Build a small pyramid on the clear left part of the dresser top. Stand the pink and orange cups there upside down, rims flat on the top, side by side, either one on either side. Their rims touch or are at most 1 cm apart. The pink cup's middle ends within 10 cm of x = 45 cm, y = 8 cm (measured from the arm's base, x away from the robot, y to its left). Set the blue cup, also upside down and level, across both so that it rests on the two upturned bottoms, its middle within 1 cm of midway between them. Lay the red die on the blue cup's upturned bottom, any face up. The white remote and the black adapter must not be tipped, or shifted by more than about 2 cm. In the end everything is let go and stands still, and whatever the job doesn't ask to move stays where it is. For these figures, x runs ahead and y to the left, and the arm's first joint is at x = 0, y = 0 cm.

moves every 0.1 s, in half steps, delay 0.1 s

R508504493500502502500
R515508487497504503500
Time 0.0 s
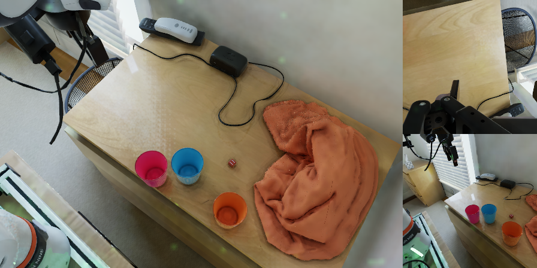C564 R440636364494599516436484575089e390537252

R540518466494508511500
R562528448492514517500
R590540423487518524500
R608548407486520528500
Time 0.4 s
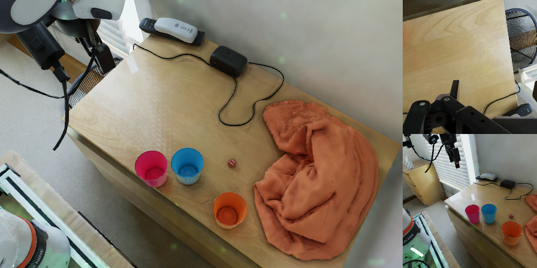C564 R445639360491599514441483579089e392537254

R618552401483522531500
R622550400483522531500
R624548402481522533500
R625548404481520533500
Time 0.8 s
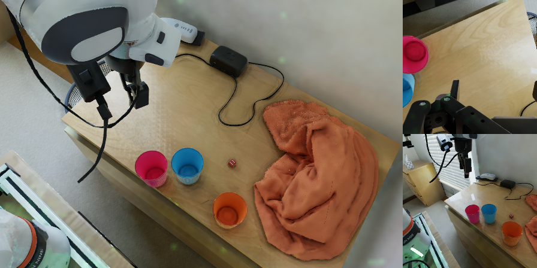C564 R463647343476597510456480588089e400534262

R625550404480520535500
R627550405480520535500
R629552405480520535500
R631552404478520534500
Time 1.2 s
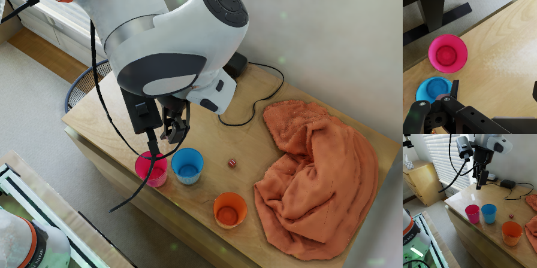C564 R480655329462592507472481594089e415534272

R631552404480520535500
R631554404480520535500
R631554404482520537500
R633554408482522537500
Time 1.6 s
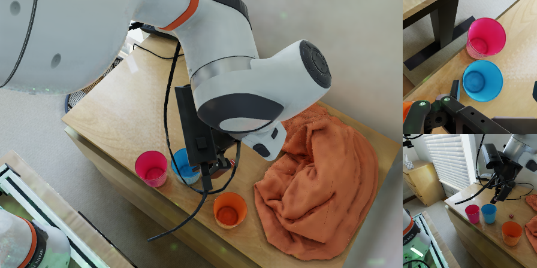C564 R497662313449586504486487598089e434540283

R634554412484522537500
R635554415486524536500
R625554423488522534500
R614554429489522532500
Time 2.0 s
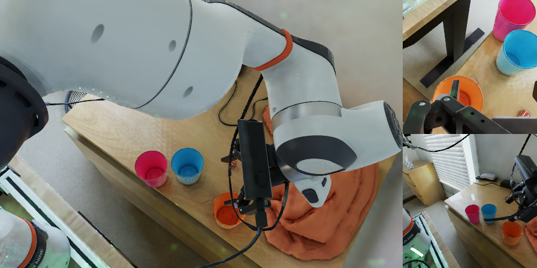C564 R512669300438579504499494600089e453551289

R585550449492516527500
R561544464495512521500
R534530487497506514500
R516514499498504508500
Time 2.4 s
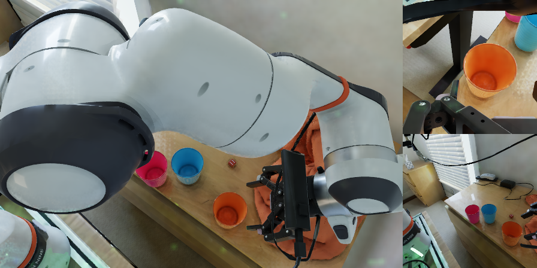C564 R523678290429570506508500600089e470566290

R508500508
R504490509
R504486509
R502488509
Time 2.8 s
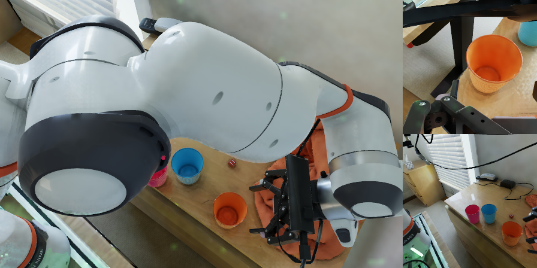C564 R524680290429570505507501600089e472570290

R500490508
R500490508
R500490508
R500490508
R500490508
R500490508
R501492506
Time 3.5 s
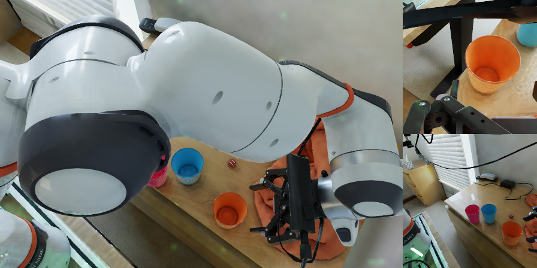C564 R524679291428570505508500600089e472570290

R502496502
hold
hold
hold
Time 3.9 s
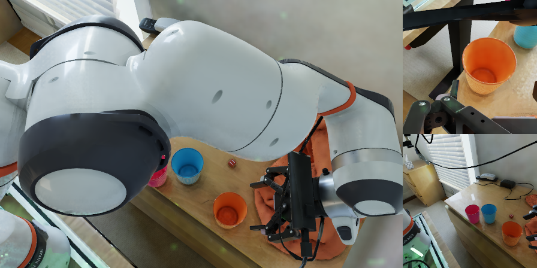C564 R524678291428569506509500600089e472570290

R498506498
R494512499
R480526500
R467540501
R453550502
R443558506
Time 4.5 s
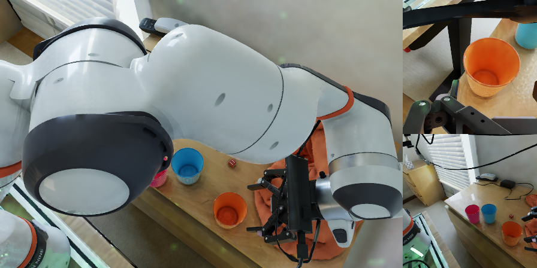C564 R522681291427568507510501600089e472570291

R443552508
R447544509
R459528508503498495500
R470516506503498495500
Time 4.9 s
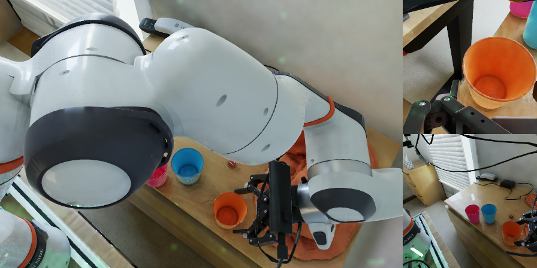C564 R515690291426567506510502599089e472570292

R479504504506498493500
R485498505506498493500
R489496506506496493460
R489496506506496493460
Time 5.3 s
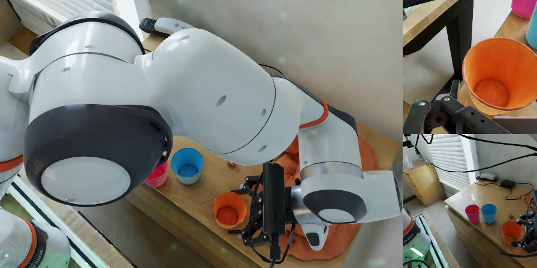C564 R514691291426567506511502599088e472570293

R489496504506496493460
R489498504506496493460
R489498504506496493460
R489498504505496495460
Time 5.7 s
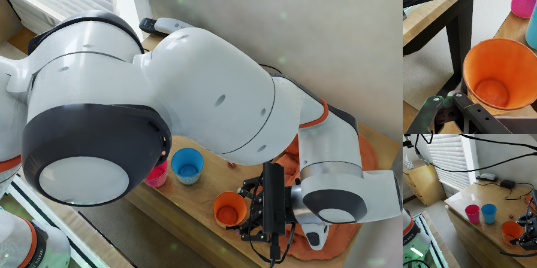C564 R514690291426567507511502599070e472570293

R489498504505496495460
R489498504505496495490
R489498504505496495490
R489498504505496495490
R489498504503496495490
R491490502503496495490
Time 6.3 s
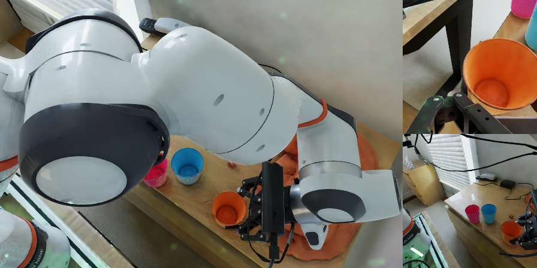C564 R513690292427568507510501599070e471569292

R494482501
R496464509499498494490
R496450518498498489490
R494434546496498479490
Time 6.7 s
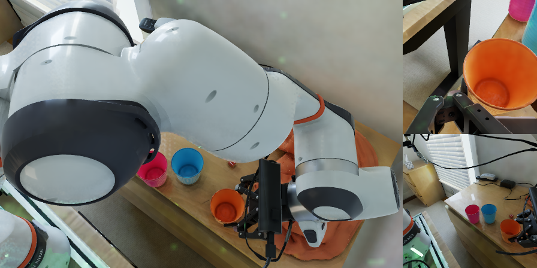C564 R513687294429570508510499600070e467564292

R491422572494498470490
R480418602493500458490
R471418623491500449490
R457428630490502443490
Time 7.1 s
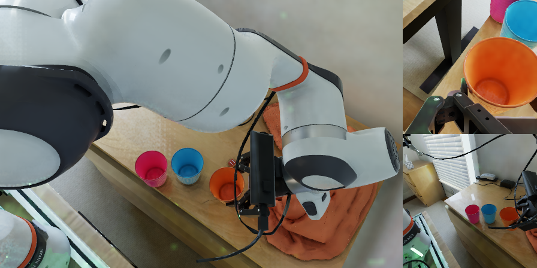C564 R514679305440579507508497600066e458555293

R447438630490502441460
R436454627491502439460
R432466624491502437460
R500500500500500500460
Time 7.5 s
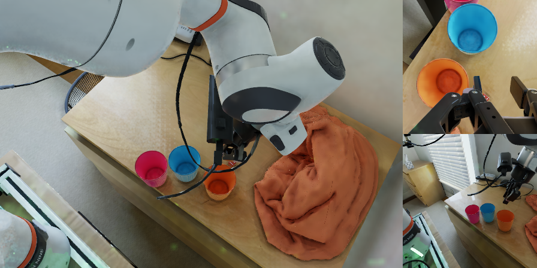C564 R509671328466594505507498600037e439543291

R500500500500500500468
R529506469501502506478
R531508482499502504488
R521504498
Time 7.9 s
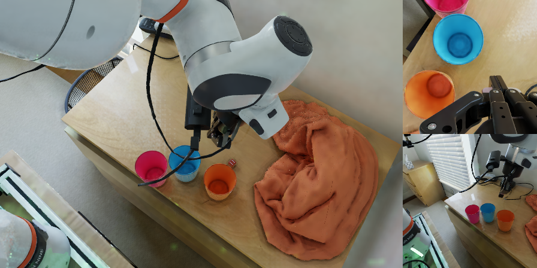C564 R505670331472596504508498600002e433539288

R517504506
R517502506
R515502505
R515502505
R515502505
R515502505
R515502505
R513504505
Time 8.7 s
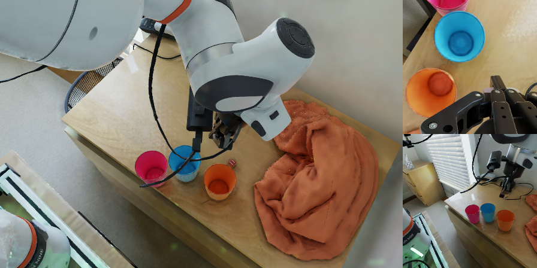C564 R506670331472596504508498600000e433540289

R510504502
R506502499
hold
R501498496
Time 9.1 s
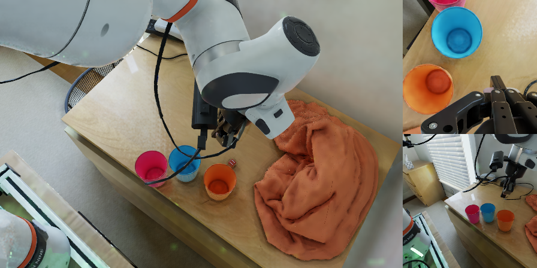C564 R508671332471596504508498600000e435541290

R499496496
R499496496
R499498496
R499498496
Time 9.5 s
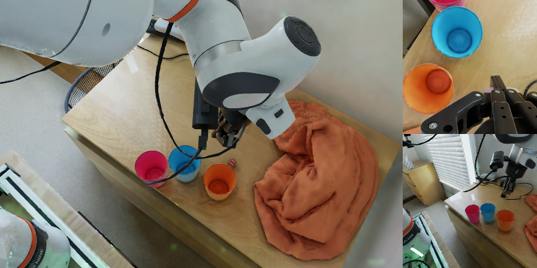C564 R508671332470595504508498600000e435541290

R499498496
R502498492503502505514
R503498486505506507505
R513498468507514516518
R521498451509522524509
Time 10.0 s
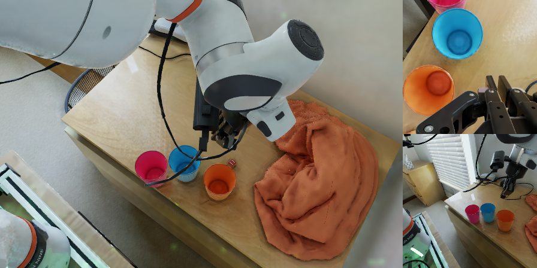C564 R507670331468595506509497600010e436541290

R531502433513532534535
R540504421516540540525
R545512414518544547540
R550518411518546549539
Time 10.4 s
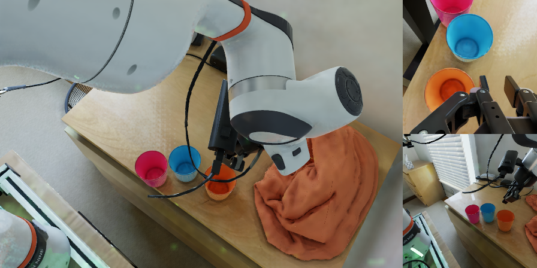C564 R510669321455587519527493596032e443544289

R552528413518546551540
R551536417516544550536
R544544428515540546534
R536548438513536544525
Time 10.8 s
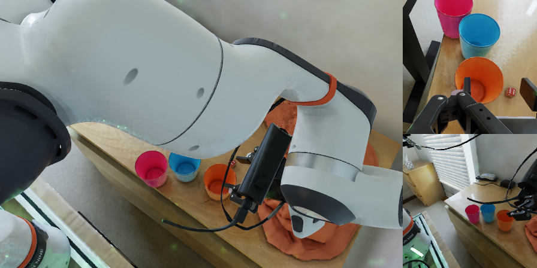C564 R516671308442571541551493586069e458553287

R523548458509528535516
R514544474504520528507
R504532493500512518500
R499520506497506512500
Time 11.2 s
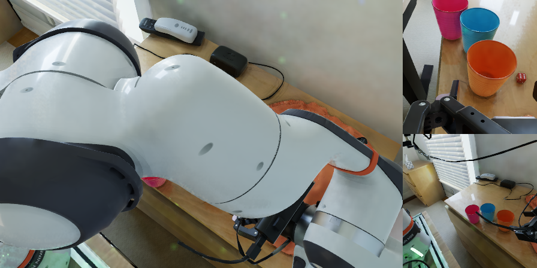C564 R519678300438557554564496577089e470564283

R498508510496502507500
R498500508495502505500
R499498504495502503500
R500500500493504505500
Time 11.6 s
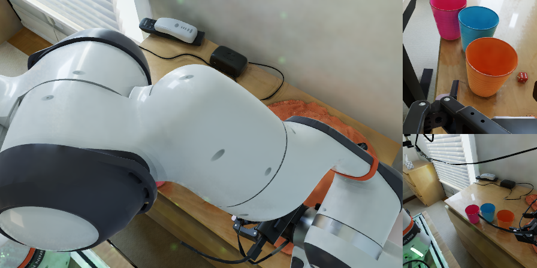C564 R518680301437555555564496577089e472567283

R498500500493504505500
R498500500493504505500
R493504503493504505500
R490510506490506506500
R478522518488506508500
R465534527486508509500
R453546539486508507500
R446554543487506505500
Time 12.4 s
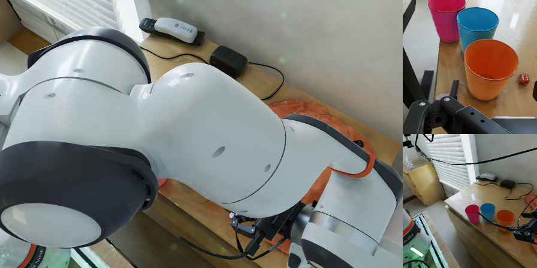C564 R516682304436555555564499576089e472567284

R446550540489506504500
R452542533489506502500
R465528521491506502500
R475518511492506500500
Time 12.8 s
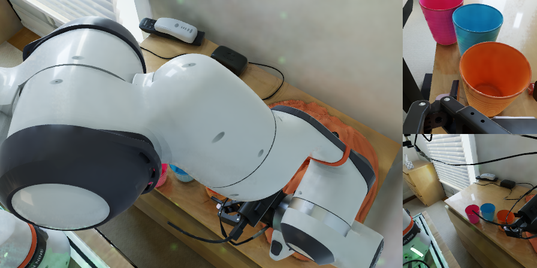C564 R510688310435554554564501577089e471567287

R485510503492506500500
R490506500492506498500
R490504500492506498460
R490504500492506498460
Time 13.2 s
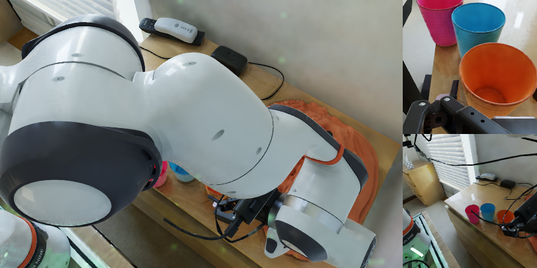C564 R509689311435554554565501576088e471567288

R490504500492506498460
R490502500492506498460
R490502500492506498460
R490502500492506498460
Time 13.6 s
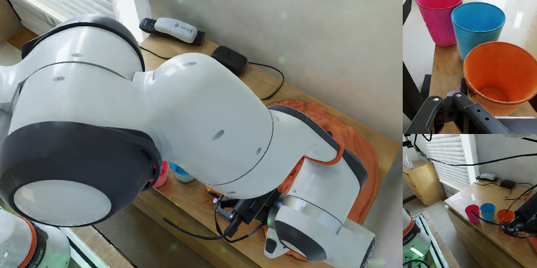C564 R509689311436554554565501576071e471567288

R490502500492506498460
R490502500492504498490
R492502500492504500490
R492502500494504501490
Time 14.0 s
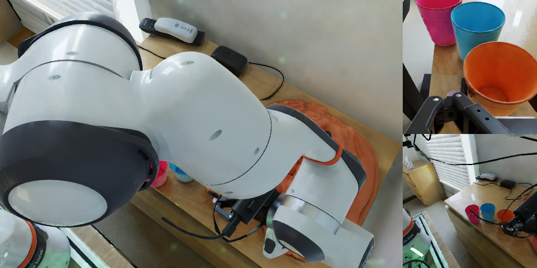C564 R509689311437555554566501575071e470566287

R492502500494502501490
R494494499
R494486499
R491458504494500501490
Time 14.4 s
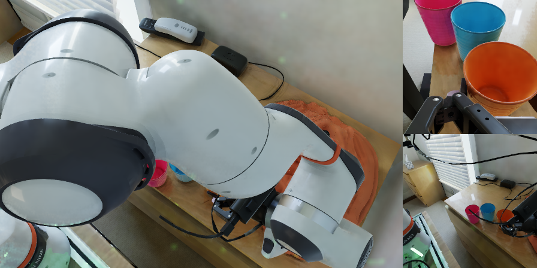C564 R508689311437556555566501575071e469565287

R489432506493500496490
R476394515490496490490
R465366521485494484490
R444362533477490473490
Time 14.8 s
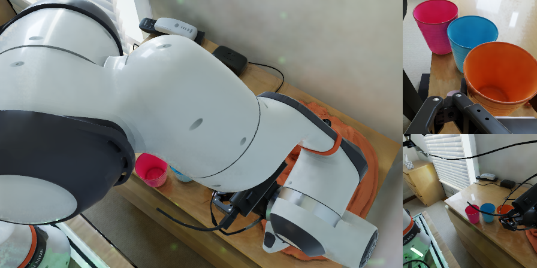C564 R508681313439558554566500575071e464559287

R429368546474488462490
R407400562470484450490
R390428572468482442490
R378468580465480435490
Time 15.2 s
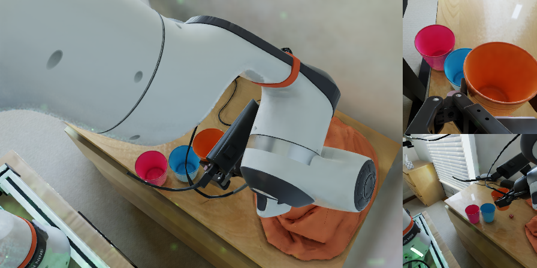C564 R503665322449574543561496579071e443543284

R373496583464478431490
R374524581464478429490
R380542580465478427490
R391556577467478427490
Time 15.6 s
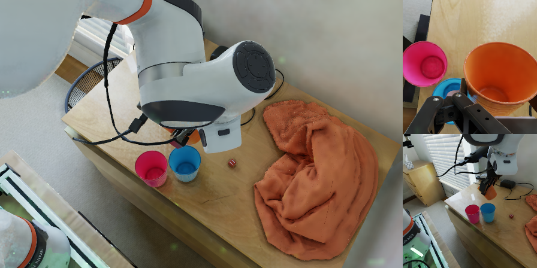C564 R486665337474594524549492587071e419534277

R399564576466478429490
R415562572471480436490
R428558568475482443490
R443556565480486451490
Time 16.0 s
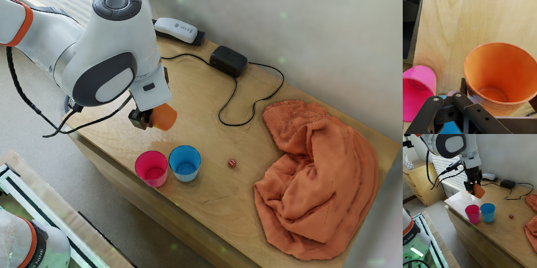C564 R470674350507600505536493593071e409534278

R455558564481488455490
R458564569481488457490
R461566577481488457490
R472564574483490466490
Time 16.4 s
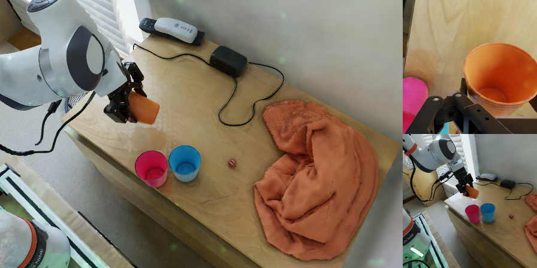C564 R459682356532595496526495596071e411535286

R483560570488494473490
R498552555493496484490
R510544541496498489490
R516534528497500493490
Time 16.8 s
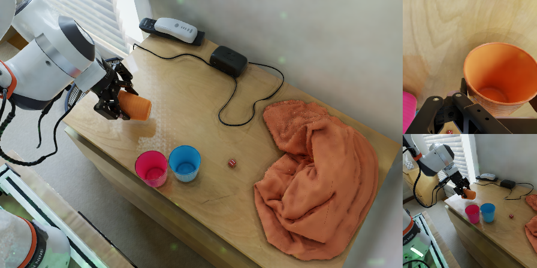C564 R454690362543590492522498598071e420539297

R520524523499500494490
R518516520
R519510518499498494490
R519506516499498494490
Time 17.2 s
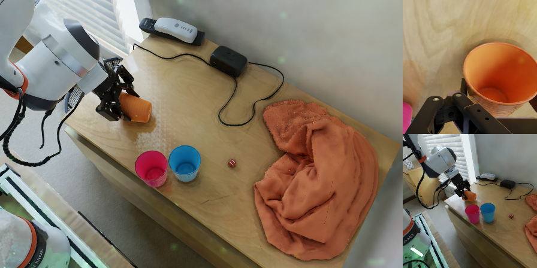C564 R454694363543590492522498597071e424541300

R519502516499498494490
R519502516499498494490
R517502516499498494490
R517502516499498494490
R517502516499498494490
R517502516499498494490
R517502516499498494490
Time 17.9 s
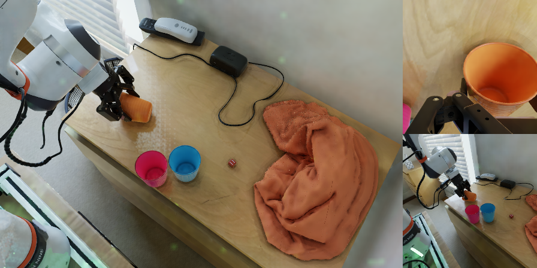C564 R454695364544590492522498598071e425541301

R514502513
R508502510
R505502505
hold
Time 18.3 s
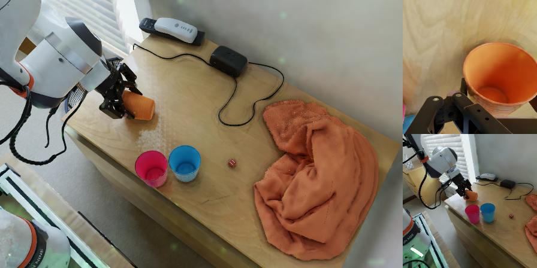C564 R456694365546589492521498598071e426542302

hold
hold
hold
R500502498500500500518
R500502498500502500518
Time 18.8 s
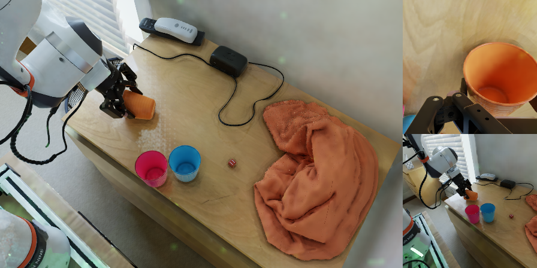C564 R456694366546589492521498598071e426542302

R500502498500502500518
R500502500500500500512
hold
hold
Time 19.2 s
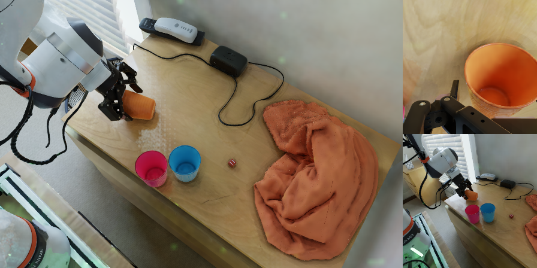C564 R456695365545589492522498598089e426542302

hold
R500496500
R500496500
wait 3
R498490498500500502500
R497482495501500506500
R493466492505500524500
R490452490508500541500
R496450489509498551500
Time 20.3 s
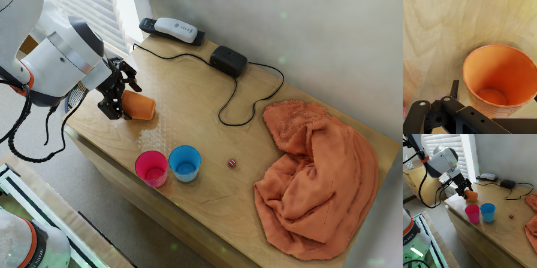C564 R455694366540591492523499597089e426542301

R505452487513496552500
R505462487515496552500
R503470488515494554500
R504480491516494559500
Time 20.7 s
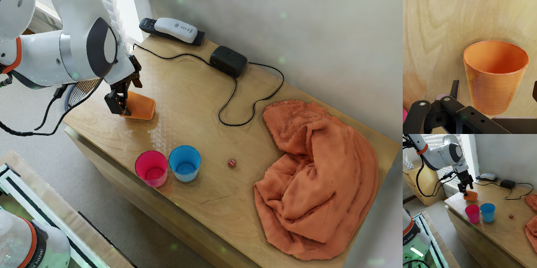C564 R455689366513599495525502597089e423538295

R508488493519494565500
R511494496519496574500
R513498505521496582500
R513508515524496589500
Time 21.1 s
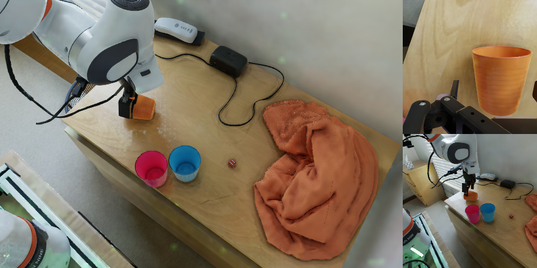C564 R455687363481598501524504597089e426539293

R513520523525498593500
R512532527527500594500
R510542531527504592500
R503542533525504575500
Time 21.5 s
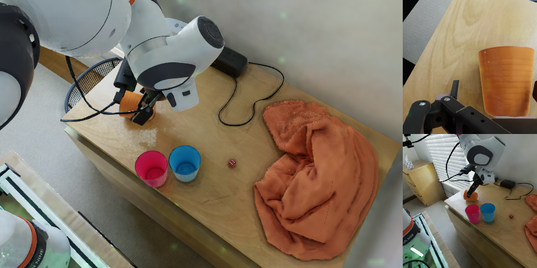C564 R456689361442581506520507598089e444546294

R496538536523504556500
R492526535517504534500
R491508533514504519500
R496492528510504510500
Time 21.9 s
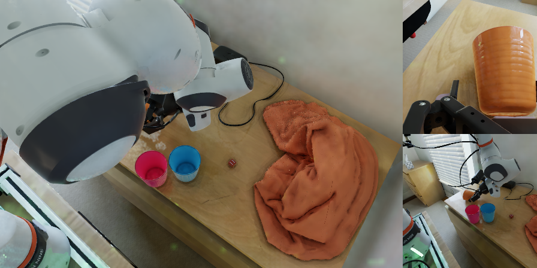C564 R455697363422562511520507598089e463560294

R499484522509504506500
R502480521509504504500
R500482518509504504500
R501484516509504504500
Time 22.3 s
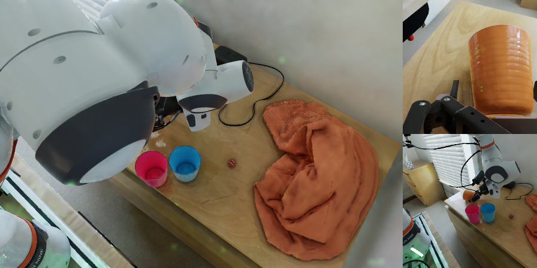C564 R455697364422561512519506598089e464562295

R501484515507504504500
R501484515507504504500
R501484515507504504500
R501484515507504504500
R501484515507504504500
R502486511508502502500
R501490506506500501500
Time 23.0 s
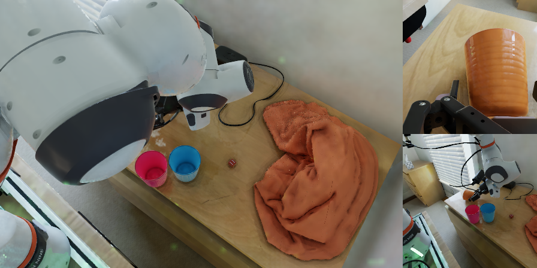C564 R455696365421560513521505598089e464562295

R502494500
R500494498
R500496498
R500496498
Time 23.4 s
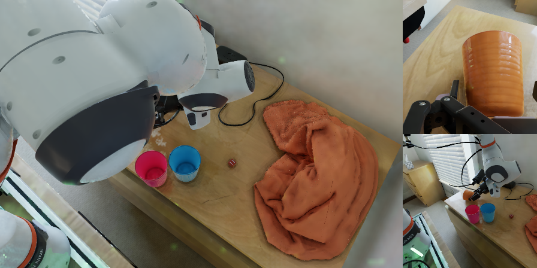C564 R455695366421560514520504598089e464562295

R500496498
R500496498
R500496498
R500496498
R500496498
R500496498
R501498496
R501498496
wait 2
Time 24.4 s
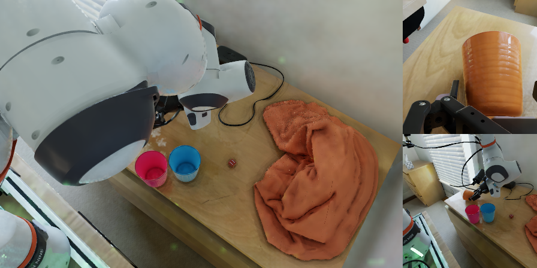C564 R455695366421560515520503598089e464562295

hold
hold
R498500498500500500460
R498500498500500500460
R498500498500500500460
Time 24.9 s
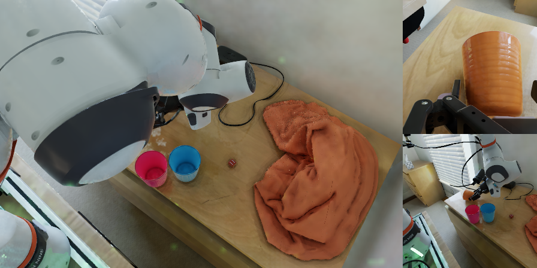C564 R455695366421560515520503598081e464562294

R498500498500500500460
R498500500500500500460
R498500500500500500460
R498500500500500500460
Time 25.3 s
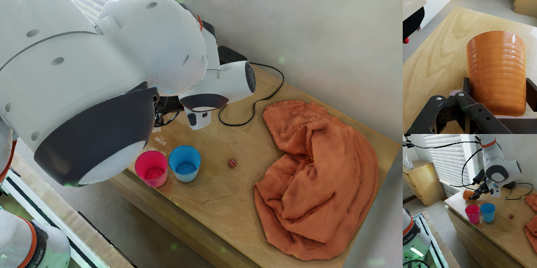C564 R455695366421559515520503598066e464562294

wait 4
R500494500
R500486500
R502472502500500492490
R505458503499500485490
R510452508498496471490
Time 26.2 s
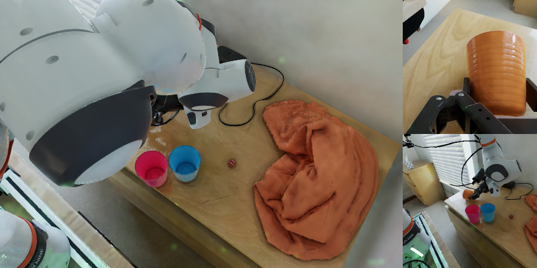C564 R455693366421560515520502598066e463560294

R518450512495496456490
R523462517495494440490
R524472520491494428490
R526482520490492422490
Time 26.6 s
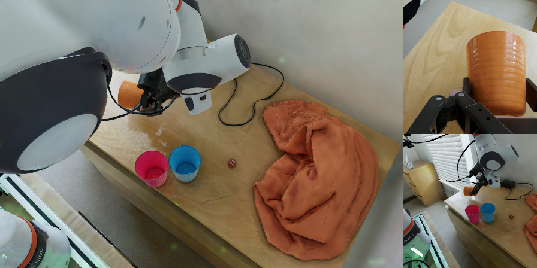C564 R458687369433573514518497598066e453552294

R529486519489492418490
R533490517490490416490
R535490518492492414490
R536490522494492415490
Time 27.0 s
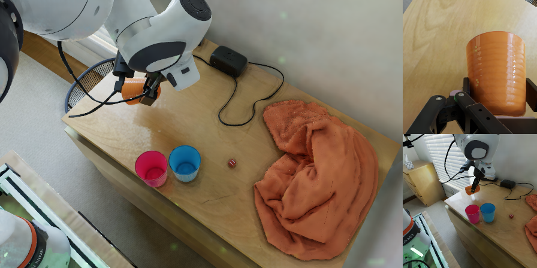C564 R462685373470595508511495599066e436543295

R538490525495492417490
R535488528498492424490
R530488533501494431490
R527490537503494437490
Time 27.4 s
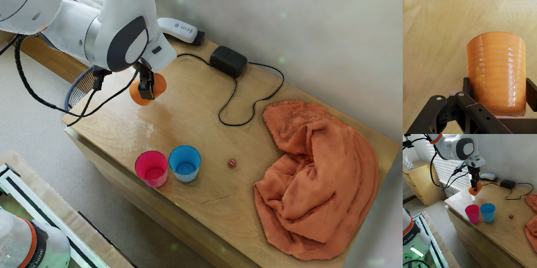C564 R467684375505600503504497600066e427540296

R524490538503494439490
R524494542503492437490
R526496549504492435490
R528504551504492435490
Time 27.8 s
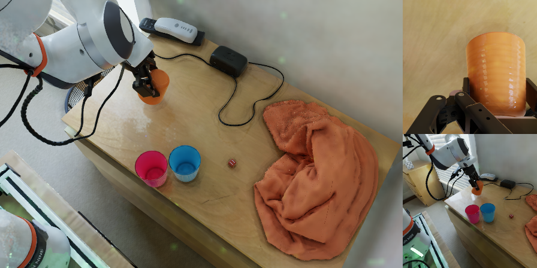C564 R471683376537593503498498600066e425540298

R528514557503492437490
R523530556505492450490
R519542553504492462490
R513548546503494476490
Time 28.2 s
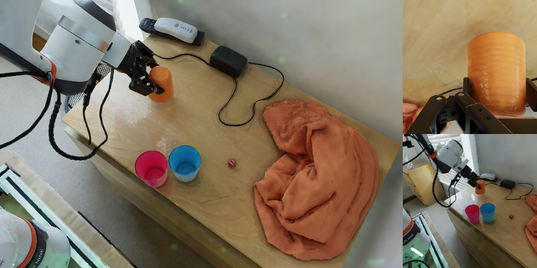C564 R475684379564576504494500600066e424542304

R510550541503496486490
R506546538503496495490
R505540536505496497490
R503532533505496497490
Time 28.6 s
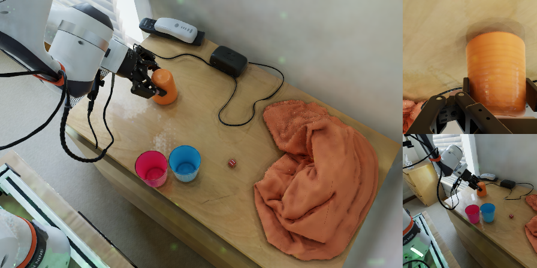C564 R476689380568574503495500600066e426545309

R501526531505494497490
R498520530505494497490
R498518530505494497490
R496516530504494499490
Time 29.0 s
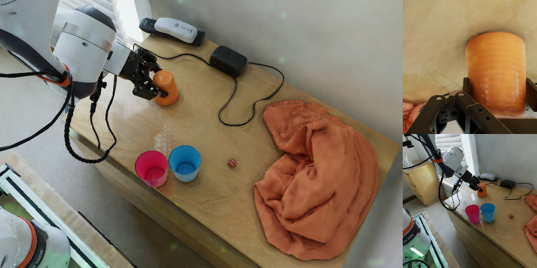C564 R476690380568573504495500600066e427546311

R496516530502496498490
R496516530502496498490
R496516530502496498490
R496516528
R496516528
R497516524
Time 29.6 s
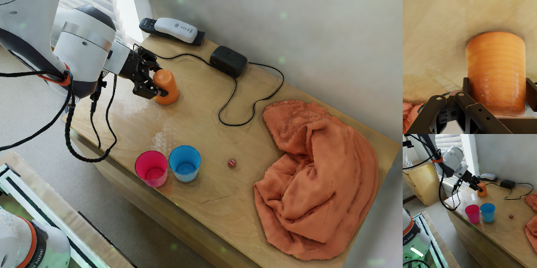C564 R476690382568573504494500600066e427547311

R498514518
R497514512
R498514510
R498514510
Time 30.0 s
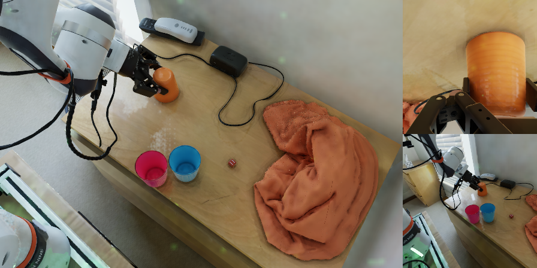C564 R476690383569572505494500600066e426547312

R498514510
R499512506500502502490
R498512502495506503490
R496514501495508503490
R494516499493508503490
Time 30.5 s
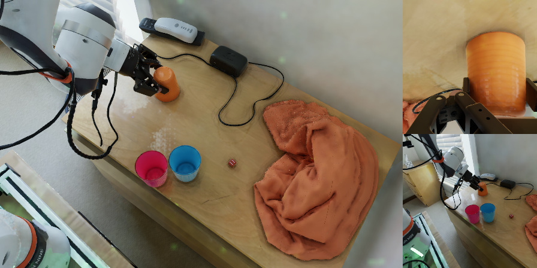C564 R477690384569572504494499600066e427548313

R495516497495504503490
R493516496495502505490
R493516496495502505490
R493516496495502505490
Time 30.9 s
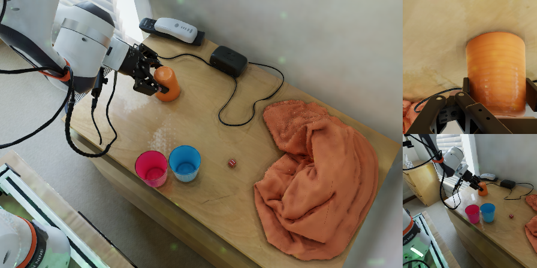C564 R477690384570571503496500600066e427548314

R493516496495502505523
R493516496495502505523
R493516496495502505523
R493512496497502505516
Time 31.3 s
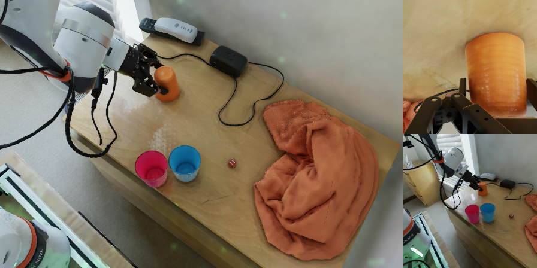C564 R477691384570571502496501600078e427548314

R496502499497500503507
R498494502
R498490500
R498490500
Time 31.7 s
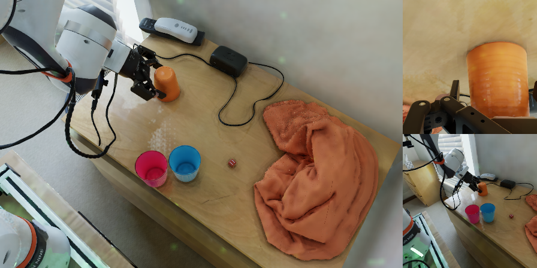C564 R476693384569572501497501600089e428550315

R498490500
R498490500
R498490500
R498490500
R496486499
R494480499
R486460497
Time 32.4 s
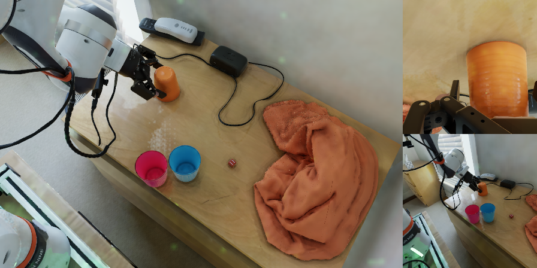C564 R476693384569573500497502600089e427549315

R480440498
R470408487502502500500
R465386474502506500500
R465382437502516500500
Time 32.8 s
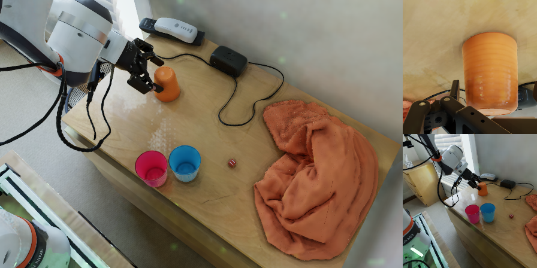C564 R474687385567574500498502600089e425547311

R469388405502524498500
R474418365502536498500
R476446339502546498500
R477470321502552500500
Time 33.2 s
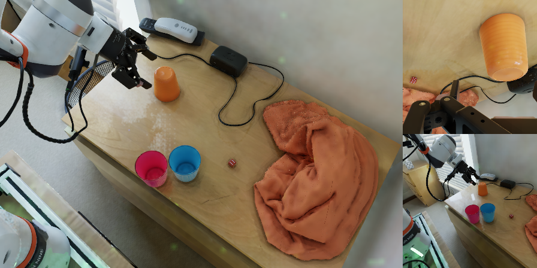C564 R470674376565576492511500599089e417539299

R478484317504556499500
R483492316506560499500
R485494315509562498500
R488496319509562498500
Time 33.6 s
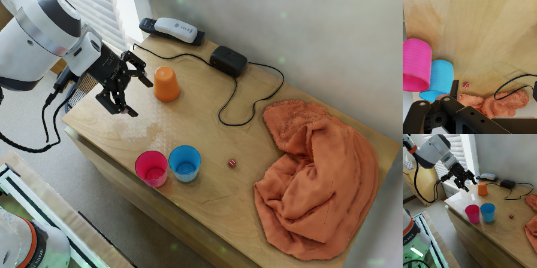C564 R466674352558578475537502593089e412535289

R491498326509560498500
R497502354507548495500
R504506380507538495500
R508508418505524495500
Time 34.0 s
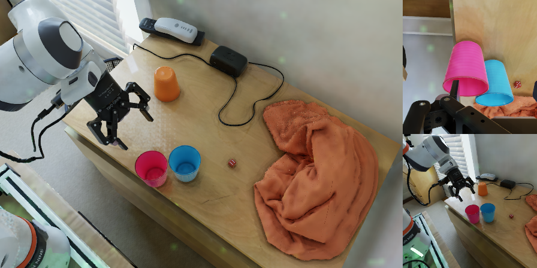C564 R464675331548579463560501580089e408534280

R508508446505516495500
R506506471505510495500
R506502483505506495500
R505500489505504495500
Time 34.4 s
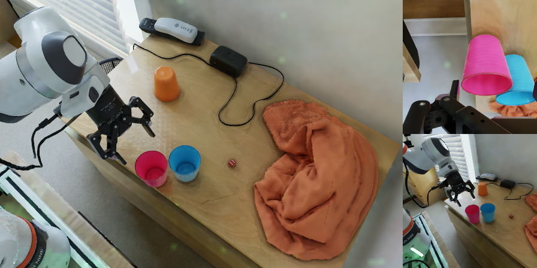C564 R465677323546579459565501576089e407534278

R506500489505504495500
R506498489505504495500
R506498489505504495500
R506498489505504495500
R506498489505504495500
R506498489505504495500
R506498489505502495500
R506496493
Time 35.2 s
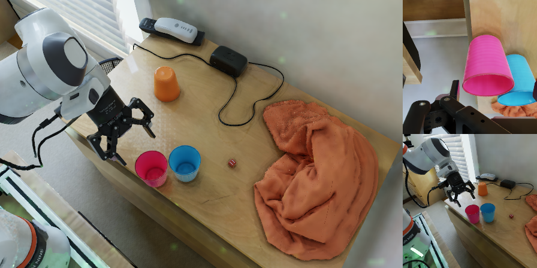C564 R465677323545579459567500574089e407533278

R505496495
R504496499
R504496499
R504498499
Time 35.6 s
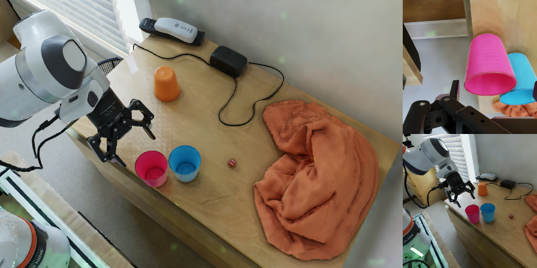C564 R465677322546580460567498574089e406533277

R504498499
R504498501
R506498501
R506498501
R506498501
R506498501
R506498501
R504498501
hold
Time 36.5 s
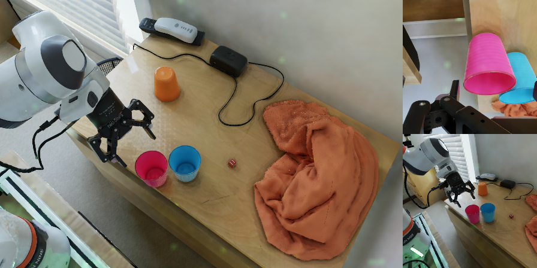C564 R465677322546579461567498574089e406533277

hold
hold
R503506497
R508512493
R516528483498498502500
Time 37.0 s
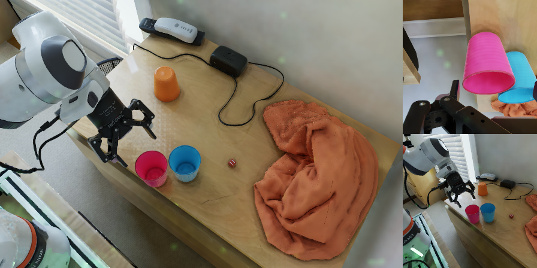C564 R466677322547579461567497575089e406533277

R524544476
R529560471495498503500
R532570468495498505500
R526568473495498505500
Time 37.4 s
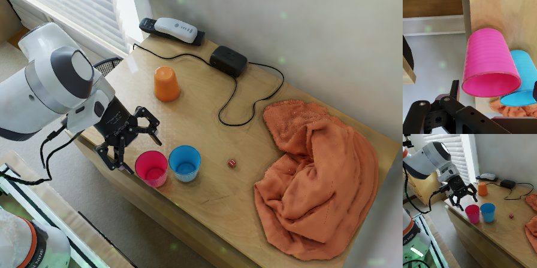C564 R469681319549578462565497576089e409534279

R523560478497500505500
R517544489
R513532499
R511520506
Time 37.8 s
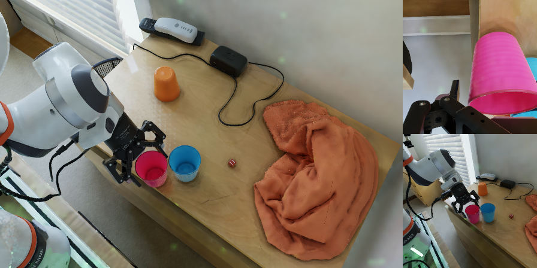C564 R472688314548579461564499577089e415535284

R508514508
R508510508498502502460
R508510508498502502460
R507510506498502502460
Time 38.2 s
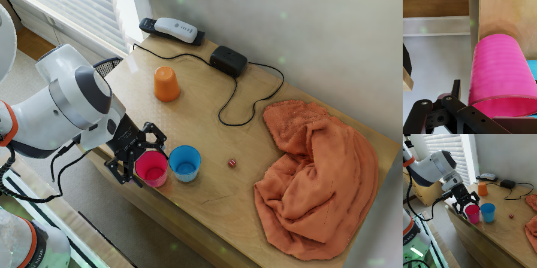C564 R472689314548579461564499577081e416535286

R507510506498502502460
R507510506498502502460
R507510506498502502460
R507510506
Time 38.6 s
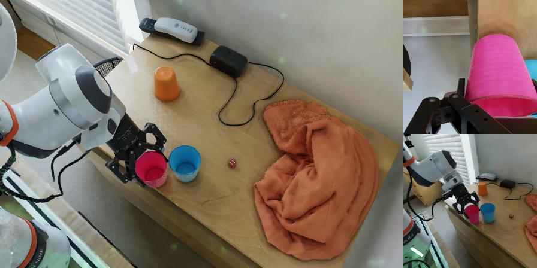C564 R472689314548579462564499577076e416535286

R505510505
R505510503
R503510503
R502500500
R500492500
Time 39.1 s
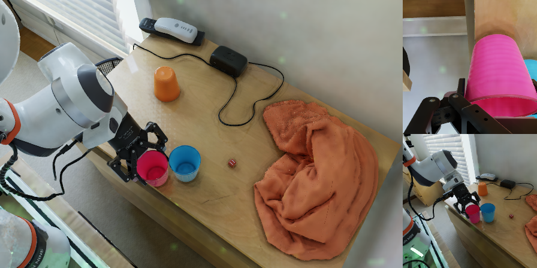C564 R473689315548579462564498576076e417535286

R499476506500498508490
R496458509503498513490
R493446525514492530490
R490436537522488542490
R488438546531484554490
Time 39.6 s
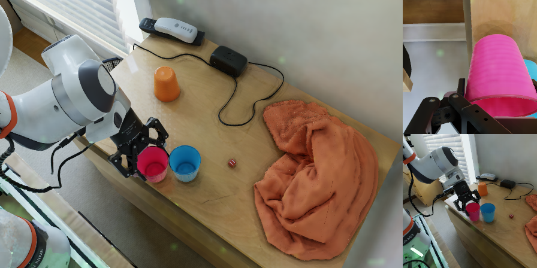C564 R473686318541584464564502577076e414534282

R481442551536480561490
R474456556539478566490
R468466563540476568490
R467484568542476569490
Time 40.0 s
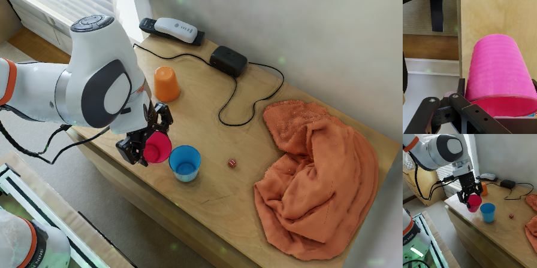C564 R472678326511598484557507582076e411533272

R470498573542474571490
R470516573540474572490
R471530576537474574490
R477540579537474574490
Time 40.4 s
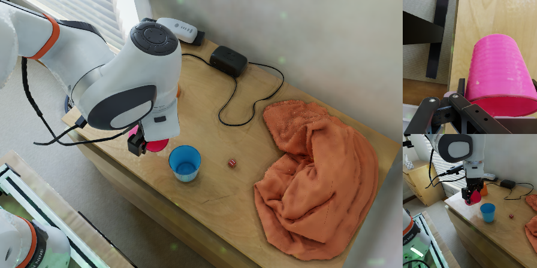C564 R468678335477597506547506588076e418535276

R482548584538474572490
R488552581537476567490
R491556578534478561490
R494554564527482547490
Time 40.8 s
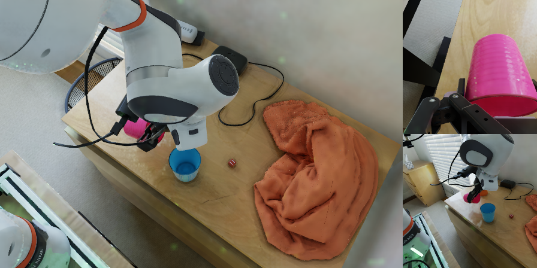C564 R465683342449584517538504592076e428539292

R495552552523486538490
R493540543517490524490
R490528537513494517490
R489516532510496510490
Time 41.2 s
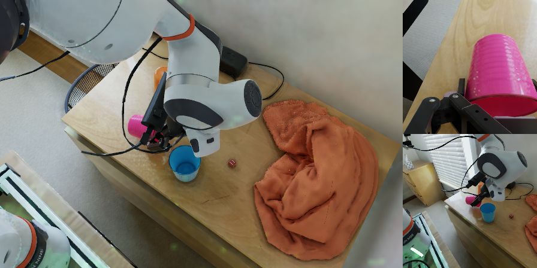C564 R466692346435574519532503595076e438549307

R487506530510498508490
R487498530510500508490
R486496528510500508490
R486492526508500508490
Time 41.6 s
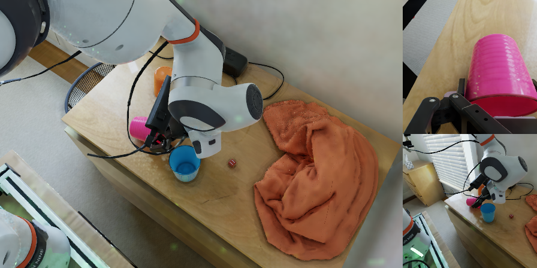C564 R466695347434573519531503595076e440552311

R486490526509500506490
R486490526509500506490
R486490526509500506490
R486490526509500506514
R486490526509500506513
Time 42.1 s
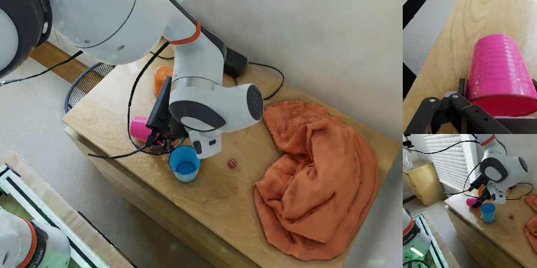C564 R466695347434573519531503595076e440552311

R484490525509500506513
R488490520507500506507
R491494512505500505500
R494496507
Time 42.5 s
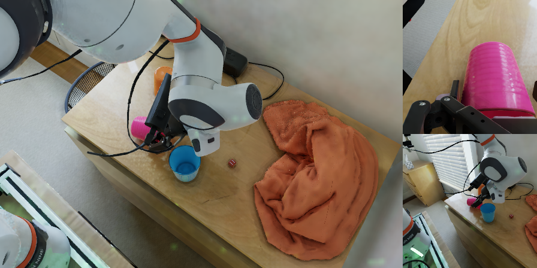C564 R465695349433571521531501595089e440552311

R495496505
R497496505
R494496507
R494496507
R494496507
R495490505500500498500
R496484501501500496500
R496470499494500478500
R497456495490500463500
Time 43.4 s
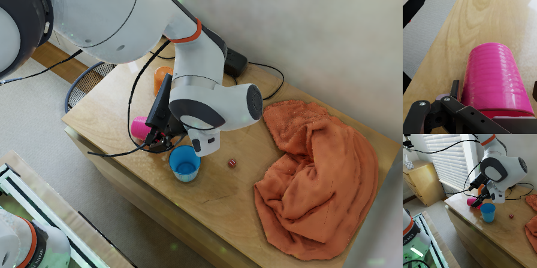C564 R465695349433571521531500595089e440551310

R491448494482500443500
R481440492476500431500
R473446494476502423500
R466456495477502419500
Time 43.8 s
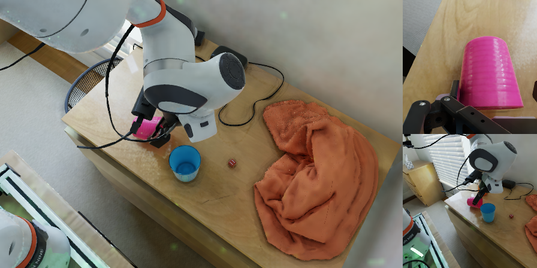C564 R469691350455588513530502596089e431544303

R466468495482502424500
R466478497484502431500
R470484498488502440500
R475488501491504445500
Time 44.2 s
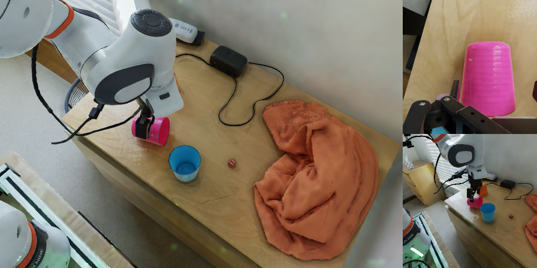C564 R467688349496600497529504596089e421537291

R479494504493502447500
R480498506493502449500
R480504506493502447500
R485506505491502447500
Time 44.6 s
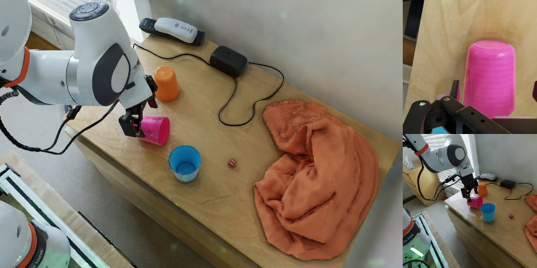C564 R465688350520598491530503595089e419536290

R487516501488502442500
R493524505485502437500
R497528512487500446500
R501534516490498459500
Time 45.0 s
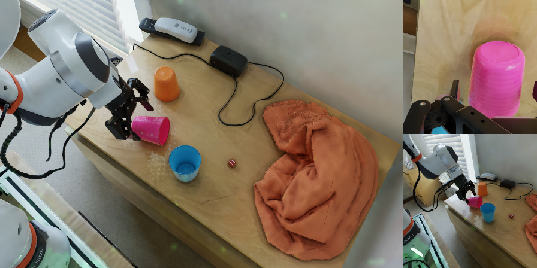C564 R464691348549585482531502595089e417538296

R506530518495498474500
R512522513499498485500
R510512512502498492500
R504502509501498494500
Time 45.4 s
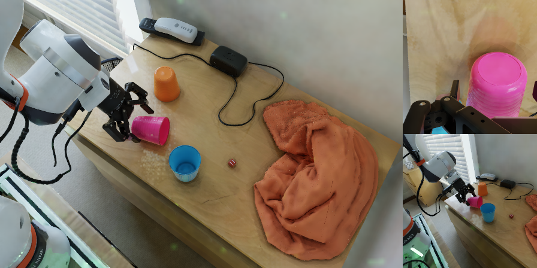C564 R465695348556580480532502595089e417541304

R502498509
R499496506
R497498505
R497498505
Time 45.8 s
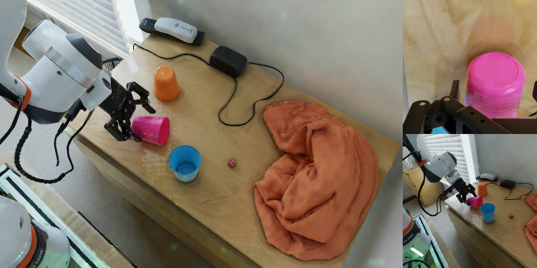C564 R465695349557580480532501595089e417541305

R497498505
R497498505
R497498505
R497498505
R495498503
R495498503
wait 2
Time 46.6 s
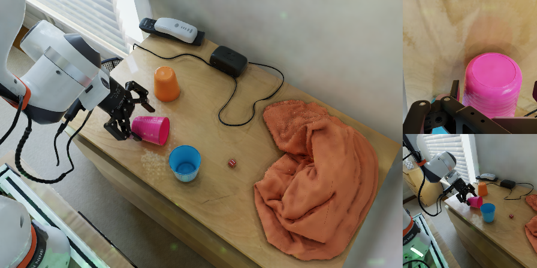C564 R465695350558579481531500595089e417541305

hold
hold
R500500498500498500460
R500500498500498500460
R499500496500500500460
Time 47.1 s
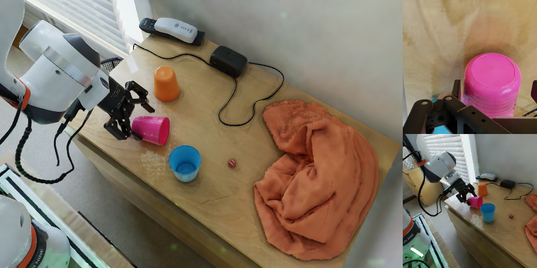C564 R465695350558579481531500595076e416541305

R499500496502500500460
R498500498502500500460
R499500496500500502460
R497502495500500502460
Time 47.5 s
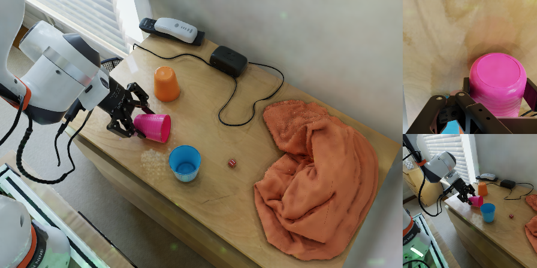C564 R465695350559579481531500595066e416541305

R497502495
R497502495
R497502495
R497500497
R497494497
R497486497
R498470498503502507490
R502454500505502513490
R507440504512506527490
R511432506520506541490
R517432508527508555490
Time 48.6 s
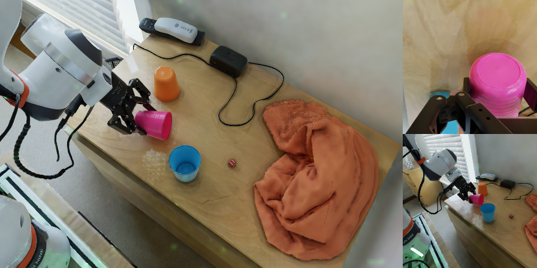C564 R467690352552583482534499594066e417539299

R523434509533510563490
R522444511535508563490
R521452515536506559490
R519464516535506555490
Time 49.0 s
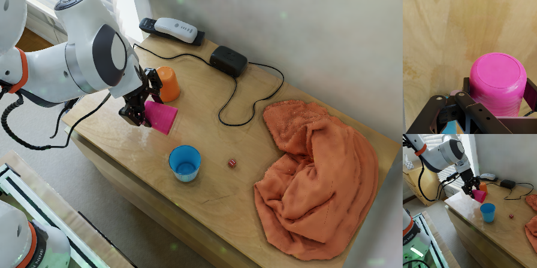C564 R471683353523597493542497591066e419536288

R518472520534506552490
R522478523534506552490
R525480528534506552490
R530486533535506557490
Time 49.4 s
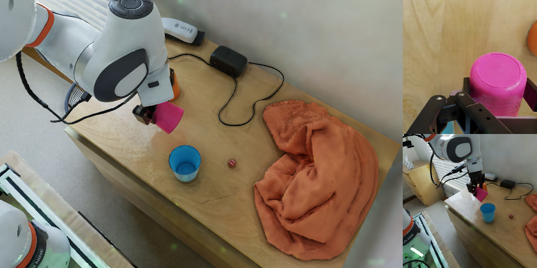C564 R473681354498600506548496588066e420536286

R537490539536508561490
R544494542537508563490
R554498542537510563490
R561502542540512562490
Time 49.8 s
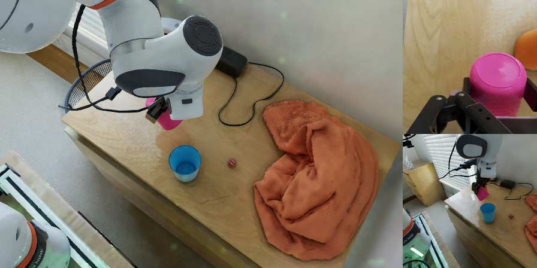C564 R474678357467592523554498584066e425538291

R561506542540512562490
R558510543538512559490
R556514545537512557490
R545524549531510548490
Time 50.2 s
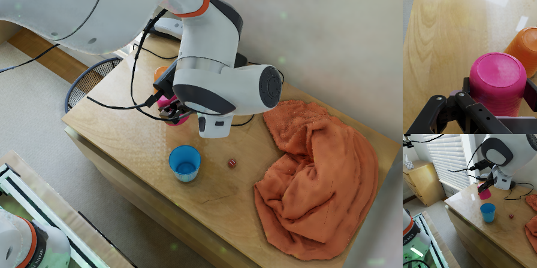C564 R480677360441568542561504579066e438548304

R534532550526508538490
R520538551519504525490
R512538550515502514490
R507530544513502507490
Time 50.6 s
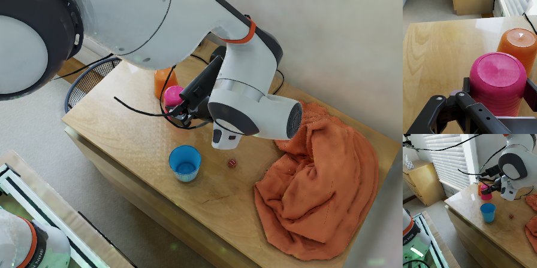C564 R482682364432555548562508578066e448557311

R508520539512502503490
R510508529510502500490
R516502522510504500490
R517496518510504500490
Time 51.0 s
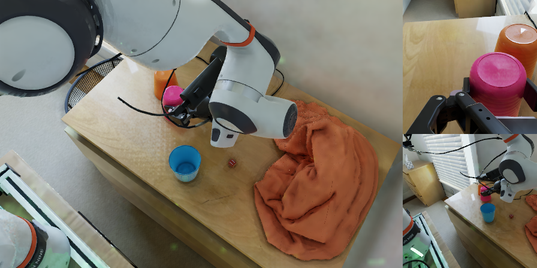C564 R480686367430554548561509579066e450561314

R517496518510506500490
R515496516510504500490
R515496516510504500490
R515496516510504500490
R515494516510504500490
R515494516510504500490
R514496513508504500490
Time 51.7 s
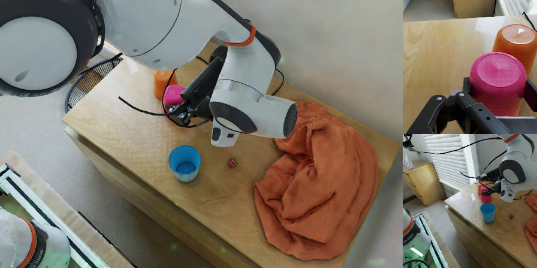C564 R481686368431553549561508579066e451561314

R510496510508504500490
R508496510506504499490
R508496510506504501490
R508498510506504501490
R508498510506504501490
R508498510506504501490
R508496508506502501490
R508496508506502499490
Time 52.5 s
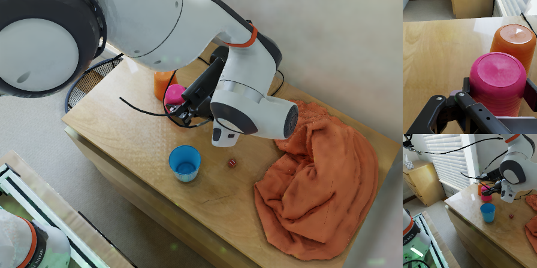C564 R482686368431553550562507578066e451562314

R507496506
R507496506
R505498507
R505498507
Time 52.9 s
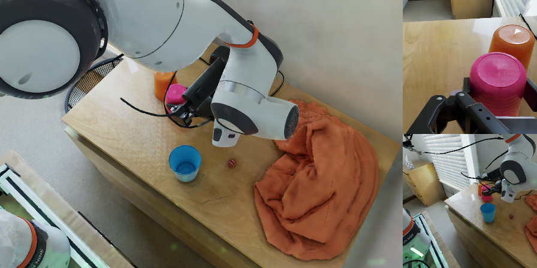C564 R482686369431552550562506578066e451562314

R505498507
R505498505
R505498505
R505498503
R505498503
R503498505
R503498503
hold
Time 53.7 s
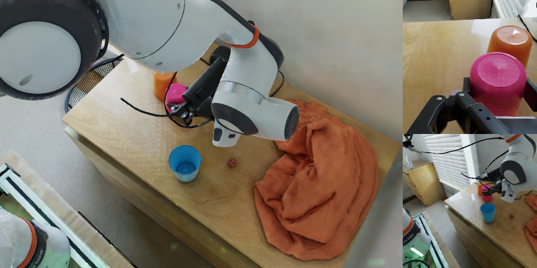C564 R482686369432552551562505578066e452562314

hold
R502502502
R502506500
R504512499
R504518499502500498490
R504518499
R504518501
R504512501
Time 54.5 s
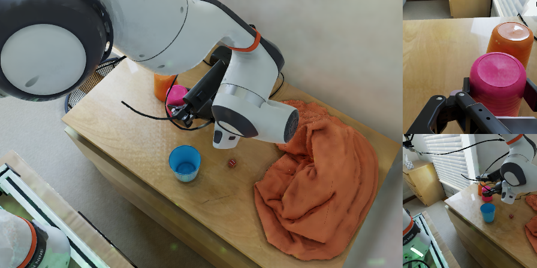C564 R482688369432551552562504578066e453563314

R503508503
R503504503
R503504503
R502504500500500498523
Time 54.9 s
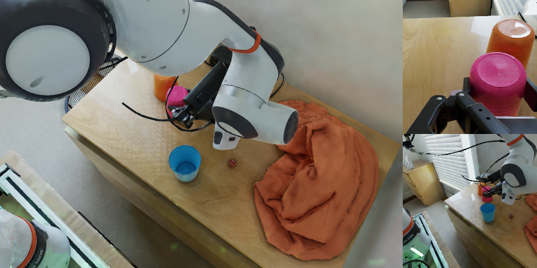C564 R483689369431551552562504578066e453564315

R502504500500500498523
R502504500500500500523
R502504500498500500516
R502502500498500500507
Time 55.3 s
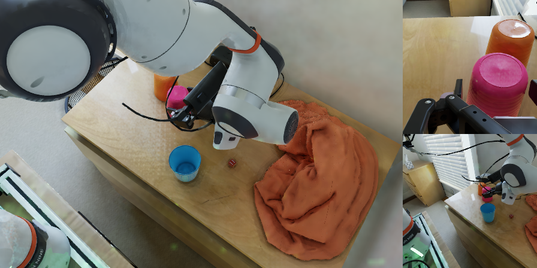C564 R483689369431551552562504578086e453564315

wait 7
R503498497
R503492497
R510474490
R518456485
R525432469
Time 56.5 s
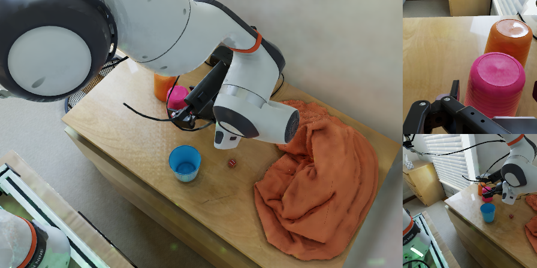C564 R484688369432551552562503578089e453563314

R529410453
R531402425498498500500
R531402402
R529420375498500500500
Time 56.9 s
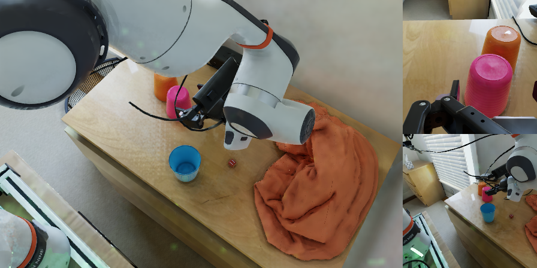C564 R491678362433553552562502578089e453559309

R525438356496502499500
R519460345498500498500
R514472341501498496500
R512488343501498496500
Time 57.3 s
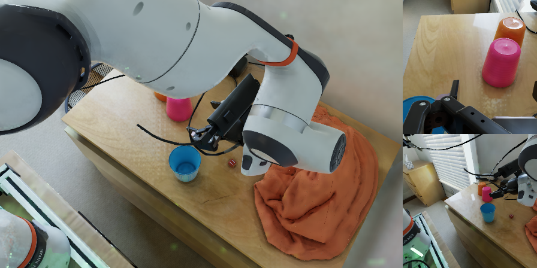C564 R497673344435555552564503577089e454556302

R511500345501498496500
R507514364
R503526382503496497500
R492534416502494498500
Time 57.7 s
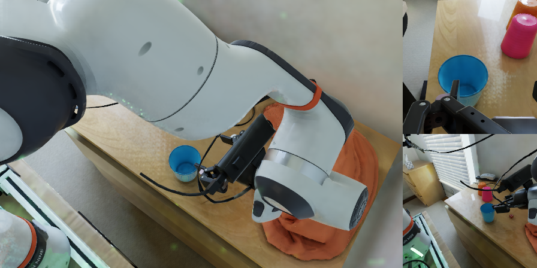C564 R502674322437557553565501576089e457555296

R484540441502492498500
R478532471500492500500
R476522487500492500500
R479512493500492500500
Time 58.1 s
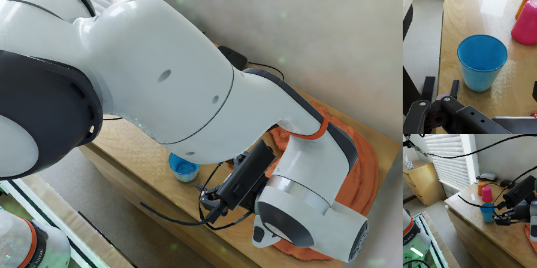C564 R502679313437557553565501576089e460558294

R485504495500494498500
R487500495500494498500
R487500493
R487500493
R487500493
R487500493
R487500493
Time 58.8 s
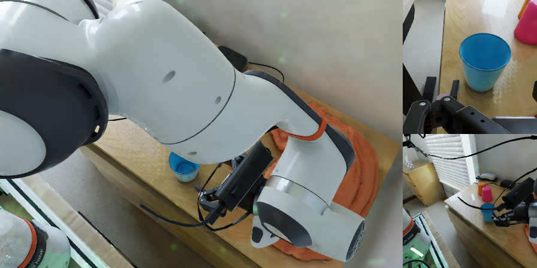C564 R501680314437557553564501576089e461558295

R489498494
R491498496
R495496497
R497496497
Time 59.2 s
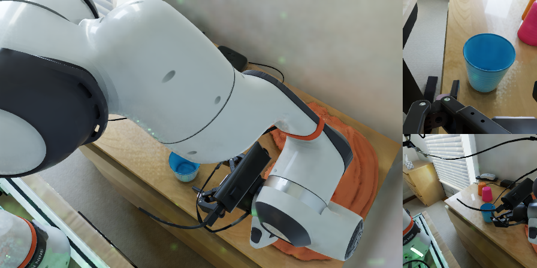C564 R500680313436556552563500578089e461558295

R498496498
R498496498
R498496498
R498496498
R498496498
R498496500
R498494500
R500494500
hold
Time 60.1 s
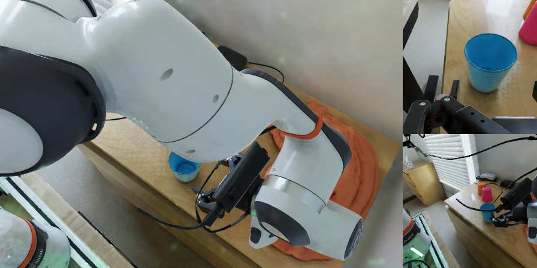C564 R500680313436557551563500578089e460558295

hold
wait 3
R495506505
R488510510
R473522523
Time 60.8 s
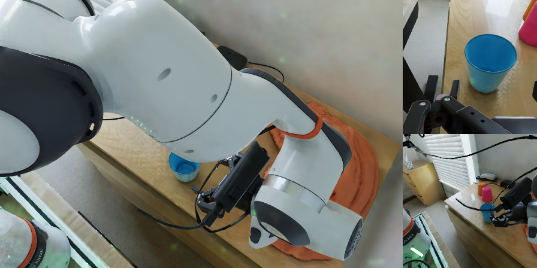C564 R499680313436557551563500578089e460557295

R460532534
R451540547
R447542554
R456538554504504499500
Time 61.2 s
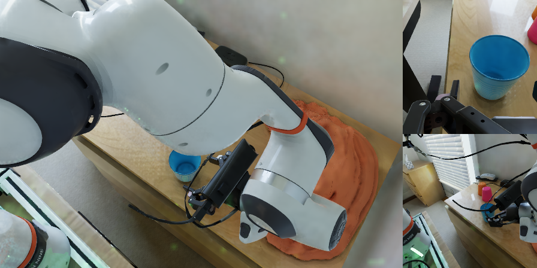C564 R493685316435558549561502579089e459557297

R463530547504506499500
R478518534504506499500
R490510527504508499500
R502502521505508497500
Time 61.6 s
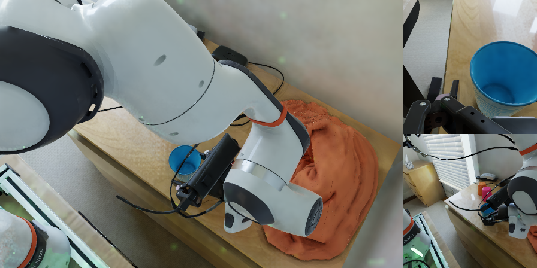C564 R487690320434558548560503580089e457557299

R506500518505508497500
R506498518505508497460
R506498518506506499460
R506500518506506499460
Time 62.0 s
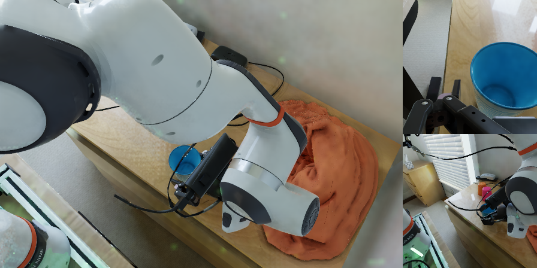C564 R486690320435558548561502579081e457557299

R507500516504506499460
R507500516504506499460
R507500516504506499460
R507500516504506499460
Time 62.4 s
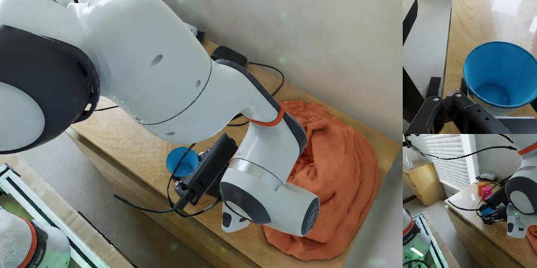C564 R486690321435558548561502579071e457557299

R507500516504506499490
R505500513504506501490
R504500509
R503502505
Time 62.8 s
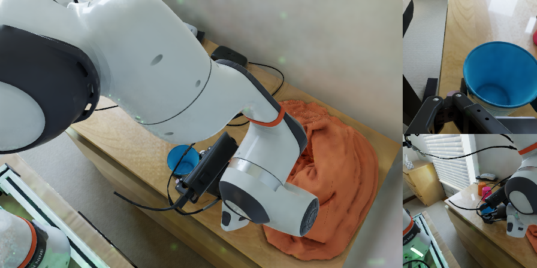C564 R487690322436558551562501578071e457557299

R503494503
R502486500
R504472501499500496490
R503460503494500490490
R505460503485498476490
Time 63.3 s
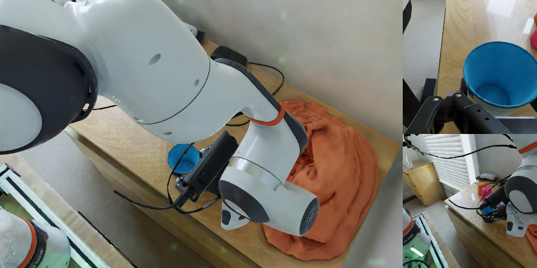C564 R488689323437559551563499578071e455555299

R504460501473496465490
R502470502461494453490
R499478506455494445490
R496484507454496441490
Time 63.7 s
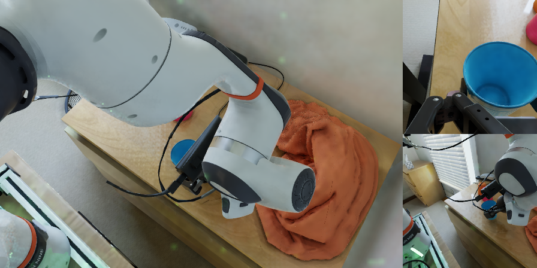C564 R492686324452579539560497580071e443546294

R494488507454496437490
R497490503454496437490
R499492504457496435490
R501494506462496441490
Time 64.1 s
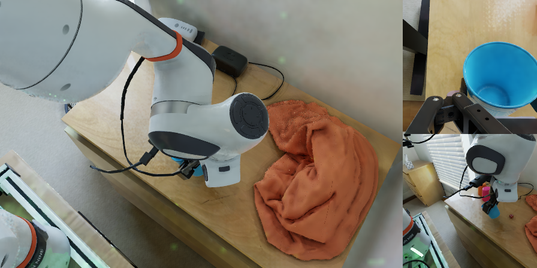C564 R493686325478596518556498583071e430539288

R502496509467496446490
R505496507469498452490
R509498504471500455490
R512500503472500457490
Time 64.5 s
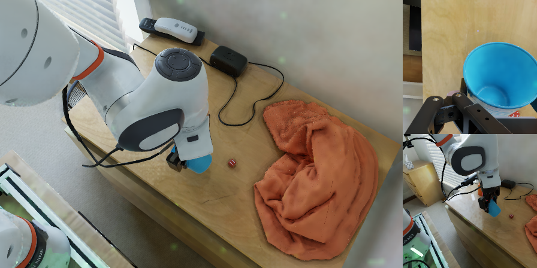C564 R493686326506600499552498585071e425536284

R516502501471500457490
R518508502471500457490
R524514501469500454490
R529522496471502463490
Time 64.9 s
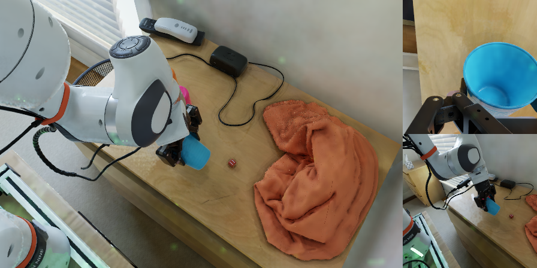C564 R492687328527596488549497587071e424536284

R538526494474504470490
R542528495480504479490
R544528493485504484490
R543524491486502487490
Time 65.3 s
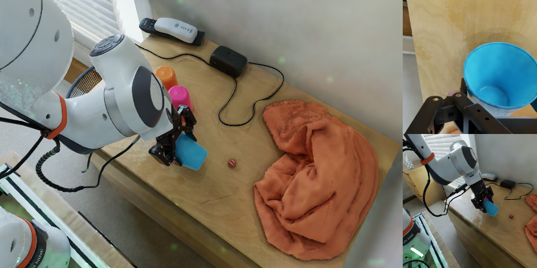C564 R491691329537591481549498587071e425538290

R541522490490502490490
R536516494490502490490
R536512495492502492490
R533508497493500492490
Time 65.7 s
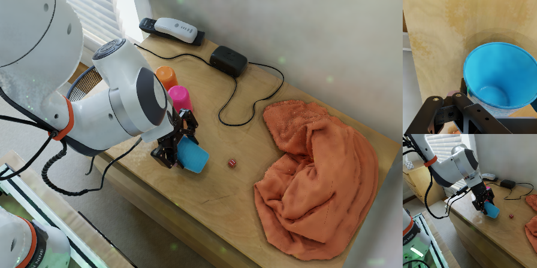C564 R492693328538590479550499587071e426539293

R533506497493500492490
R531504497493500492490
R531504497493500492490
R531504497493500492518
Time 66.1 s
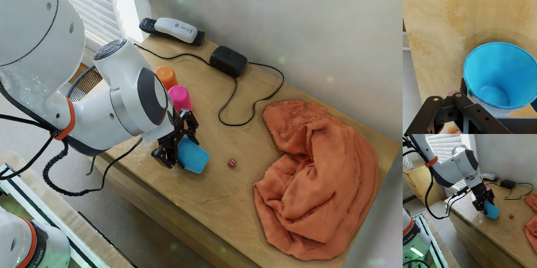C564 R492693328539590479550499587071e427539294

R531504497493500492518
R531504497493500492518
R531504497493500492512
R528504496495500495500
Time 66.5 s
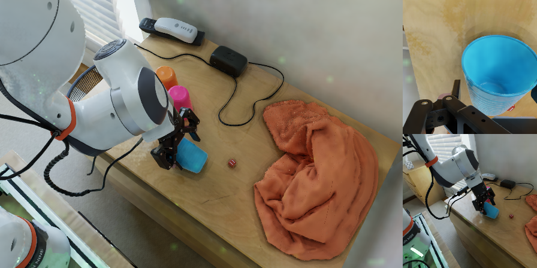C564 R493693328539589479550499587087e427539295

R522504494495502495500
R514500493
R508498492
R506496493
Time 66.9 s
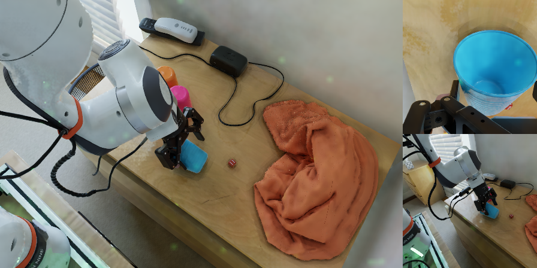C564 R495694328541588477550499587089e428540297

R506496493
R504496493
R504496493
R502488492498500502500
R498482491501500504500
R494468490508500518500
R488452489516500532500
R488450489523498544500
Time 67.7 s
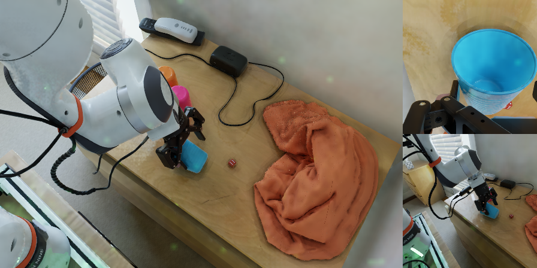C564 R496694329538590478551500586089e428540296

R486452489529496547500
R484460488533496548500
R483470492533494548500
R485480495534494550500
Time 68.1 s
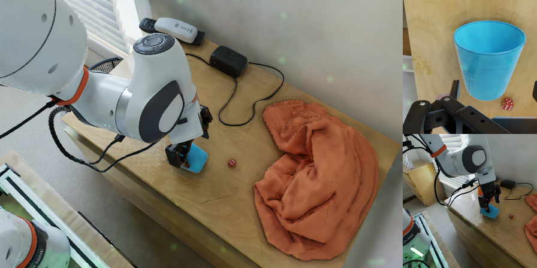C564 R497688328514599490552501585089e427538289

R485486495533494554500
R492490500540494562500
R501494506544494569500
R508508510548494572500
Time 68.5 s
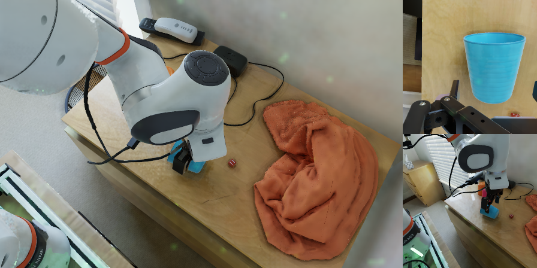C564 R494687326489599505552502585089e429538288

R516520512549494574500
R515536514548496572500
R517548518546496569500
R511552523540496554500
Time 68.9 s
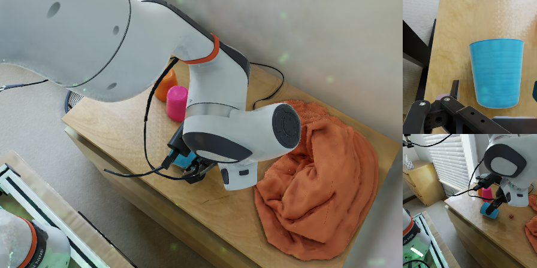C564 R493688325450583526551503586089e444547295

R506550528530498539500
R503536531522498521500
R501518533518500512500
R502498529515500505500
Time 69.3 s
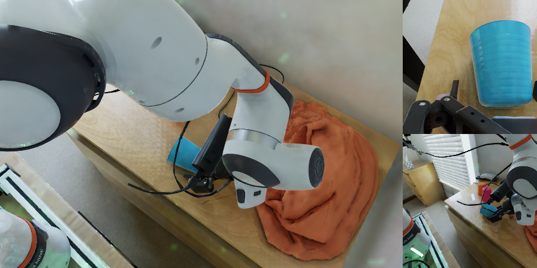C564 R493697326437571531549505587089e457557300

R505486526514502501500
R506482520514502501500
R504482517514504501500
R505484515514504501500
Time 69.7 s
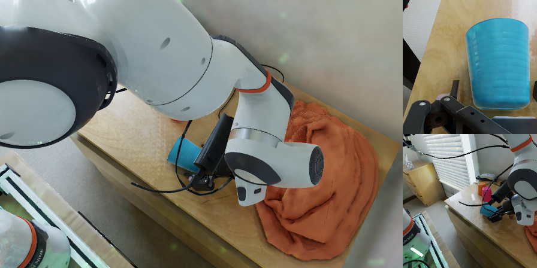C564 R493697327437571531549505587089e458559301

R503484515512504501500
R503484515512504501500
R503484515512504501500
R503484515512504501500
R503484515512504501500
R504486511512502501500
R502488509508502500500
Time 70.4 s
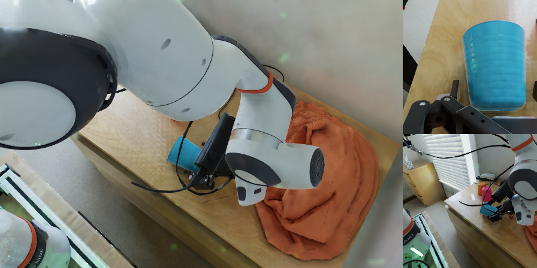C564 R494696328437569534550502587089e458559301

R501492504
R499494504
R497494505
R497494505
R497494503
R497494503
R497494503
R497494503
R498496502
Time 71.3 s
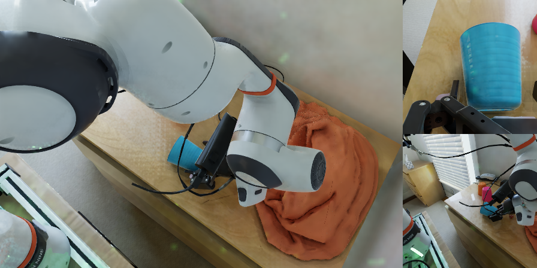C564 R494696329437569536550501587089e458559301

R498496500
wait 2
R496500499
R496500499
R496500499500500500460
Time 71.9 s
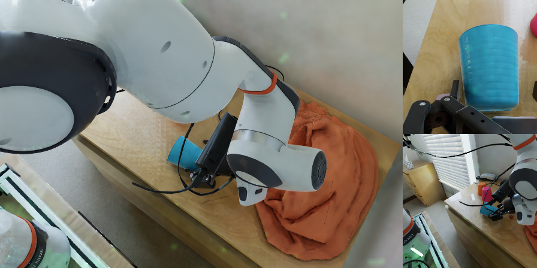C564 R494695329437569536550500587089e458558300

R497500497500500500460
R497500497500500500460
R498500498500500500460
R498500500500500500460
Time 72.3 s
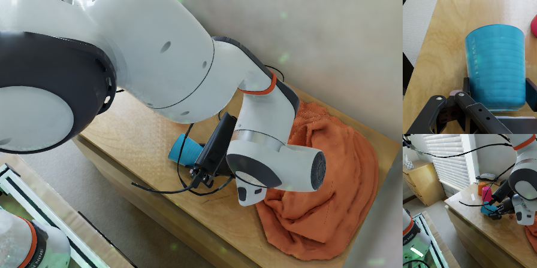C564 R494695329437569536550500586065e458558300

R498500500500500500460
R498500500500500500460
R500500498500500500460
hold
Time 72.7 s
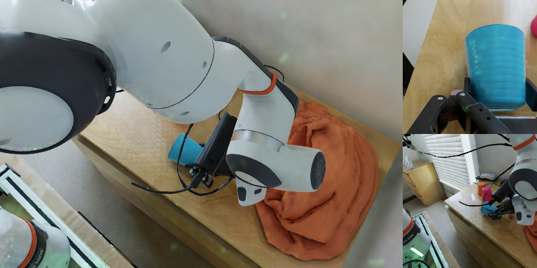C564 R494695329437569536550500586065e458558300

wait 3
R500492500
R498484500
R496460507498498491490
R495438513495496485490
R487412530487494466490
R483396541478492450490
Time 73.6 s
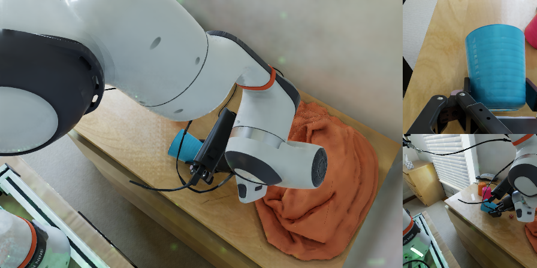C564 R494691331439570537550497587065e454554298

R472384555471490436490
R463374566471488426490
R459378567472490422490
R459386567475490419490
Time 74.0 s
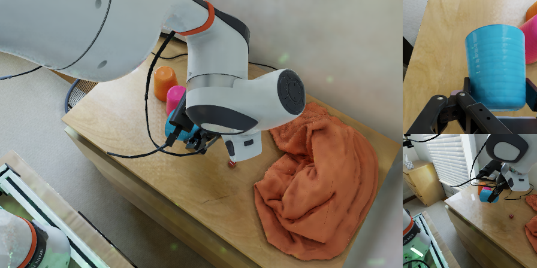C564 R493675340461589524542494591065e434541290

R463406566477490417490
R469426567477490417490
R473452570479490420490
R476470575480490422490
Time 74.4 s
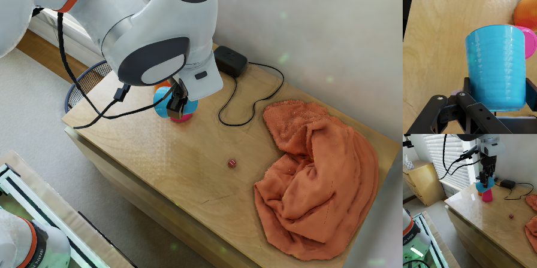C564 R488661351504600506531493595065e415534277

R479486577482490422490
R485494581482488422490
R486496585482488422490
R486498591484488425490
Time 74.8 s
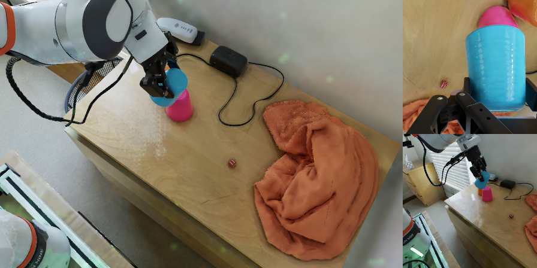C564 R484658359539592497522494597065e409534277

R491506590484490431490
R496510593485490437490
R503524582490492453490
R501538572495494468490
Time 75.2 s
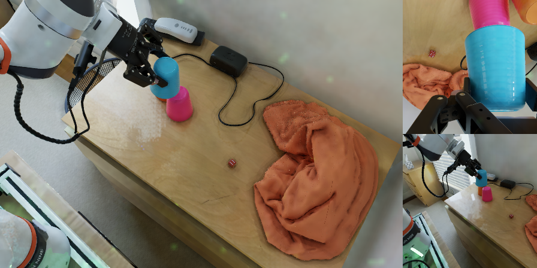C564 R481658368571570491514499599065e411535286

R504544558498496481490
R504544546500496490490
R504532540
R503522535
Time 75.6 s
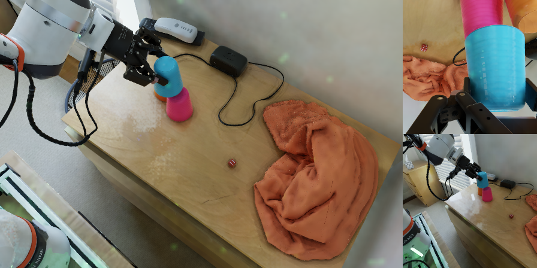C564 R481664371576565490513500599065e415537294

R501512533
R499508531
R499506531
R498506528
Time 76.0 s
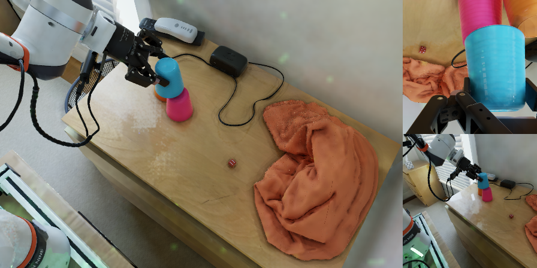C564 R481665371576564490513500599065e417538296

R498506528
R498506528
R498506528
R498506528
R498506526
R500506518
R502506511
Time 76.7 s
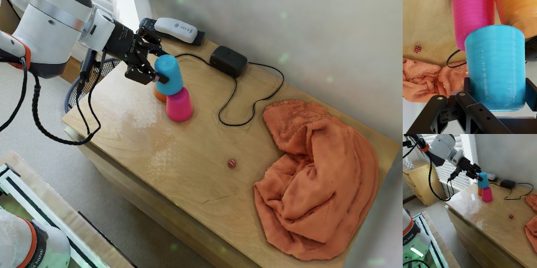C564 R481665374577564492512498599065e417538297

R503502503
hold
hold
hold
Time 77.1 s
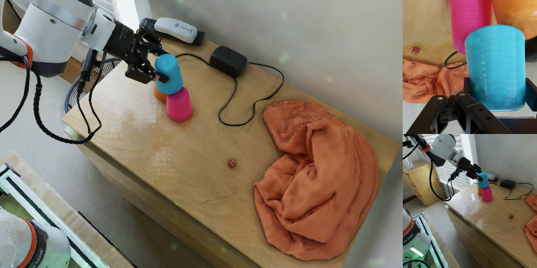C564 R481666375577564492512498599065e418539298

hold
R505500503498500502490
R507500506
R507504506
R505508505
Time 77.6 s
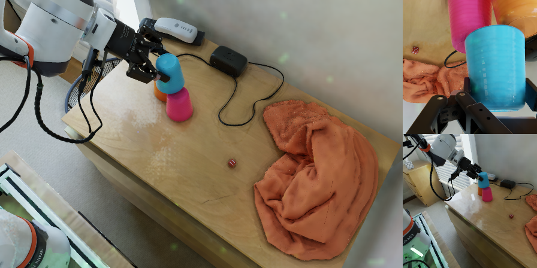C564 R482665375577564492512498599065e418539298

R502510502
R500512502
R500508502
R500506502
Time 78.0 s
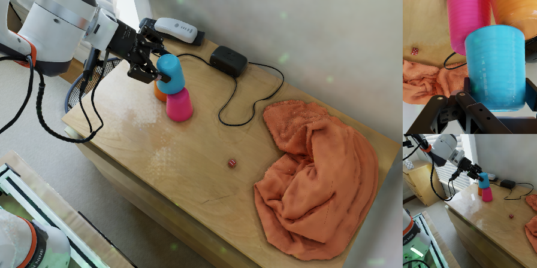C564 R482666376576564491512499599065e419539299

hold
hold
R502502500498500502525
R502502500498500502525
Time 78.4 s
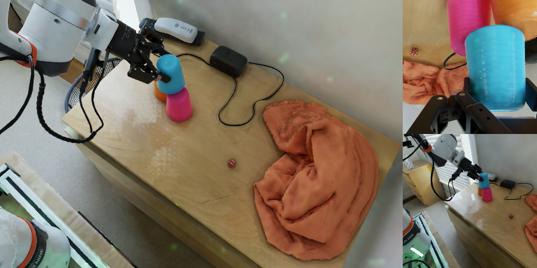C564 R482667376576564491512499599065e419539299

R500502500498500502525
R500502500498500502518
R498502500498500502509
hold
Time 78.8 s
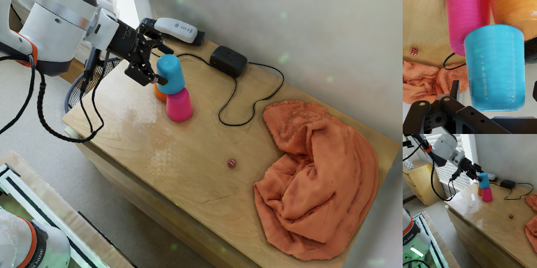C564 R482667376576564491513499599089e419539299

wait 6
R498496498
R496490499
R488470499
R478450499
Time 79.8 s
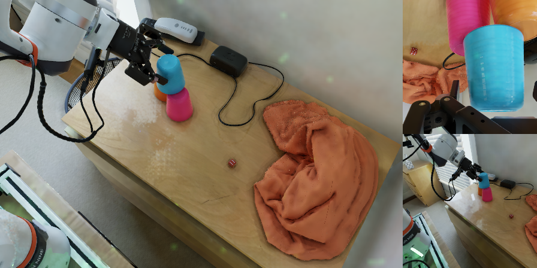C564 R482667376576564491512500599089e418539299

R475426491501502504500
R477406483503504505500
R502408453509512516491
R526418426513520525491
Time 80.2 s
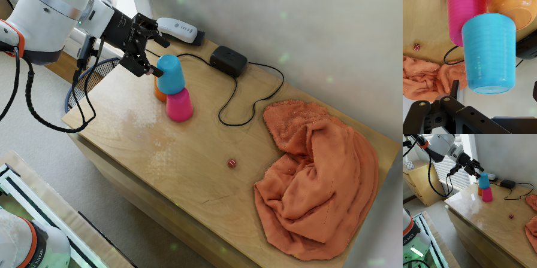C564 R480657377574567489515500599087e415537293

R555454395519526535484
R577488382526530542491
R586526375527532547485
R584552377529532547492
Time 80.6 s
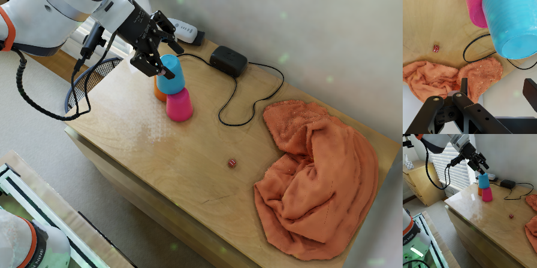C564 R491653362557581484531496595069e412534284

R580572384529534547485
R577584392529534547492
R577590398527534545487
R580594405527532545494
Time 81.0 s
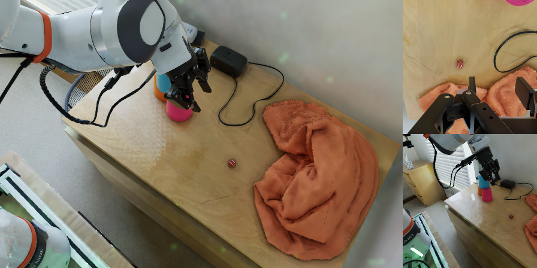C564 R502662346536592486547495588053e417535282

R581600409526532542492
R586602416524532540500
R580602431520528531500
R573604446517522524500
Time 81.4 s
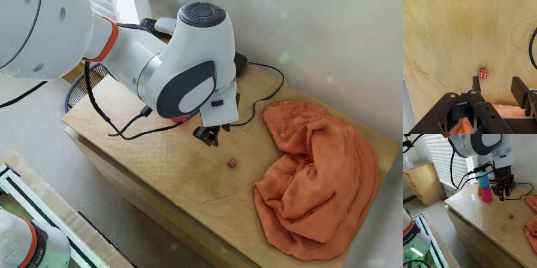C564 R512676331511599493562498578045e428538286

R556594467511516515500
R541582482508510510500
R526556495505506505500
R518536504506504501500
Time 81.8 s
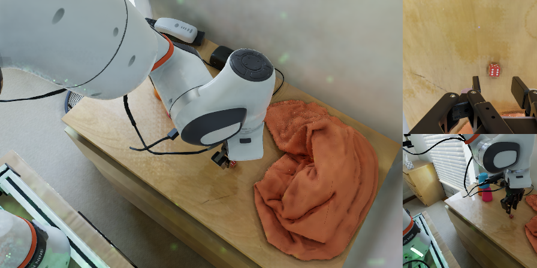C564 R519691324500600497568502573045e441544291

R513516507504504499500
R511504505505504497500
R510498502505504497500
R508496500505504497500
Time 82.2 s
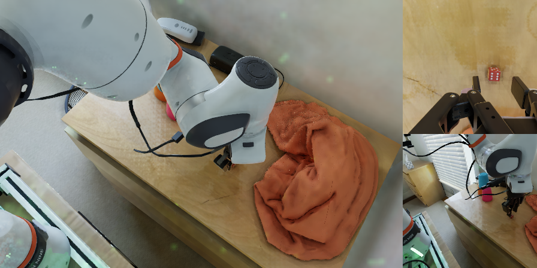C564 R519693325499600498568502573045e444546293

R508496500505504497500
R506496499505504497500
R506496499505504497500
R506496499505504497500
R506496499505504497500
R506498499505504497500
R504498499
hold
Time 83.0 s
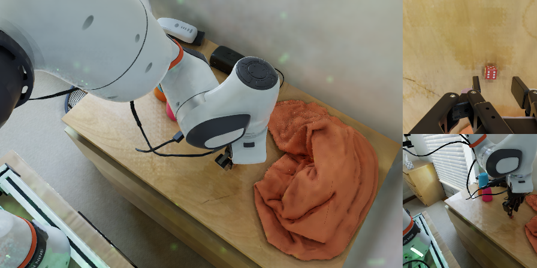C564 R521693325500600499569501573045e444546293

hold
hold
hold
R497500497
R497500497
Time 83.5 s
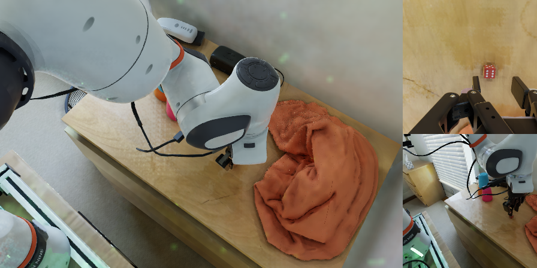C564 R521693326501600500569500572045e444546293

R495500497
R497498497
R497498497
R497498497
R496498499
R496498499
R496498499
R496498499
R496502499
R496506499
R498518502
R498530502
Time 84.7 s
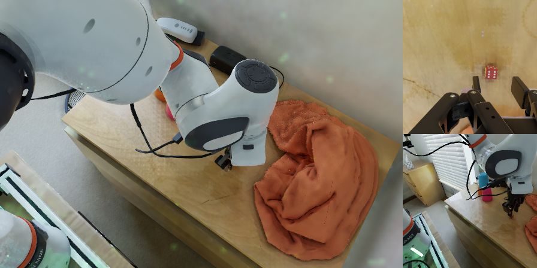C564 R520693325501600500569500572045e444546293

R500536502
R502540500
R504534501
R504524501
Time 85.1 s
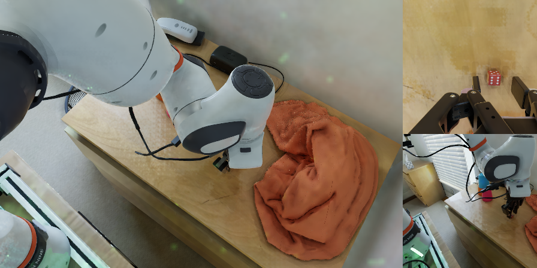C564 R519698325501600500569499572045e446547294

R506516501
R507508504
R507506504
R507504504
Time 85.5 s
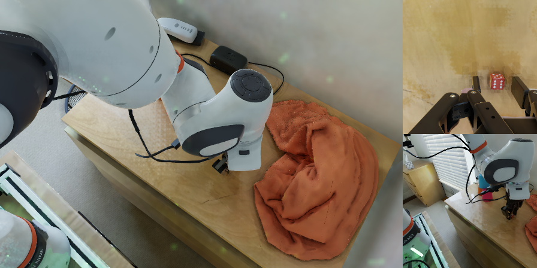C564 R519699325501600500569499572045e447548294

R507504504
R507504504
R507504504
R507504504
R507504504
R505504503
R504504501
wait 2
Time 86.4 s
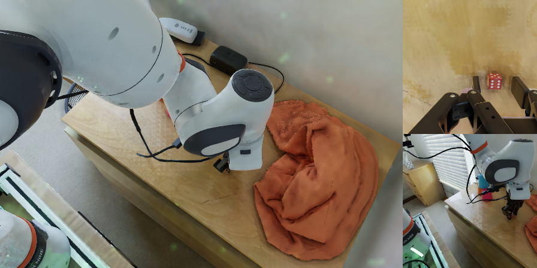C564 R520699325501600500569499572045e448548295

hold
hold
R500500500500500502460
R500500500500500502460
R500500500500500502460
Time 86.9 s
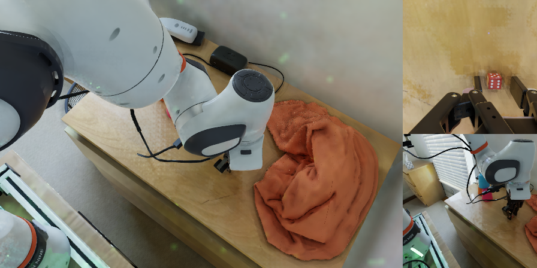C564 R520700325501600500569499572037e448549295

R498500500500500502469
R498500500500500502479
R496500499500500502486
R496500499500500502486
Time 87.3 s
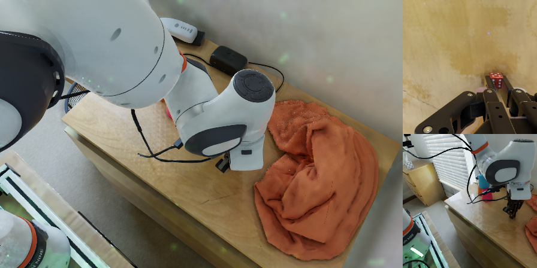C564 R521700326501600500569499572015e448549295

R496500499500500502486
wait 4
R496492499
R496482499
R492460507
R486438515
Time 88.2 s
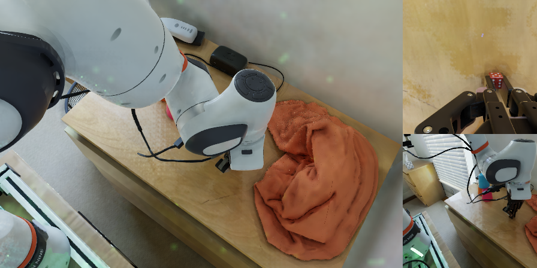C564 R520699326500600500569500572015e447548294

R468406536
R451384555
R431374573
R417372580
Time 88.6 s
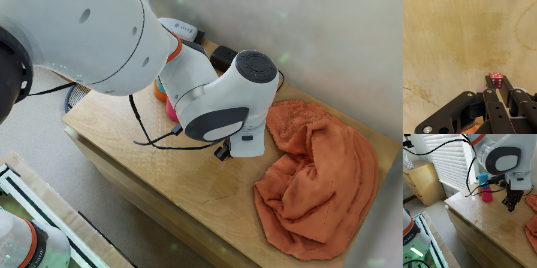C564 R518689332499600501568500573015e442545293

R409376580495504495490
R408382576495504495490
R408384574495504495490
R411386573495504495490
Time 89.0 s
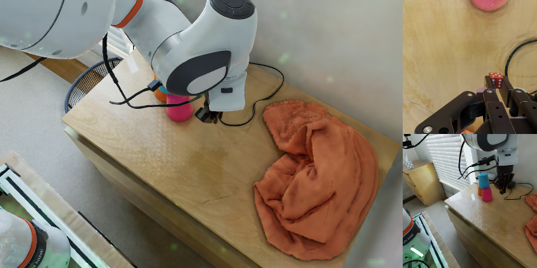C564 R506672347498600502568500574015e430539289

R415390572495506495490
R423392573495506495490
R424404578495506493490
R424418584495506493490
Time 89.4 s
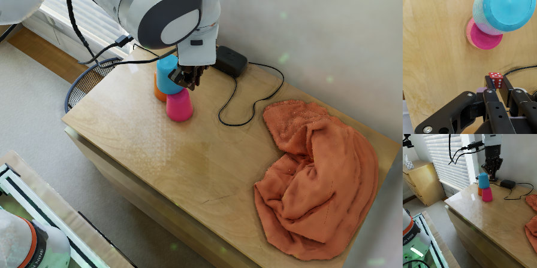C564 R493657361497600502567501574015e420536285

R432450579495506493490
R440476571495506493490
R461504549495506495490
R477524530495506495490
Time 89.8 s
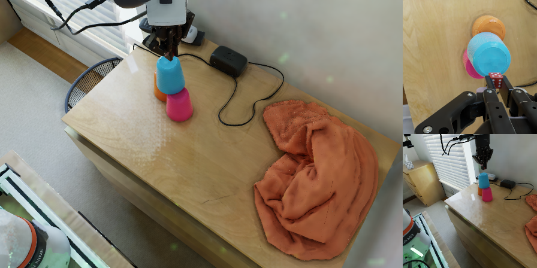C564 R481649374498600502567500574015e416535285

R497532514495506495490
R509534506495506493490
R515526505498506491490
R515518505498506491490
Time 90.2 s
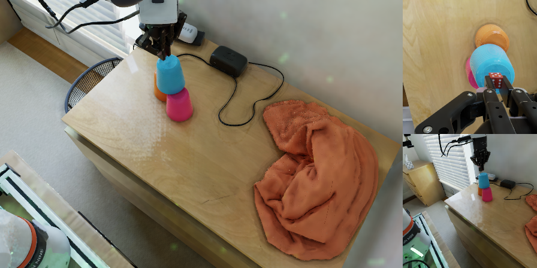C564 R478653376497600500567502574015e417535287

R513510505498506491490
R513506505500506492490
R513502505500506490490
R513502507500506490490
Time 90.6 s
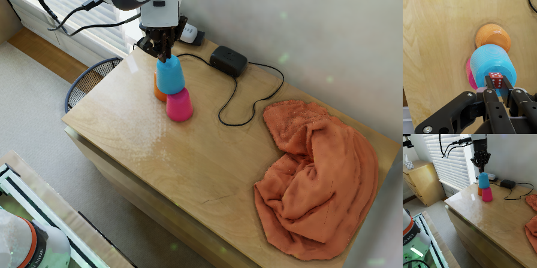C564 R478654376496600500567503574015e418536288

R513502505500506490490
R511502505500506492490
R511502505500506492490
R511502505500506492490
R511502505500506492490
R511502505500506492490
R509502504500504492490
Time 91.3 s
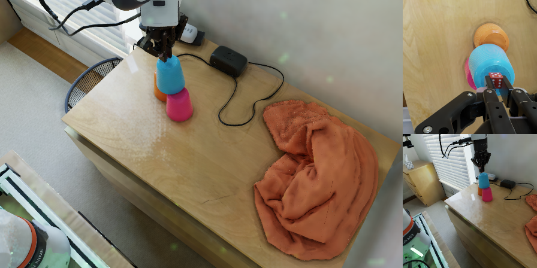C564 R479654376498600500569501573015e418536288

R506502501499502494490
R504502499
R503502497
R503502497
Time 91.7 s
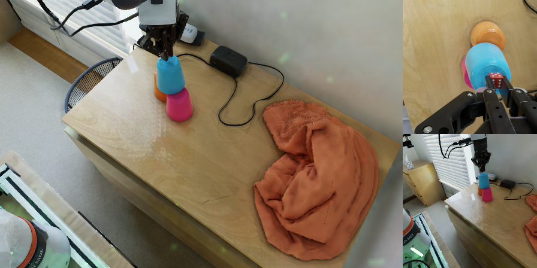C564 R479654377500600500569500572015e418536288

R503502497
R503502497
R503502497
R501502496
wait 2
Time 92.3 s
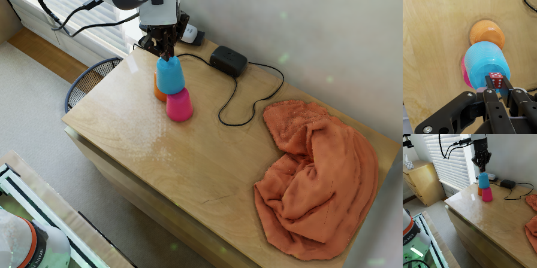C564 R480654377500600500569500572015e418536288

hold
hold
hold
hold
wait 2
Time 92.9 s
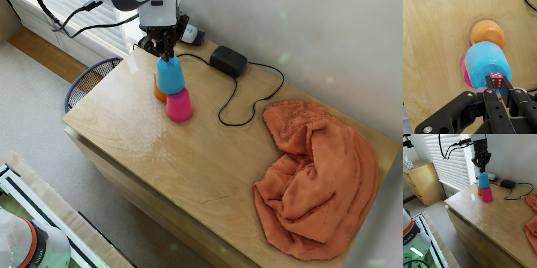C564 R479655377501600500569500572015e418536288

hold
R500502498
R500506498
R500510498
R500512500
R500508500
R500506502
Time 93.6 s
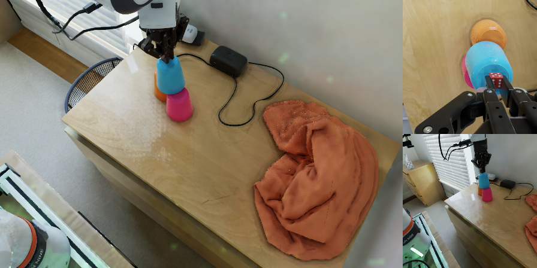C564 R479656376501600500569500572015e418536288

R502504502
R502504502
R502504502500500502530
R502504502500500502530
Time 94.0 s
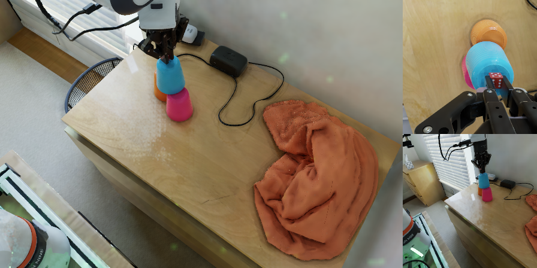C564 R479656376501600500569500572015e418536288

R502504502500500502529
R502504502500500502520
R500504502500500502511
R499504504
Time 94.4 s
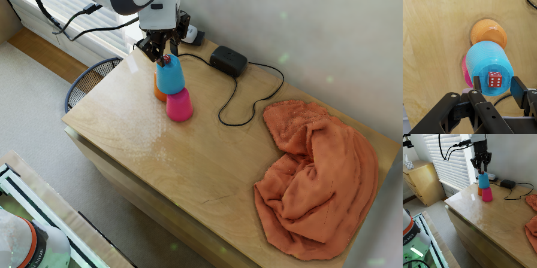C564 R479656376501600500569500572044e418536288

R501502504
R501500504
R501500504
R501500504
R501500504
R501500504
R501500504
R501492504
R501484504
R502458500
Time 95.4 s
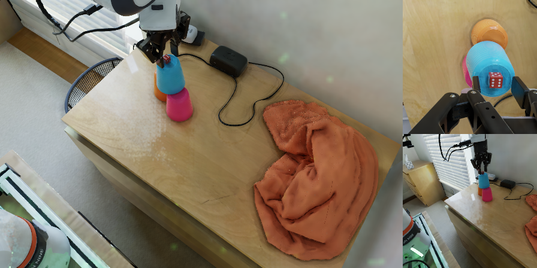C564 R479656376501600500569500572045e418536288

R501436494
R501408476
R501386459
R499394457
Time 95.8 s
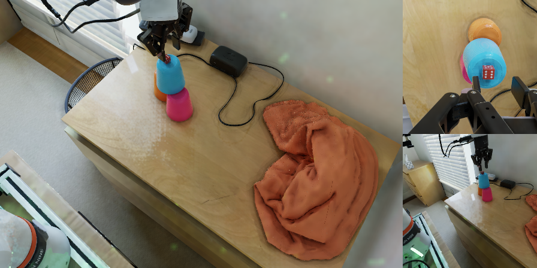C564 R481648376501600500570499571045e416535286

R497410458
R493442468
R491470477
R491486486499496504500
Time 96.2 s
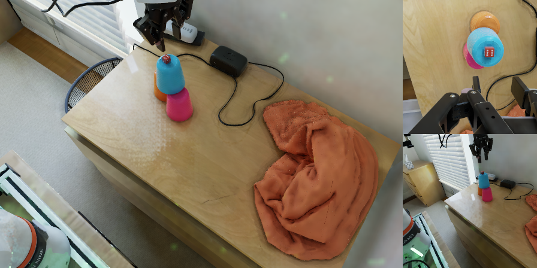C564 R482638372502600500571498571045e412534281

R490494488499496504500
R490496488499496504500
R490496488499496504500
R490496488499496504500
R490496488499496504500
R490496488499496504500
R492494490
R493494492
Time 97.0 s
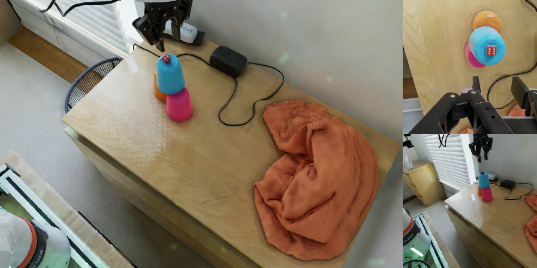C564 R482637371502600499570499571045e412534280

R493494496
R492496498
R492498498
R494498499
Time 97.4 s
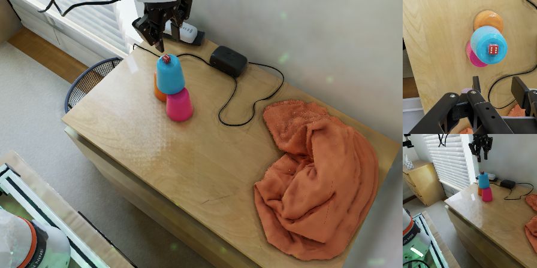C564 R481637371501600499570500572045e412534280

hold
hold
hold
hold
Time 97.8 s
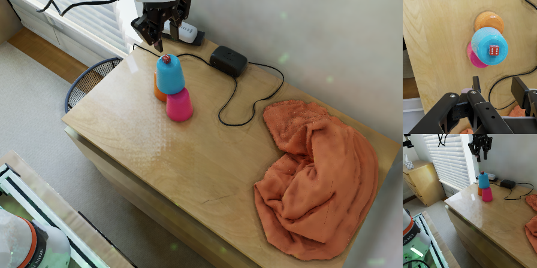C564 R481636371501600500569500572045e411534279

hold
hold
hold
hold
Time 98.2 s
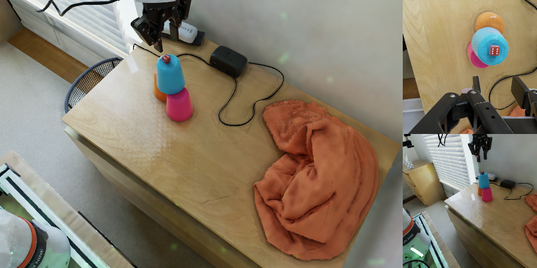C564 R481636370501600500569500572045e411534279

hold
hold
hold
hold
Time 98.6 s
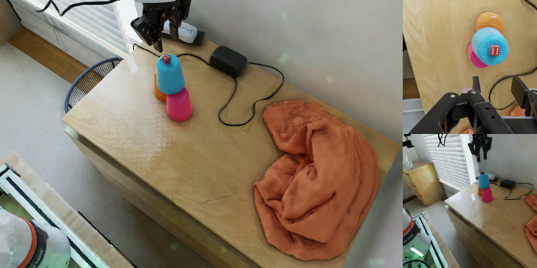C564 R481636370501600500569500572045e411534279

hold
hold
hold
hold
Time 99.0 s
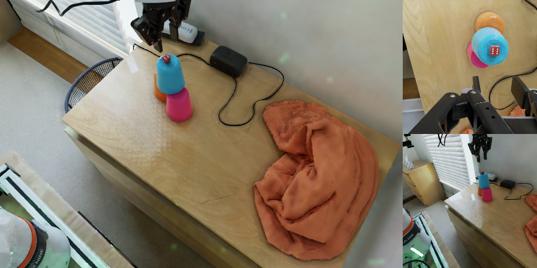C564 R481636370501600500569500572045e411534279

done
